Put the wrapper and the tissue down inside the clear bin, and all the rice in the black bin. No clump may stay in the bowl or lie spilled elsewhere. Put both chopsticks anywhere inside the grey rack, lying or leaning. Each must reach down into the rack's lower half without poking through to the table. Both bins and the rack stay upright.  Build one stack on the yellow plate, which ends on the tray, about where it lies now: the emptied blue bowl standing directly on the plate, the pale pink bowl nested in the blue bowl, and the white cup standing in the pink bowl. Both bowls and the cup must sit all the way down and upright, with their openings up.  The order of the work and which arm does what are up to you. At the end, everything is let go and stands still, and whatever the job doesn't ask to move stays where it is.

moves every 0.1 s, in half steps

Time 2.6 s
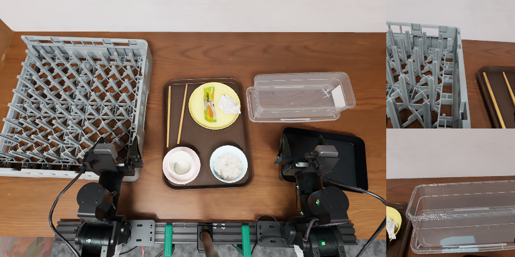C570 R576645297505510599600501495092 L453651298503515599600493498091

R489502509493500501472 L511496504493502501460
R479502515486500502472 L522490508486502502460
R464502528473500502487 L540476516471502503460
R460484536471504503500 L548444522470500505478
R454474547467508504500 L556442532463496505489
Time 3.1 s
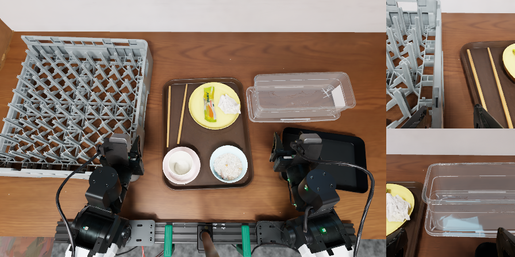C570 R567649302500530595600499500065 L463652299511538592599495490031

R449476554463510505500 L559452536458494506500
R441480560458512506500 L567470542454492505500
R432482565455512509500 L576480546453494503500
R419480571451510510500 L583500548450496503500
R410476576451510513500 L590516547448498500500
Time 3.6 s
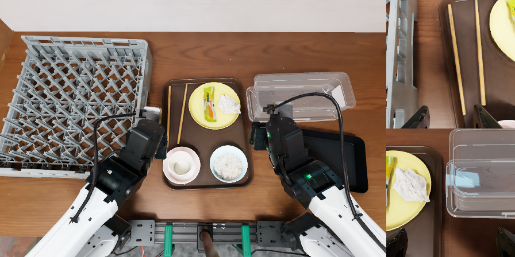C570 R554651313503567574600496499065 L478655305506575566599502489031

R404482579452508514500 L586526543451500497500
R398490578452506517500 L586526537454502495500
R403510569452504517500 L570516530468502493500
R410528561453502516500 L558508525479502491500
R427528544466500516500 L537494516491502492500
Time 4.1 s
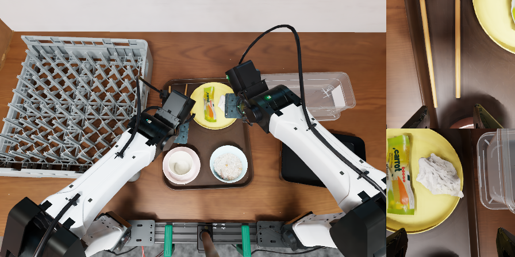C570 R538655326504591542600498496065 L490663310504591540599501488031

R443520532478500514500 L526488512496502493500
R463506518489500512500 L518484511502500493500
R475496514496500508500 L516484513503500495500
R484496509 L513486512
R488496508 L513486512
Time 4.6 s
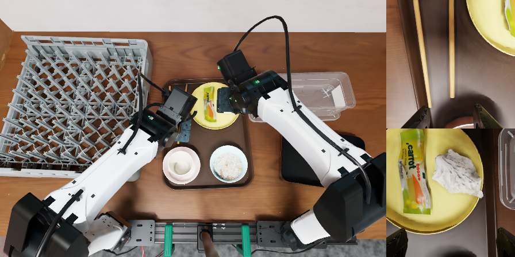C570 R533657328499594534600502496065 L491662310506592539599499488031

R491498508 L511488509
R491498508 L508494506
R492498506 L504498502
R495500504
R496500501
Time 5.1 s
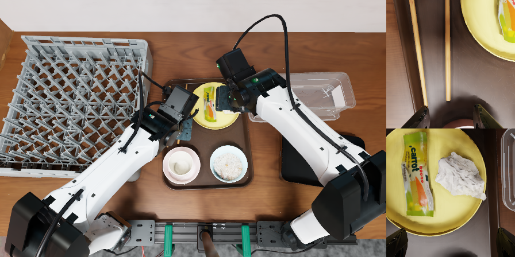C570 R533657329499594534600503496065 L492661311507591540599498488031

hold
hold
R499508508499490498500 L501516507498500501500
R502516514497480497500 L499534514
R507534530492458494500 L499572527493500504500
R512544545489438491500 L495606531487500506500
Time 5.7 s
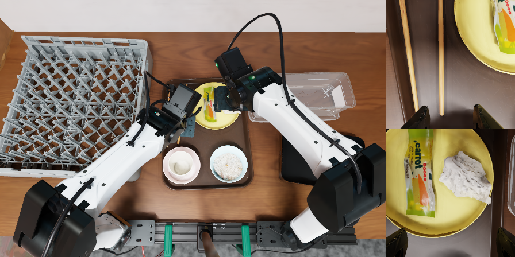C570 R531661331496595531600502507065 L495667316508591541599497488031

R517556557485422489500 L485626526482498510500
R514562556484412487500 L477624519481498511500
R505570543484404487500 L475600505485500510500
R497576531484400490500 L477580498490502506500
R494572518485406492500 L479560491494502505500
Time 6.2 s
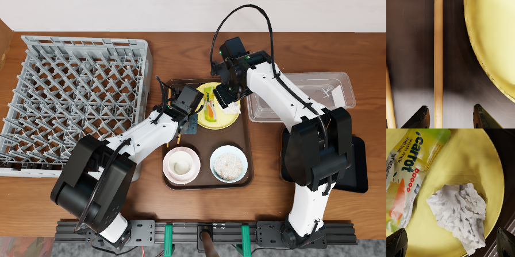C570 R532675341492599515584498554065 L496685322505593536599499489031

R495566512486414493500 L477556485492502506500
R499554508492440496500 L475546482492502506500
R504548507497460500500 L475534482492502506500
R508542504500478500500 L476524484494502505500
R510540502501488502500 L477520485494500505500
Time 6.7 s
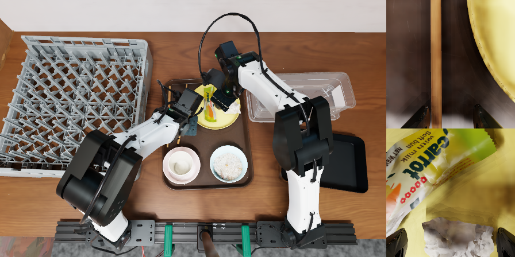C570 R529684343491599509564499577065 L496689322505593535599499489031

R515536493496494501500 L476520484494500505500
R517532486492496499500 L476520484494500505500
R517526486492496499500 L481516487495500504500
R517522489494498500500 L490508495
R517520489494498500500 L492508494
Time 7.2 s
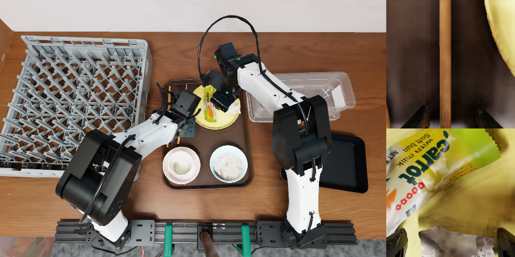C570 R529687344491599509562498578065 L494691321504594534599500489031

R517520489494498500500 L492508494
R514516491 L492508494
R509510495 L492508494
R503506497 L492508494
L492508494
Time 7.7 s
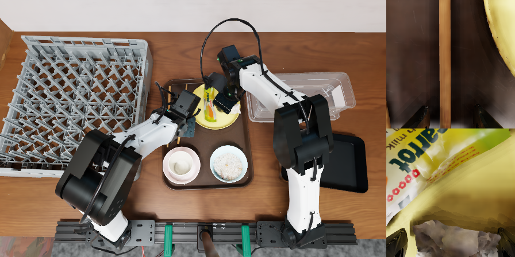C570 R531689342491599507561500579065 L494691321505594534599499488031

L492508494
L492508494
L492508494
R500500500500500500495 L492508494497500503495
R500500500500500500495 L492508494497500503495
R500500500500500500491 L491508492498500504491
R500500500500500500491 L489508493498498504491
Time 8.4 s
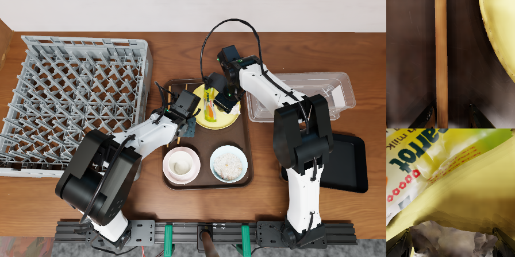C570 R531689342491599507561500579055 L494691321506594534599498488022

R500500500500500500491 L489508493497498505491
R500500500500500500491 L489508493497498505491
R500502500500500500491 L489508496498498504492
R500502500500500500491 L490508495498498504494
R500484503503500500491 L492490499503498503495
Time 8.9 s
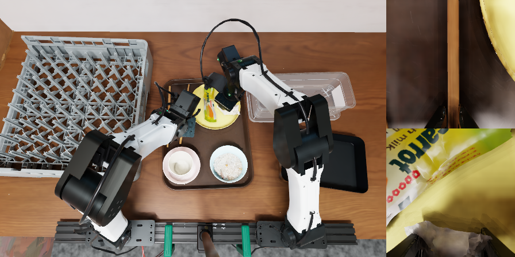C570 R531689343490599507561500579040 L494690321506594534599498488008

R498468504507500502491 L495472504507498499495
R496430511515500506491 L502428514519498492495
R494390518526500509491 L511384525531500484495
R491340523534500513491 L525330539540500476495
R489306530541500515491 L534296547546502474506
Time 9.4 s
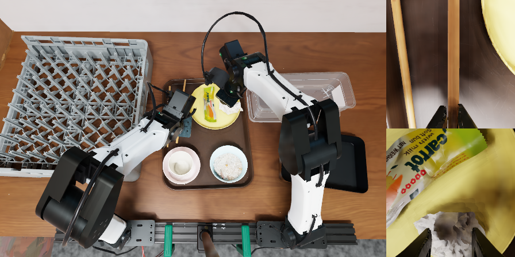C570 R531678343488598515561496579027 L492680319507591540599497489007

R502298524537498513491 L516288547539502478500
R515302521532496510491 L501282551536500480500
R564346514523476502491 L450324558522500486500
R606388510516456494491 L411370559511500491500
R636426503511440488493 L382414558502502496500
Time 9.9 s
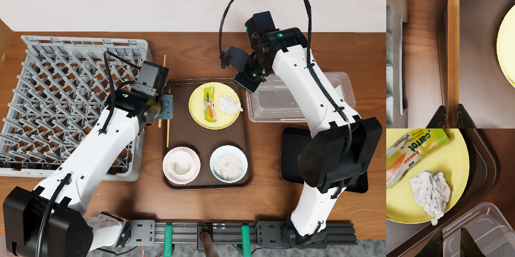C570 R543655344485597519554492584010 L476656325504590544600497497007

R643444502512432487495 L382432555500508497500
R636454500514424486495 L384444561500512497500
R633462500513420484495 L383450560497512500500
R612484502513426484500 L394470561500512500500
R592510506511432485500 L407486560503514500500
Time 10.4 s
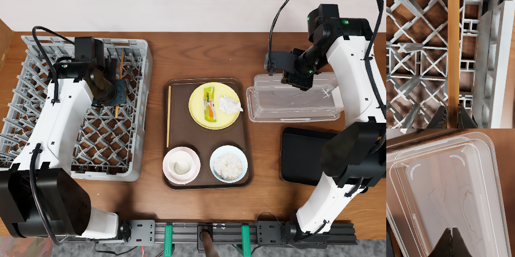C570 R572652343486598515522488597000 L447655331499595532600500503007

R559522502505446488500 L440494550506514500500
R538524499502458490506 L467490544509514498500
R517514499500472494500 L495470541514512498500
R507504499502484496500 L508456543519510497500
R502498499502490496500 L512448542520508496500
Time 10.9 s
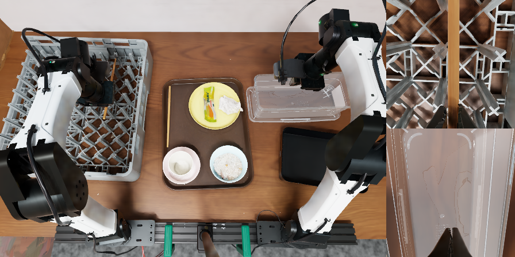C570 R580657343487598513498486599000 L436662333498597525600502499007

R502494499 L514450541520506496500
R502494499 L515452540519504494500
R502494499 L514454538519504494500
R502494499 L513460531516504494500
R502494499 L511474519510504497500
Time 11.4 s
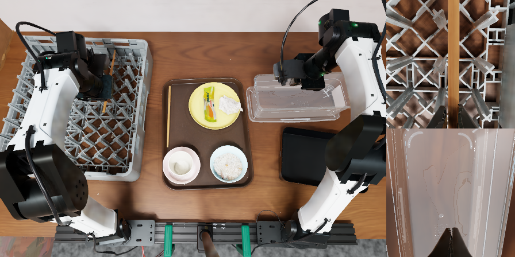C570 R580657343487598513496486599000 L437658337500595530600501498007

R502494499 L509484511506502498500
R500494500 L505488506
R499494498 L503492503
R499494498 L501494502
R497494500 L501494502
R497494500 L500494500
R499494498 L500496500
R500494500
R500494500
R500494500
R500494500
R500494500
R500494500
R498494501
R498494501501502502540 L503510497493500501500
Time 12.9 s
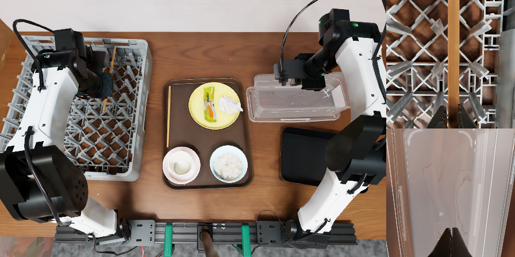C570 R580657343488598513495486599009 L437656338501595532600500497007

R500496500501502502540 L506526498486500502500
R486490499501504504540 L512558495469502503500
R473484496500508506525 L513596494453502503500
R443470491499518511515 L506620492460500502500
R412460488499524514500 L499618493476498502500
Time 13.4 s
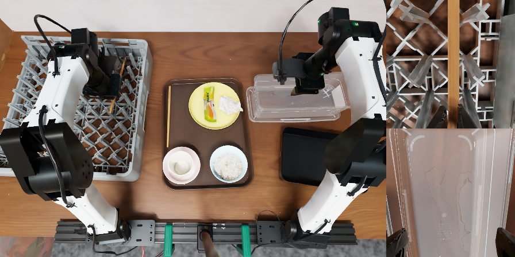C570 R579655342488598513499486599064 L440664338502598517600499494007

R375464485500534521500 L494592490487498503500
R354474482499540524500 L495588475484498503500
R347502475495546528500 L497576471481498503500
R346524473490550529500 L497564471480498501500
R370548471486550527500 L499552474483498501500
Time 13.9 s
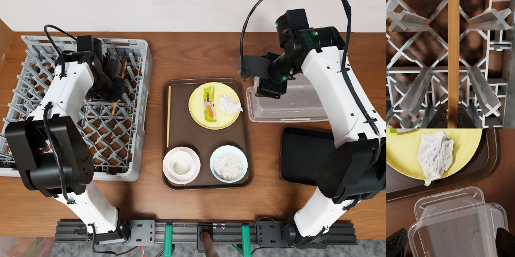C570 R549650338479596520521485597064 L440671340501598519600500495007

R390558472485546526500 L498548476483498501500
R427552478486538520500 L498548476484498500500
R448540481489530515500 L498548476484498500500
R470522489493520511500 L499540477486498502500
R479510491494512508500 L498524488491498502500
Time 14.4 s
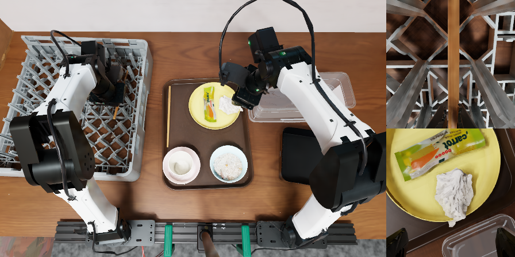C570 R537658336475595520539491592064 L440676337501599513600500495007

R488504495497506505500 L499508496
R486506496497504505500
R486506496
R486506496
R489506496
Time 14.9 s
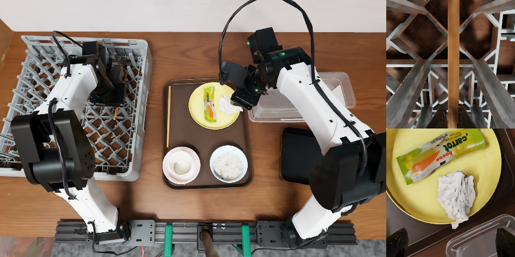C570 R536658335474594520542493591064 L440677337500599512600500496007

R493506498
R496504498
R499504498
hold
hold
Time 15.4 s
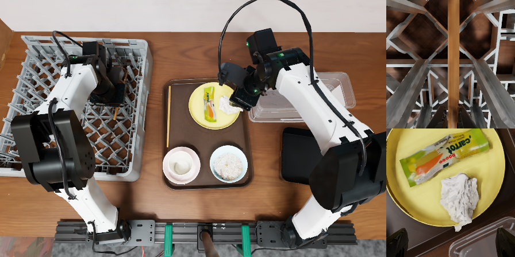C570 R535658335473594519542494591064 L440677337500599512600500496007

hold
hold
R500518506496498495500 L499500498500500500514
R498536510494496492500 L499498498500500500509
R495576522487494482500 L500480503506500500500
R494612534480494473500 L504460505512500498500
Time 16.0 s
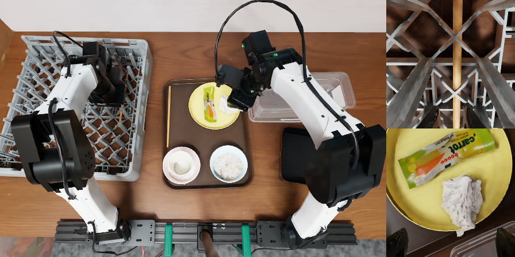C570 R534664336475596515541496591064 L439677337499599512600502496016

R497622539477492467500 L504412507523500499500
R503616537480492467500 L502366512535500502500
R507586533489494475500 L527336498543500501514
R509566526496494483500 L552334477543498498514
R510552518500496487500 L595388445530496495508
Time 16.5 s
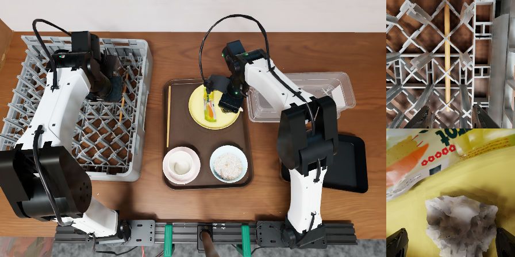C570 R533684340489599502538503592064 L445656334498596529600503495029

R509548516502496490500 L622440428522494495500
R508536512502496493500 L636484419515490493500
R508532501496496493500 L630500421515484493500
R512530495495496491500 L609518431518480493500
R512530495495496491500 L593534442518478493500
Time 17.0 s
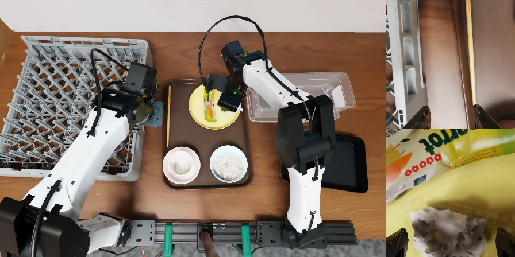C570 R532685342489599505538500592064 L475658316503594535600500493030

R512530495494496492500 L559532458513478494500
R510530494495496494500 L535522473512478495500
R509524495495496494500 L512496495513482497500
R507510499 L499480508513486497500
R504504502 L496474514513492497500
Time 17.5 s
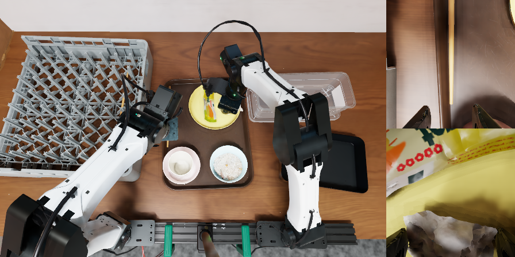C570 R533689341492600502536501593064 L481666310500594535600499501030

L498474513513496497500
R500496503 L499474511512496498500
R500496503 L498476510512498498500
R498496504 L499480508509498498500
R500496506 L500486506507500499500
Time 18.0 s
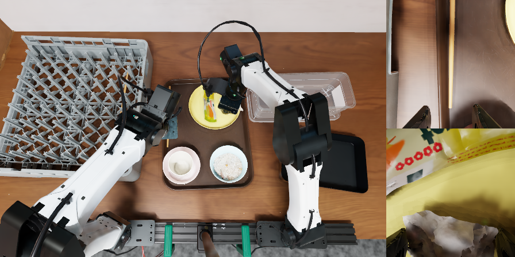C570 R533690341492600502536501593064 L481663311501592540600498502030

R500496506 L500494503
R500496503
hold
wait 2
R500498500501502502495 L500518503497500500495
R500498500501502502495 L499534508496500501495
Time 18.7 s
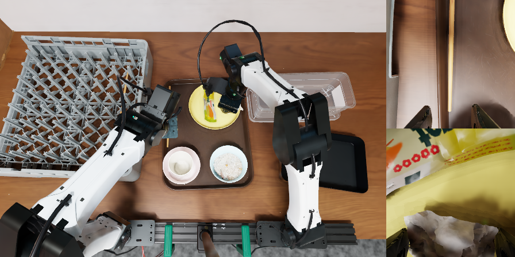C570 R533689342492600502536501593061 L482663313501591542600497502027

R502498499500502500494 L500572516490502503494
R500498497500502500494 L498610520484502506500
R500498497500500500494 L494626515478502508500
R500498497500500500494 L491620511477504507500
R500498497500500500495 L494592508484504503500
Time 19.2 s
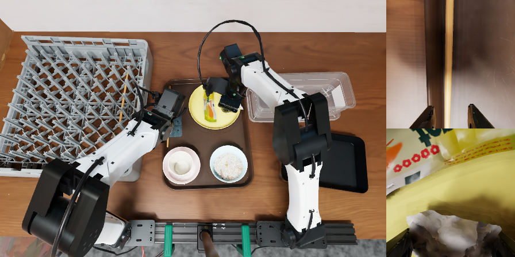C570 R533689342492600502536501593056 L483681318499593538600500502023

R500498497500500500495 L493574501487504500500
R500498497500500500507 L495562494490502501500
L494558492490502501500
L494544490490502501500
L494532490490502501500
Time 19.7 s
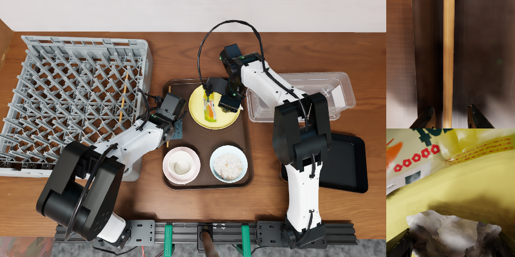C570 R533689342492600502536501593056 L483689318498593536600501502023

L495520494492502499500
L495520494492502499500
L495520494492502499500
L495520494492502499500
L496516495494502500500
L493510498
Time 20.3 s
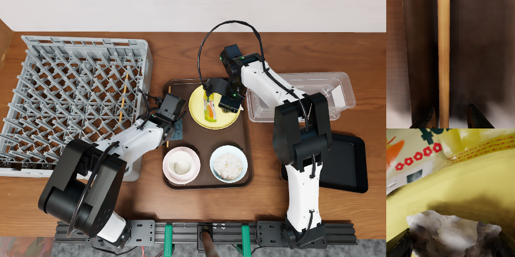C570 R533690341492600502536501593056 L483690318501594534600499500023

L490508498
L490506498
L490506498
L490506498
L490506498
L490506498
L492504499
L492506499
L492504499
L492504499
L492504499
R498480504504500502500 L492506499498498504495
R498462507508500504500 L492506499498498504495
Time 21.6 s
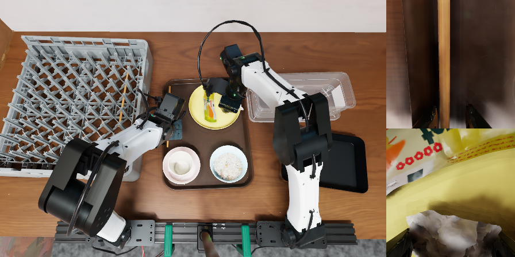C570 R533689341492600503536500593056 L483691318501594534600499500019

R494418515519500507500 L493506498498498504493
R492382522529500510500 L496506498498498504493
R492348522533500511500 L497506497497500503494
R494336521530500511500 L497506497498500501495
R523350515522494508500 L499506496498500501495
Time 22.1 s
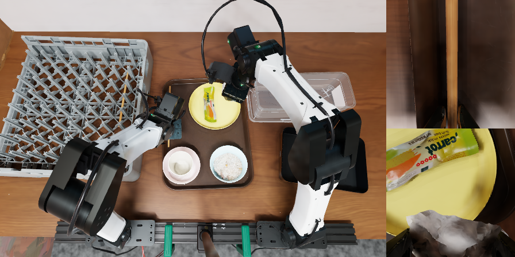C570 R533663343487597518536488592056 L482691318500594534600500501008

R551362520519488504500 L499506493497500503495
R602410516512474498500 L500488497502500499495
R643448518506466495500 L504470502507500496495
R665480512502456490500 L509426514521500490500
R664490508501450489500 L514384522534500484507
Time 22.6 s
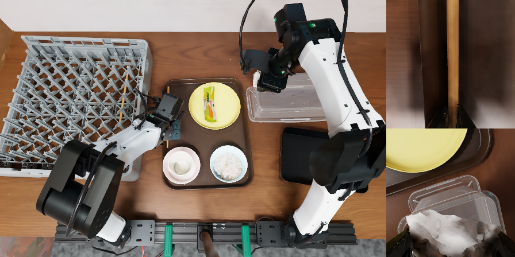C570 R558650342487598517525486596056 L481688318499593536600500502006

R641510509502446490500 L524332535544502478500
R624534513504448492500 L532302538547504476500
R587548510499456493500 L516298534537504479500
R559558508496464495500 L502292540533506480500
R528556505492476499500 L452334546520508486500
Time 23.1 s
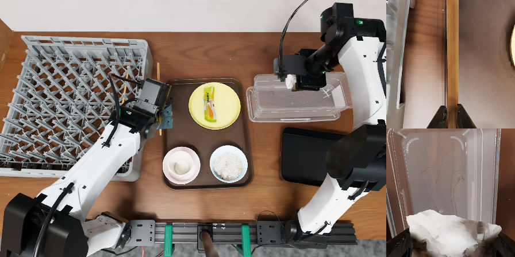C570 R579651342489598517501483598056 L476661322502587549600495505006

R514546504493484501500 L414380547508514491500
R510536505494492502500 L389424542498518494500
R508532506494496502500 L390442543495526497500
R508530506493498504500 L394454548495530497500
R508528506493498504500 L392454552496532498500
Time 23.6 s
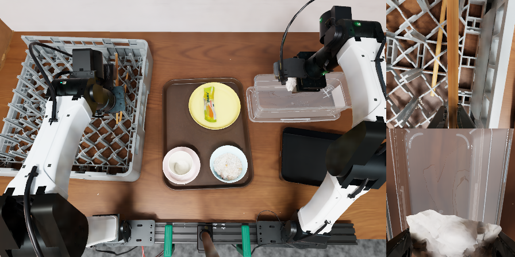C570 R579654342489598515496485599056 L443655327497593536600500509006

R508524506 L403470553499530498500
R505508506 L415488554502530499500
R500494506 L451496544504528499500
R500492506 L477492538507524496500
R500496503 L506470535515520496500
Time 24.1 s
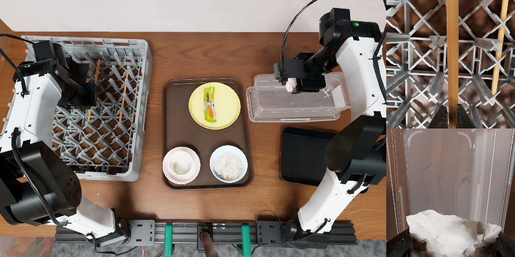C570 R580656343488598514495486599056 L424662331497597525600503501006

L518456534519516494500
L523450533519512494500
L526450533519510492500
L526450533519508492500
L526454531518508493500
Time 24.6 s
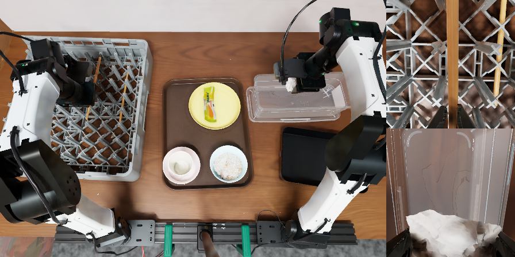C570 R580656343488598514495486599056 L423660333498596527600502498006

L523462525515506493500
L519470516512506495500
L513476510509504498500
L510480505506502500500
L505482503
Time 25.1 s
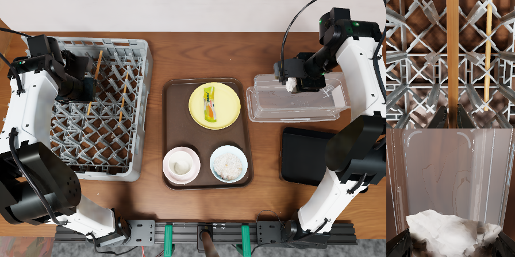C570 R580656343488598514495486599056 L425657335502595532600499496006

L503488503
L500496500
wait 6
L497502497
hold
hold
R500514500497502500500 L498516501493498501500
R500530500494502500500 L501530504484498500500
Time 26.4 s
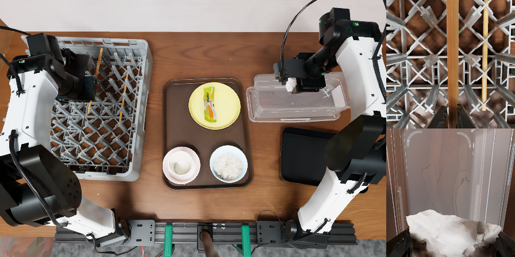C570 R580657343488598513495486599056 L426656335502595532600500495006

R500564497486502502500 L502560512469498500500
R499594496480504501500 L501596520454498502500
R499620493480504501500 L499616514463496503500
R498632486480504501500 L495612507479496502500
R499612483484504500500 L492584499491496502500
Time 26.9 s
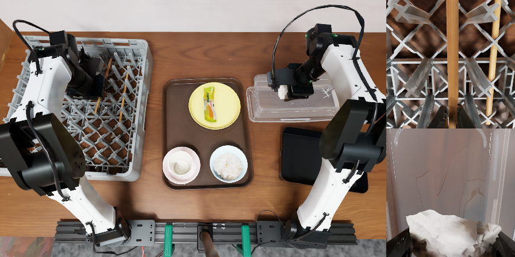C570 R580675345487599505496494600056 L427668339501598517600500495006

R499592483490502501500 L496580485490498501500
R497566484494502500500 L499570480486498499500
R499552483494502500500 L499558477485498497500
R499536483494502500500 L499548480487498498500
R499526483494502500500 L500546482487498498500
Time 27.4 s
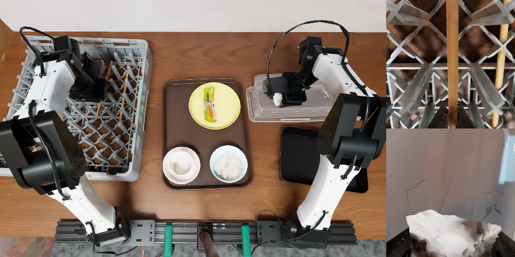C570 R580685344487599504497495600056 L427672339500598518600501495006

R498518486494502500500 L500544482487498498500
R498516486 L500542482487498498500
R500516487 L500536484489498499500
R500514487 L499524490493498498500
R498512488 L499508496
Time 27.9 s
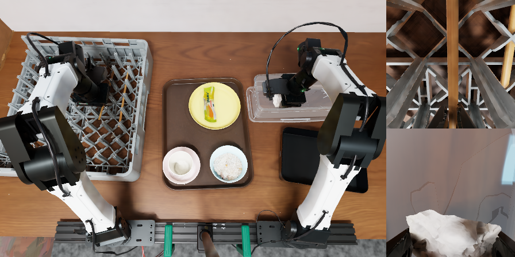C570 R580687343486599503497497600056 L427677337501599512600500496006

R499508493
R500504497
hold
hold
R500500500499500498514 L500500500500500500514
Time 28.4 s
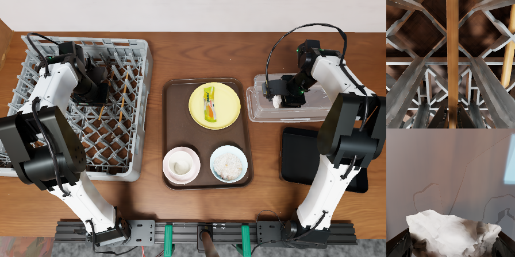C570 R580687343487599502498498600058 L427677337501599512600500496008

R500500500499500498509 L501500502500500500510
R500484503504500499500 L500482503506500500500
R499464508510500499500 L504464505510502499500
R500422513520500499500 L504420507521502503500
R500380521529498497500 L503376510531502505500
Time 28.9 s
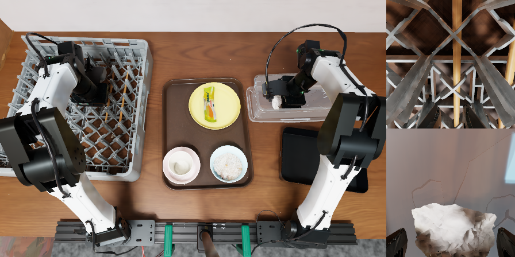C570 R580687342487599502498498600065 L426677337499599512600501497015

R499332517534498497500 L515340493541500505513
R495304510534498497500 L529330470542498504513
R473318505531514500489 L557380425534492497507
R451342504529528504489 L585434394528488490500
R421390496520552512495 L600472376521484485500
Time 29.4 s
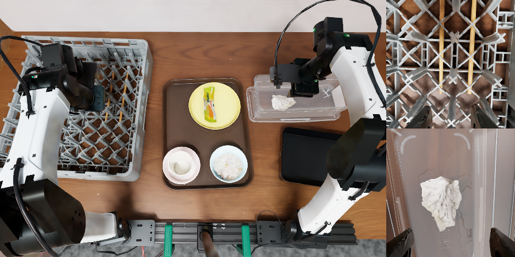C570 R577659342489598518506483598055 L435653324496594535600504501028

R399424492513570518500 L601482375521482482500
R388450482508586522500 L597478379524480482500
R386466476502594524500 L594478379524476482500
R387468475502598524500 L588480384523474483500
R390468478504602526500 L579486383520472483500
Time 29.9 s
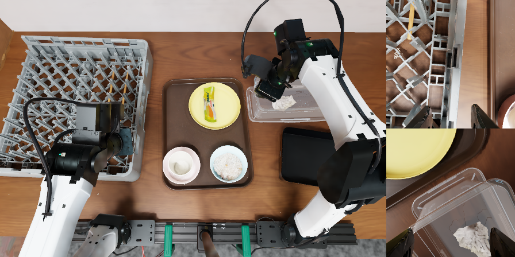C570 R553655339489596524552485584055 L458652297505588547600492505028

R393466478505604527500 L561492399517470486500
R394464477505604527500 L545492414517468489500
R395472479505604527500 L531500432515466490500
R399478480506606526500 L525508442516464491500
R415496486506600526500 L517520452518462490500
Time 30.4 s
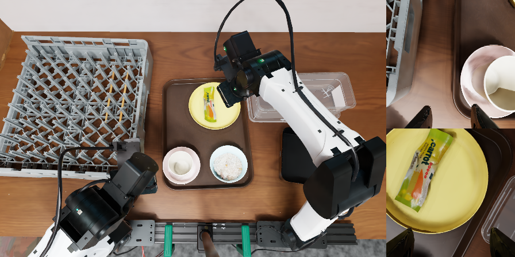C570 R530655335492595530591495541055 L473654277509585552599485508028

R428514490507592523500 L515528459519462492500
R454522495503574519500 L505524472519462489500
R471524493499556511500 L503516485521466488500
R487512498501536507500 L494504500518470490500
R493500501503522503500 L491496508513478494500
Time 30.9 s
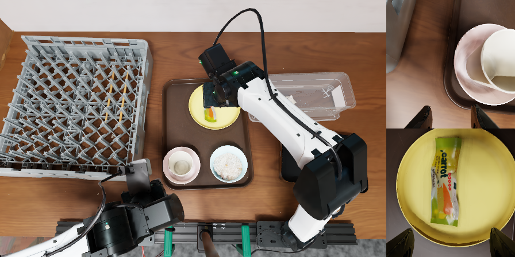C570 R522659333495595532600504505055 L477660269506582557596480519028

R497494500504510502500 L488490513510484497500
R496492501504504499500 L488490510510492499500
R494492500 L489492509508494501500
R494492500 L491492508508496504500
R496492501 L492492506507498502500
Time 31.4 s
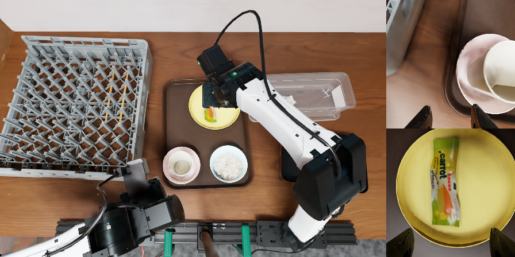C570 R522659333496594533600503501055 L476659270503580560595478524028

R498492501 L495494504
R500492503 L498496501
R498492501
R498494501
R498494501
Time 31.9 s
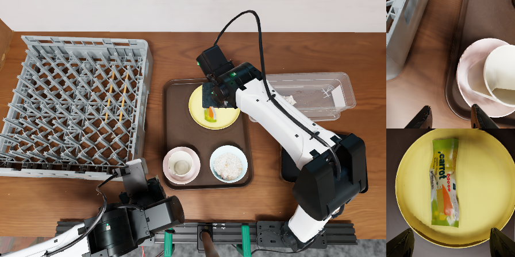C570 R522659333497594534600503501055 L476659271503579561595478523028

R498494501
R498494501
R497506505496500501500
R494518508490500501500
R489548518479500500500
R485580526467500499500
R481610530458500496500
R483620533452500499500
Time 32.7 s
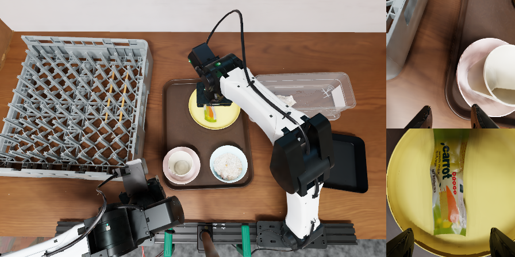C570 R518672337502599516600498502055 L476659271503579561595478523028

R489602533459500501500
R490584529466500503500
R492560522480500507500
R494550515491500508500
R502544506494500505500
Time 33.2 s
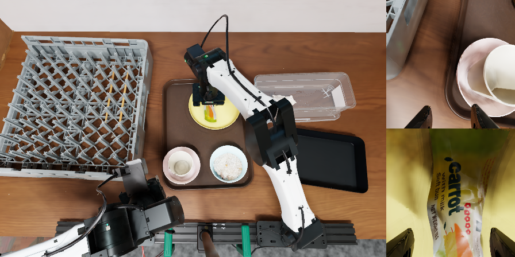C570 R516686341503600501600497501055 L476659271503579561595478523028

R505546503493500504500
R512544495490500501500
R514542491490500501500
R514532491490500501500
R515526490490500501500
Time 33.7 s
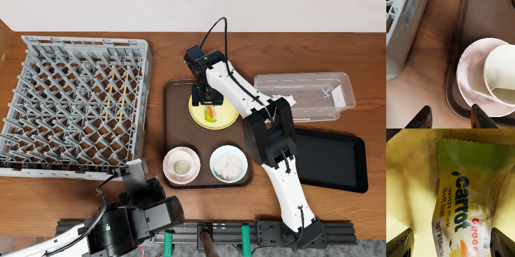C570 R515689342502600502600498501055 L476659271503579561595478523028

R514524491490500501500
R514524491490500501500
R512522492490500501500
R510518494493500501500
R505512493
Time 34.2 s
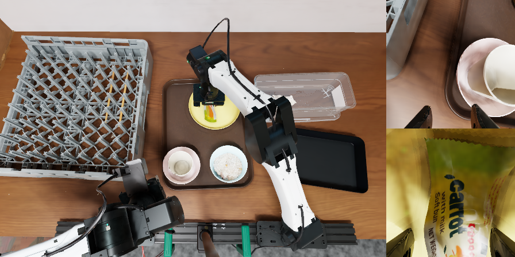C570 R516690342500600499600500501055 L476659271503579561595478523028

R505512493
R505512493
R505510493
R505510493
R505510493
R505510493
R505510493
R505510493
R505510493
R505510493
R505510493
R505510493
R505506493496498495495
R505502493497498497495
R504502499499500496490
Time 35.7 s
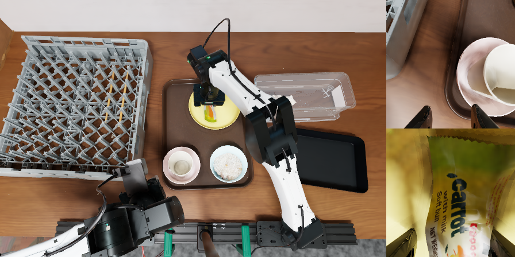C570 R515690342498600499600502502049 L476659270503579561595478523028

R504504499499500496490
R506504500500500494490
R507504502500500494490
R507504502502500493490
R508504504502500493490
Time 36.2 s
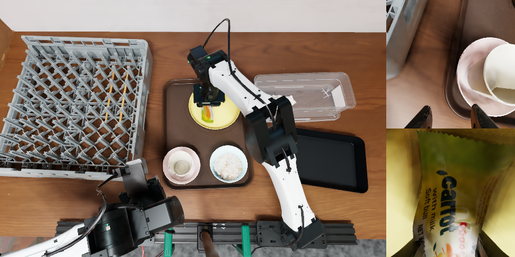C570 R515690341498600498600502502032 L476659270503579561595478523028

R505486506506500498490
R503468510510500499490
R499426517518500503495
R495384522528502508495
R491332526536502514495
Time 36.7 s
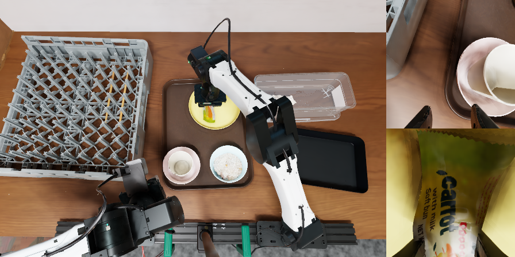C570 R517688341501600499600499502031 L476659270503579561595478523028

R479282534541500523505
R490260532542504525500
R503262534540510526500
R557312527535536520500
R604362524530560517500
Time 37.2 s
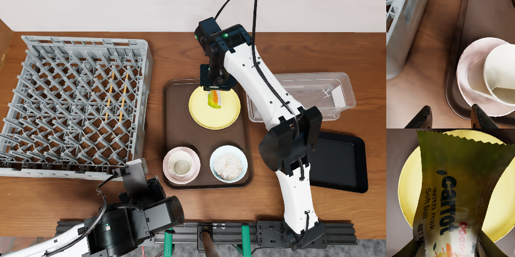C570 R523660343497599511600503495031 L476659270503579561595478523028

R642402516524578513500
R654424511520584512500
R651432505520586512500
R649434505520586512500
R649432505522586510500
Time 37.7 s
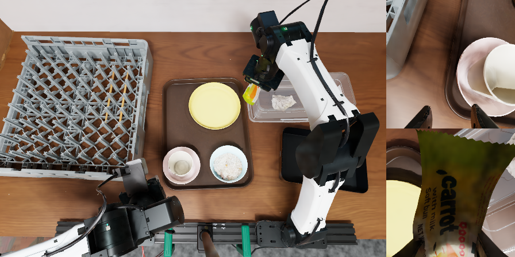C570 R557657344505599512583502445031 L476659270503579561595478523028

R650432507525586508500
R651432508524584506500
R651432508525584505500
R650436507524584503500
R648440511525584502500
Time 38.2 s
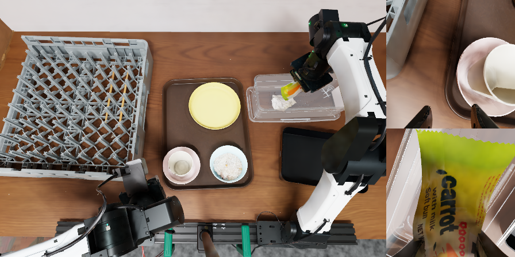C570 R591656342513599509542503409031 L476659270503579561595478523028

R626460516524576501500
R604490517521568500500
R567500517517552501500
R544494518518538500500
R523478517518524500500
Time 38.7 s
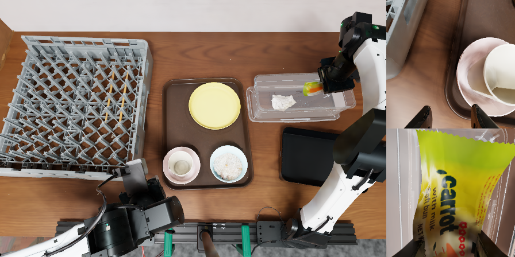C570 R609660342517598507508506401031 L476659270503579561595478523028

R510470515516516500500
R503470513514510501500
R503468513514508501500
R503466513516506500500
R502466514516506500500
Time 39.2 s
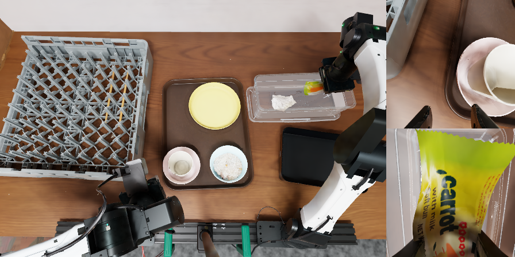C570 R609660342517598508504507400031 L476659270503579561595478523028

R500466513513504500500
R499468508511502501500
R499468508511502501500
R499470508510500499500
R499472508510500499500
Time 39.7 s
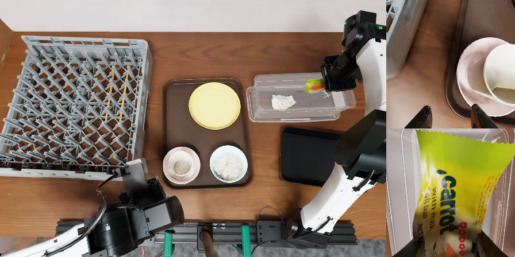C570 R610658343517598510502510401031 L476659270503579561595478523028

R498482507507498499500
R498492504
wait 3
R497516500496498501500
R493530501493496501500
R484564500484494500500
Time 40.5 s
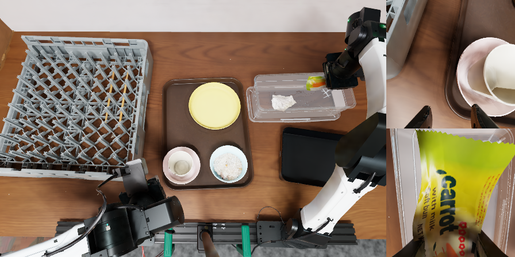C570 R610656344517598513502513401031 L476659270503579561595478523028

R476598497476490499500
R477636491472490500500
R474666485469490500500
R479654478472492500500
R485630473476494499500
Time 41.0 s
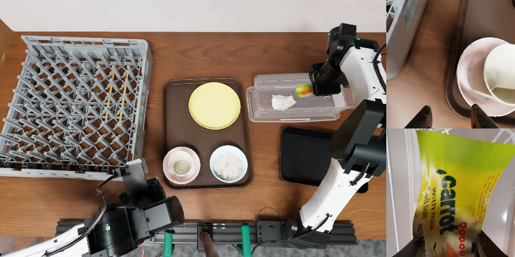C570 R608674346516598509504508400031 L476659270503579561595478523028

R488600473480494498500
R489586475482494497500
R489572475482494497500
R488562473480494498500
R488554473482494500500
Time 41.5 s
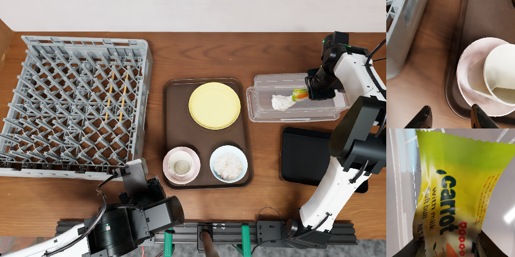C570 R608680346517598508504508400031 L476659270503579561595478523028

R488552476483494499500
R488550476483494499500
R486550475483494499500
R489544478486494499500
R494526487492496499500
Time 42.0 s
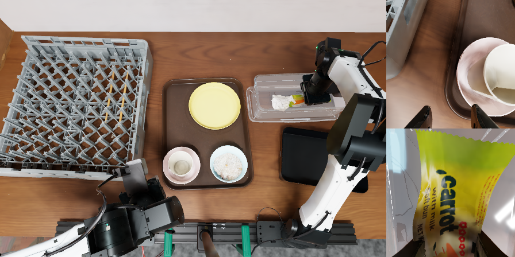C570 R606686343516599502507501400031 L476659270503579561595478523028

R500508497
hold
hold
hold
hold
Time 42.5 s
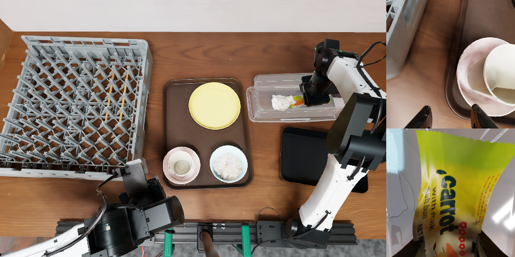C570 R606686343517599502507500400031 L476659270503579561595478523028

R498498501500500500519
R498498501500500500519
R501482504504500499512
R502464509509500498500
R503422513517500496500
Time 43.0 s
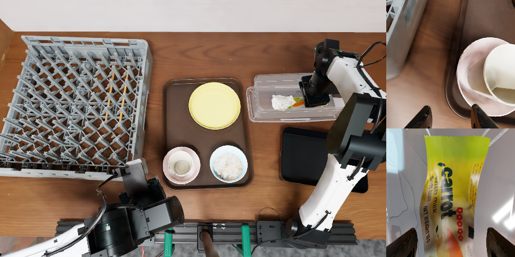C570 R606686343517599502507500400050 L476659270503579561595478523028

R503380519527500495500
R500332513533500493500
R497300503533500493500
R475320474533488490500
R456348454535474489500
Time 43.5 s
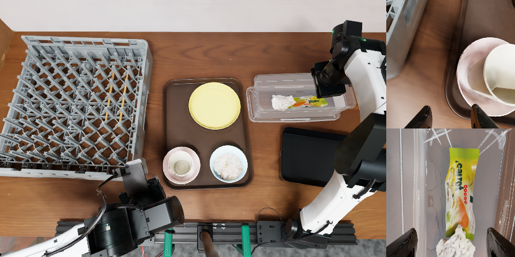C570 R604661341521596517511515402050 L476659270503579561595478523028

R428402415528458487500
R412446393522448486500
R404476380515442484500
R402484376515440484500
R404482380518438484500
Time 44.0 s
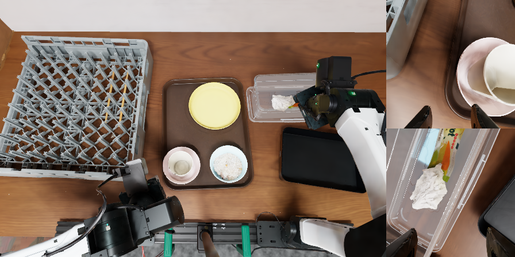C570 R585653319518591538546527415050 L476659270503579561595478523028

R405480379520438483500
R405482381521440482500
R406486383521442482500
R417496390520446483500
R426504395518452484500
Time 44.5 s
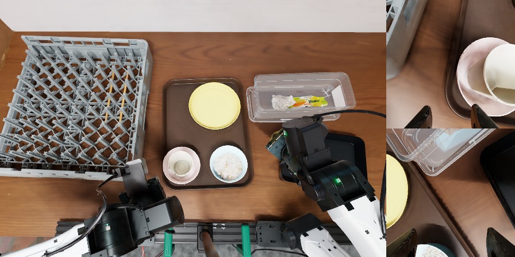C570 R562651294505583556581530449050 L476659270503579561595478523028

R440522407517458486500
R449534418517466489500
R460546431515474490500
R467552439515478493500
R481540459515488496500
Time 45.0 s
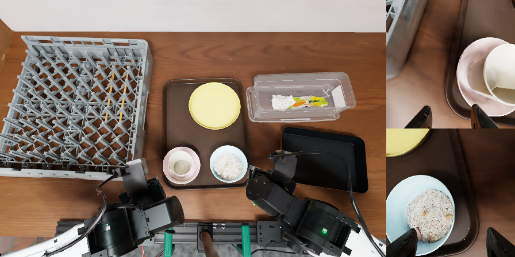C570 R548660276491578562596524483050 L476659270503579561595478523028

R491526474514496501500
R501508492511506504500
R506500500508510506500
R508496504505510506500
R507498502504508505500
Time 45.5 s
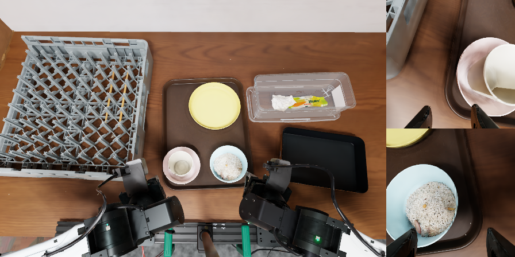C570 R547662274491575565596524486050 L476659270503579561595478523028

R507500502501506504500
R506500500501504504500
R506500500
R506500500
R504500502
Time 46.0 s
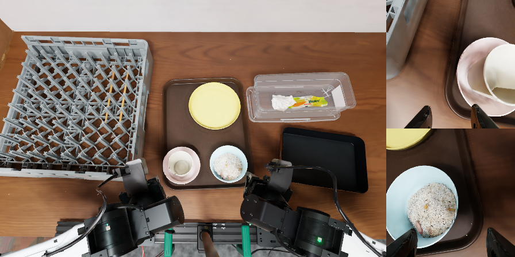C570 R547662274490575566596526485050 L476659270503579561595478523028

hold
hold
hold
hold
hold
hold
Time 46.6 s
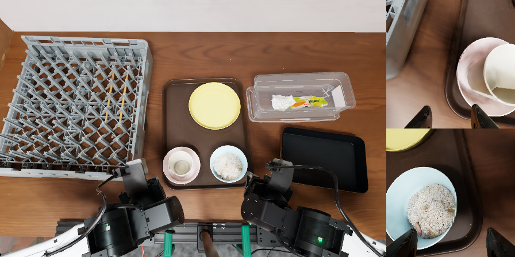C570 R547662274490575566595526485050 L476659270503579561595478523028

R499514511
R498528523
R495552541
R494570552496492493500
R495576541492488488500
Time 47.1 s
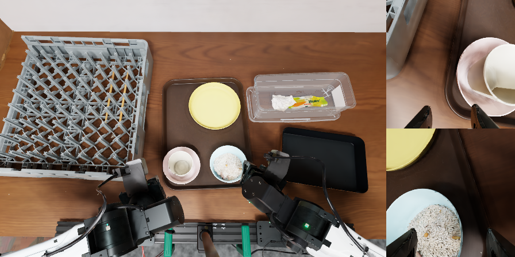C570 R547669284491571569593531479050 L476659270503579561595478523028

R494572521490484485500
R486560509491484489500
R484554506494488492500
R487550503493490495500
R488546502493492495500
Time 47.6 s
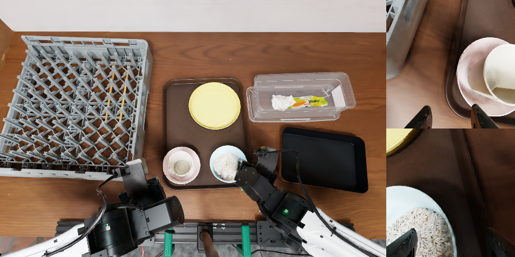C570 R545680287492573567595527482050 L476659270503579561595478523028

R492528499495494497500
R493516498496494498500
R495506497
R493502498
R493502498
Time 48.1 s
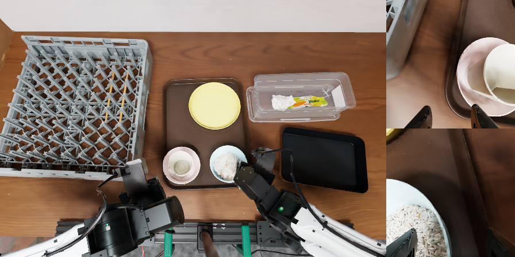C570 R545683287493575566595525483050 L476659270503579561595478523028

R492502499
R494502500
R496502498
hold
hold
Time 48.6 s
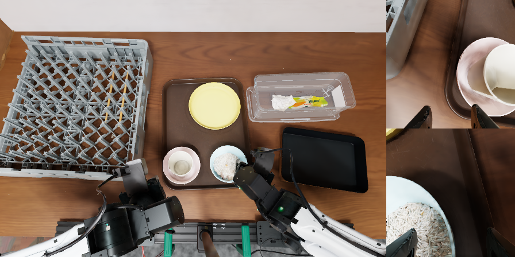C570 R545683287491575565596525484050 L476659270503579561595478523028

hold
hold
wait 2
R500500500500500500492
R500500500500500500492
R500500500500500500484
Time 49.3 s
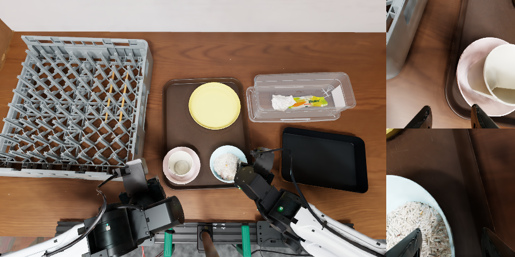C570 R545683287491575565596525484040 L476659270503579561595478523028

R500500500500500500484
R500500500500500500484
R500500500500500500484
R500500500500500500485
R500500500500500500488
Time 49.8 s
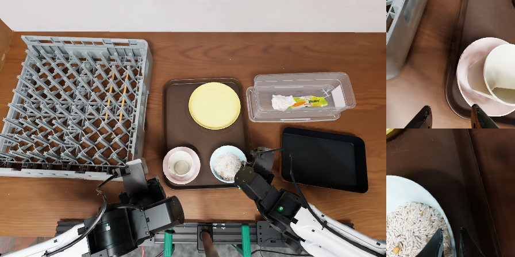C570 R545683287491575565596525484009 L476659270503579561595478523028

R495486504505500503492
R492470509511500509494
R510434512508498504495
R529406512503498495495
R554376520497494481494
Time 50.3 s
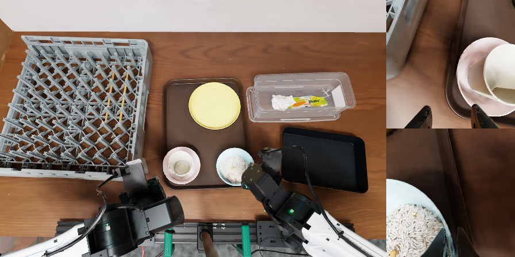C570 R551678285496578562597518483007 L476659270503579561595478523028

R564352529494490474494
R586376530494486471494
R591406530496480474494
R599440524495476475494
R598454519494470474494
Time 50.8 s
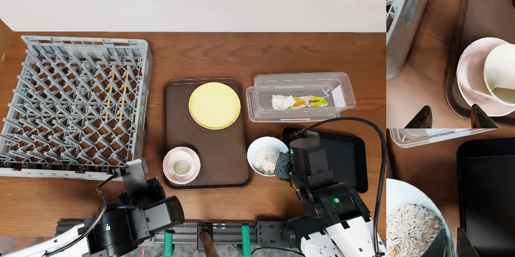C570 R574662289513583554598499478006 L476659270503579561595478523028

R600456523494468474494
R604456524494466471494
R620456527491464468494
R632454532493464467494
R643450539493462464494
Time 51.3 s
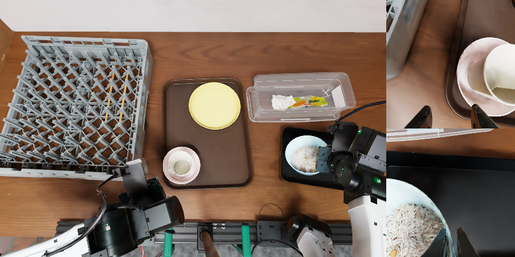C570 R603658291525585546597480485006 L476659270503579561595478523028

R647450538493464461494
R630458536488462452494
R611464532485464445494
R581474528477466433494
R568482518471472422494
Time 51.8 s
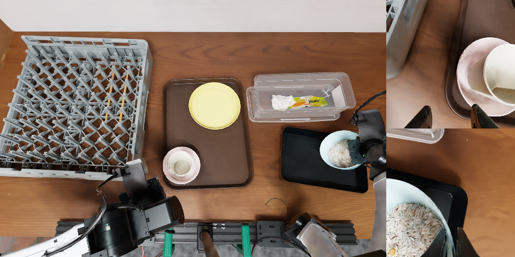C570 R626656298543578545586450506006 L476659270503579561595478523028

R540496510467478421494
R510518499459482427494
R493520495460486431494
R489510496464490433494
R482500494468494438494
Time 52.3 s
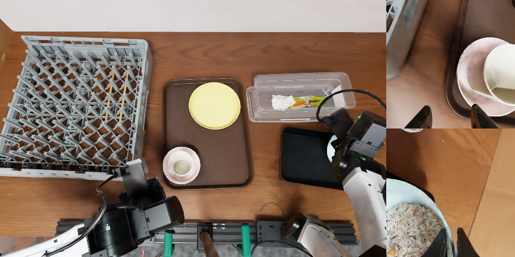C570 R625659303568560542553420529006 L476659270503579561595478523028

R476494494470496439494
R478488492473498444494
R479486491476500447494
R481486487477502451495
R480488488480502454495
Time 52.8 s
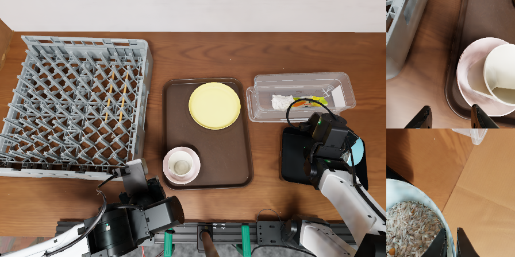C570 R617660304581541542522412542006 L476659270503579561595478523028

R480488488480500454495
R478488490478500456495
R478492487477500457495
R478492487477500457495
R480494486475500461495
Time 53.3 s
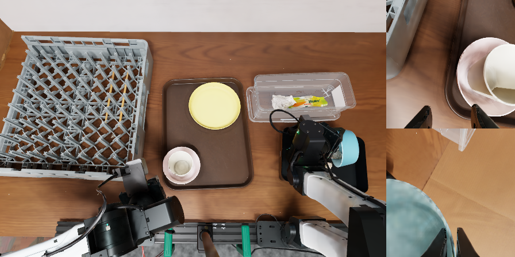C570 R612659306587521545497412547006 L476659270503579561595478523028

R481498484472502464495
R488500486478504474495
R494502487480504483495
R498500488487504490495
R498496494495502494495
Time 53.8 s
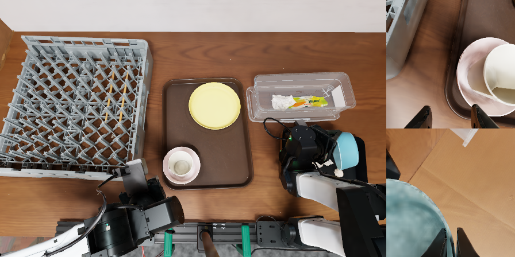C570 R610659304589514543486418556006 L476659270503579561595478523028

R497496497
R496498498
hold
hold
hold
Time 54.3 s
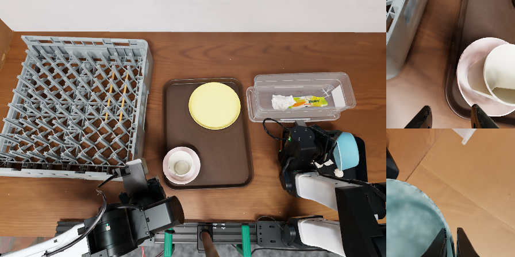C570 R610659304589513543485419556006 L476659270503579561595478523028

hold
hold
hold
R507496499505502512495 L504516507500500497500
R514492498508506522495 L506532513500500494500
R524470506529510538495 L505568525501502492500
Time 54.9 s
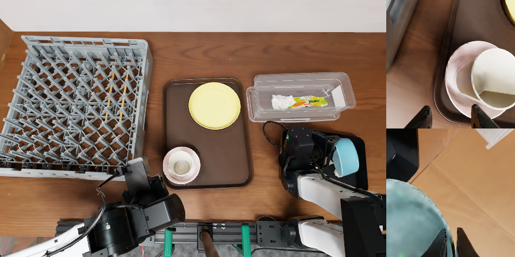C570 R611662300590522539489426566006 L479660273508577563592470524028

R532450520552516553495 L499600527498504494500
R537448521560518565495 L494598524496508501500
R535450523562520570495 L493586516494510508500
R523452525565520576495 L494570515493512511500
R512456524564522579495 L493568514492510512500
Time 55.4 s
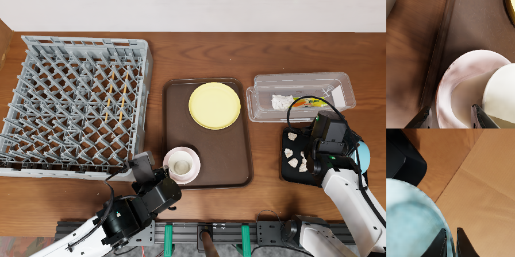C570 R618656298582548531528419552006 L481673281513574566590463524028

R500460521564524585495 L492562512492510512500
R491460521564524588495 L492558509492508512500
R484462521565526589495 L490546501491508511500
R477462522563526590495 L486534493491508511500
R438470529560526583495 L489526491492506506500
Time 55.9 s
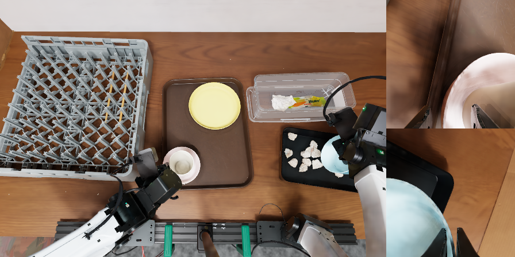C570 R618653296556576532574437522006 L481679283511576564592467523028

R401474534558526574495 L492520491494504505500
R363484540557532570495 L491520492495504504500
R340488544555540568495 L491518492495504504500
R332498537551546572495 L492516494495502504500
R336512523545554575495 L496510495
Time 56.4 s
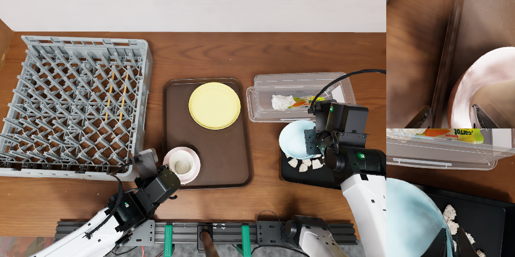C570 R590653303529582550595468497006 L480681283511577562592469522028

R340520515541556576495 L497504497
R344516517539560574495
R354516526538562576495
R364522537535564575495
R386536557522566554495
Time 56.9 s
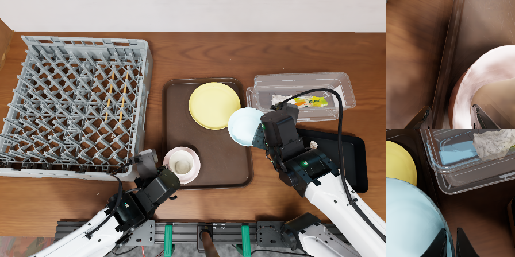C570 R555659310508576564595513472006 L480681282511578562592469522028

R403542574510566533495
R418536604508566519495
R417514631517564517495
R438524618520552514495
R457544594518538511495
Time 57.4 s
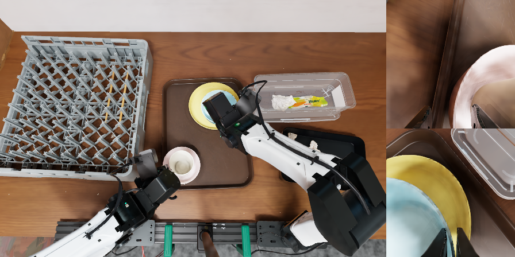C570 R537673328523578559581519444006 L480681282511578562592469522028

R481546558512524508495
R488536539510516505495
R494518526510510505495
R495512522510508505495
R497502518507508505495
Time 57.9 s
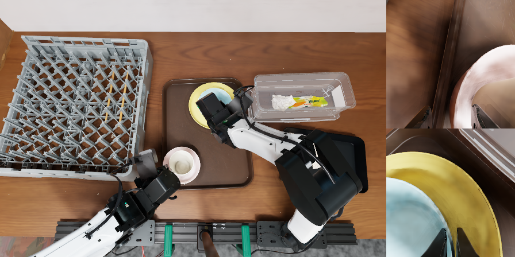C570 R535682333525576560577522440006 L480681282511578562593469522028

R501500510504506502495
R502500509503506503495
R502500509
R502500509
R502500509
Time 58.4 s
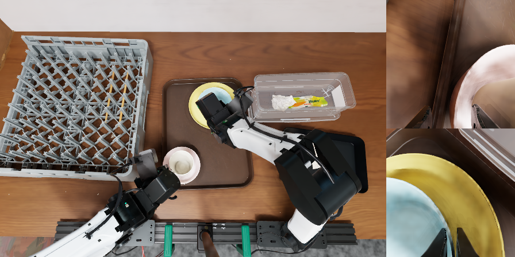C570 R535682333525576560576523439006 L480681282511578562593469522028

R501498507
R501498507
R501498504
hold
hold
hold
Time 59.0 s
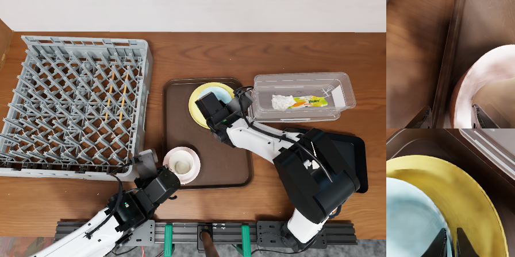C570 R535682334526575561575524439006 L480681282511578562593469522028

R498498501500500500523 L503500503499500511492
R498498501500500500523 L505502503497500524492
R500498500500500500516 L508494506498500520485
R500496500 L516480515505500506487
R498478504504500502500 L514478514506500498490
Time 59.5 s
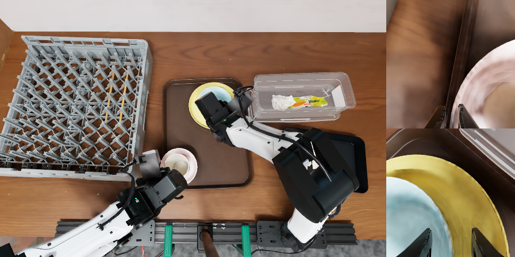C570 R535682334526575560575524438028 L479684281502581558595481523008

R497460505510500505500 L513480512506500498493
R501416507516500510500 L517470514509500492494
R506372508523500515500 L519462516514500488495
R527336495520500512500 L523436525514500486500
R551328483513500510500 L528412534514500486500
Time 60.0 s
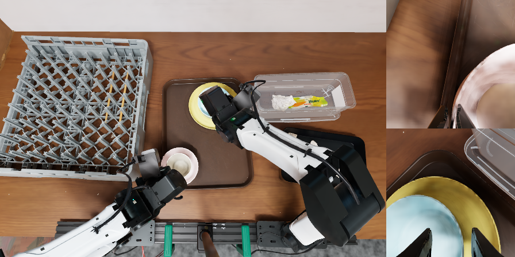C570 R538666333524573564574530439028 L479680282503580560595478523005

R586354472504494499540 L538388554511502488496
R605376463501486492540 L541376567508502491496
R625422452493476482521 L551400585503504495496
R636462440484468475500 L561432597500508497496
R644496428476464468500 L566464606497510500496
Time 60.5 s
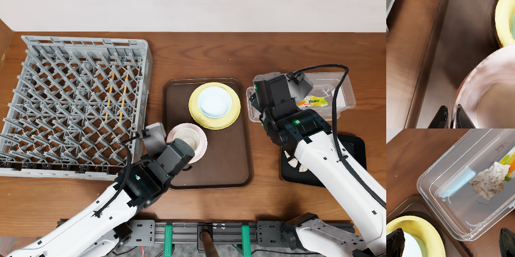C570 R564644325527571565577525441069 L487664297502579562594477526005

R641504428473460465500 L569478609497510500496
R625504434476458468500 L570484614499510498496
R609502439477456470500 L569484615499510496496
R571510453478460477500 L570484616499508496496
R541512465483464483500 L571482618500508497496
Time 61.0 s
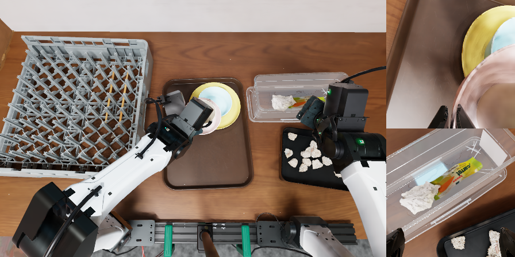C570 R591642315532574559586504449069 L498664320501581558595481526005

R512516480488470492500 L567482611502508496496
R497516484492478496500 L557484598500508497496
R488514489494484500500 L542484574500506497496
R490514488497488500500 L533484558502506496496
R492512488497492500500 L523484536503506495496
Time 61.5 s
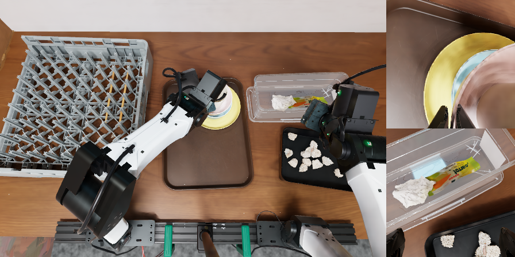C570 R592642313529575559590499457069 L506665334500582557595482525005

R492512488498492501500 L516484525503504495496
R495506494 L513484518503504495496
R496504495 L513482518503504495496
L511484517503504495496
L511484517503504495496
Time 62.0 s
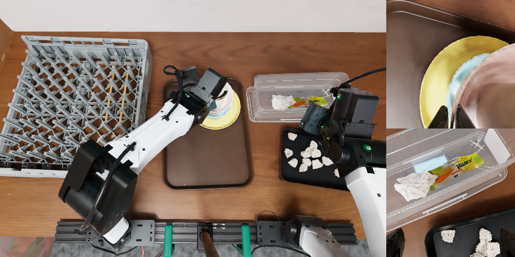C570 R591644312527576559591499460069 L507664336501582557595481524005

L509486514
L506492508
L504496505
L504500502
hold
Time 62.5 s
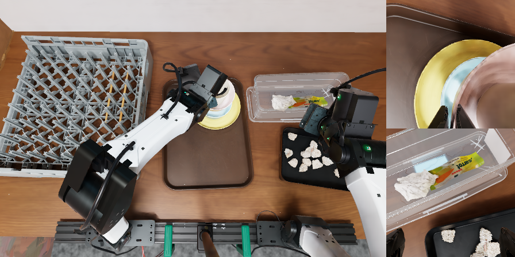C570 R591644312527576559592499460069 L508663337503582558595480523005

hold
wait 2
L500510503493500501496
L501522504488500502496
L501536504484500503496
L498544501481500503496
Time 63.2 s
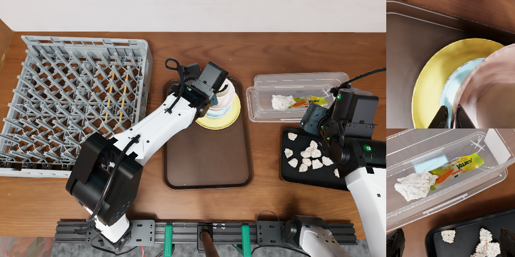C570 R591644312527576560592499460069 L509665338503584555595481524005

L499544498486500502496
L499540498493500501496
L499538496
L496542493
L491552484493500504496
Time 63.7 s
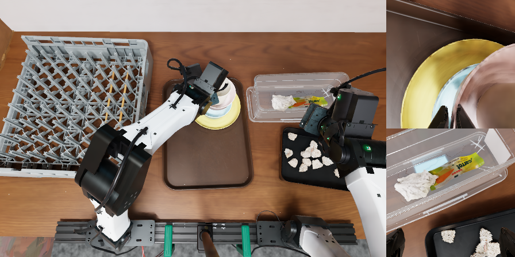C570 R591644312527576560592499460069 L510671341504584553595480524005

L486560478490500506496
L485552476490500506496
L485542476491500505496
L488532479491500505496
L488526479493500504496
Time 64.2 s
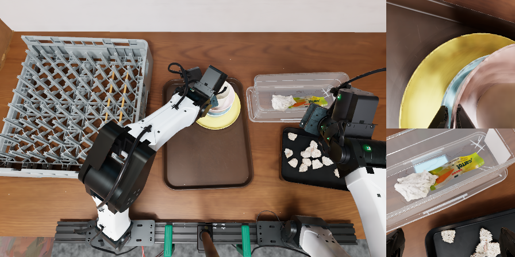C570 R591644312527576560592499460069 L510675341504585552595481524005

L488526479493500504496
L488526479493500504496
L490520485493500504496
L494510492
L496506495
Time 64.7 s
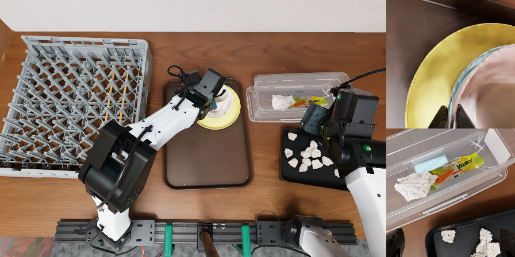C570 R591644312527576560592499460069 L509677339503587550595483524005

L496504495
L497504497
L497504497
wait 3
L499506498
L500510500
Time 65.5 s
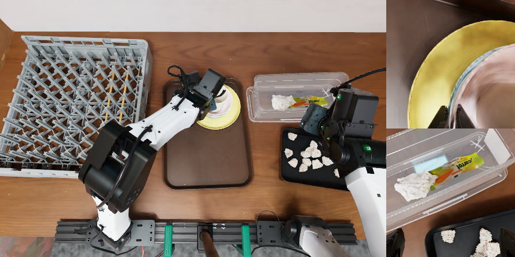C570 R592644312527576560591499460069 L509678338502587549596484525005

L500510500
L500508500
L502508499
L500508500
L502508499
L502508499
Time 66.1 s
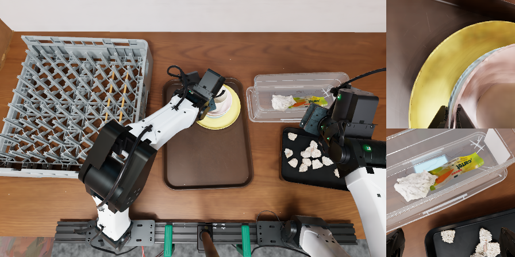C570 R592644312527576560591499460069 L508678338502587549595483525005

L502508499
L502508499
L502506499
L500506497
L500506497
L500506497
L500506497
L500506497
L500506497500500500514
L500504497500500500513
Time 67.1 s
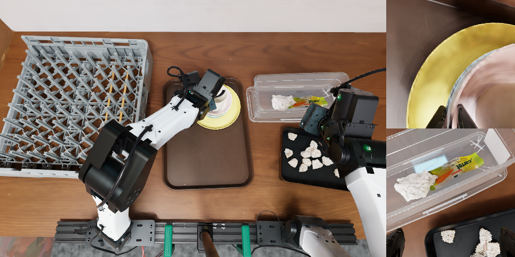C570 R592644312527576560591499460069 L509678339503586550595483525012

L499504496498500501510
L500502494
L502486496502500499500
L502472499505500496500
L502436496512500492500
L502402493517500489500
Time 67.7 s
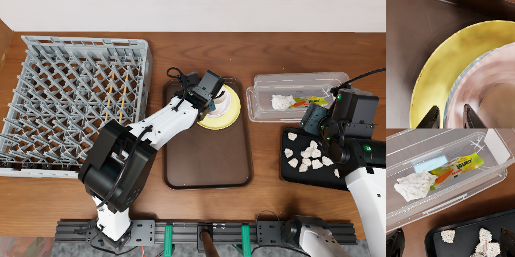C570 R592644312527576560591499460069 L508679337502587549595484525016

L500364469518500487500
L500328450521498488500
L501324442521500488500
L500338448521498488500
L494376465519496489529
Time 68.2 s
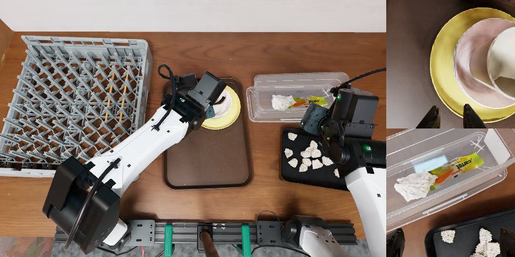C570 R592644312527576560591499460069 L506659324505587550596482523024

L496400480519494492529
L497420497519494492513
L498430504518496493500
L499434511518496493500
L501434510518496493500
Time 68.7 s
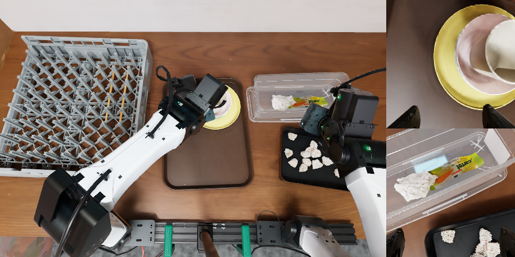C570 R592644312527576560591499460069 L505656321504587549595482524045

L502434512519496492500
L502432512519498492500
L502438512518498493500
L503454510513498494500
L504476507507500496500
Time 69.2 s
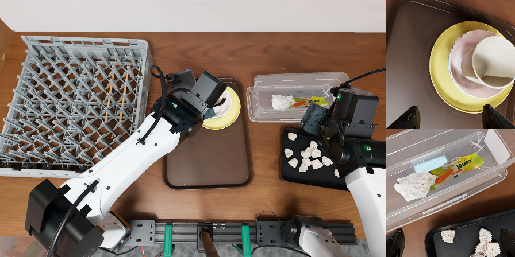C570 R592644312527576560591499460069 L505648322506583556594477524045

L503494503
L503498503
L503498503
hold
hold
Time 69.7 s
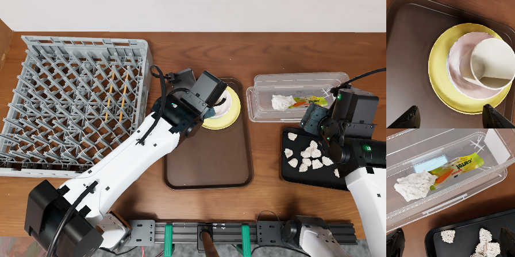C570 R592644312527576560591499460069 L505648323506582557594477524045

hold
hold
hold
hold
hold
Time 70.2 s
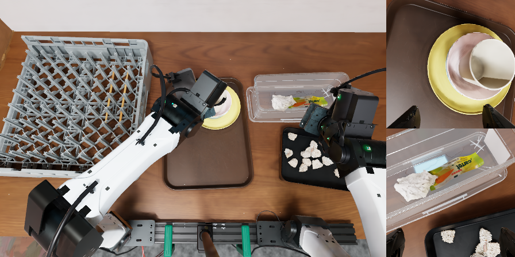C570 R592644312527576560591499460069 L506648323506582557594476524045

hold
hold
hold
hold
hold
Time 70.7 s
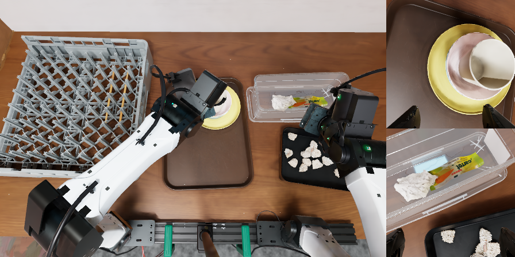C570 R592644312527576560591499460069 L506647323506582557594476524045

done
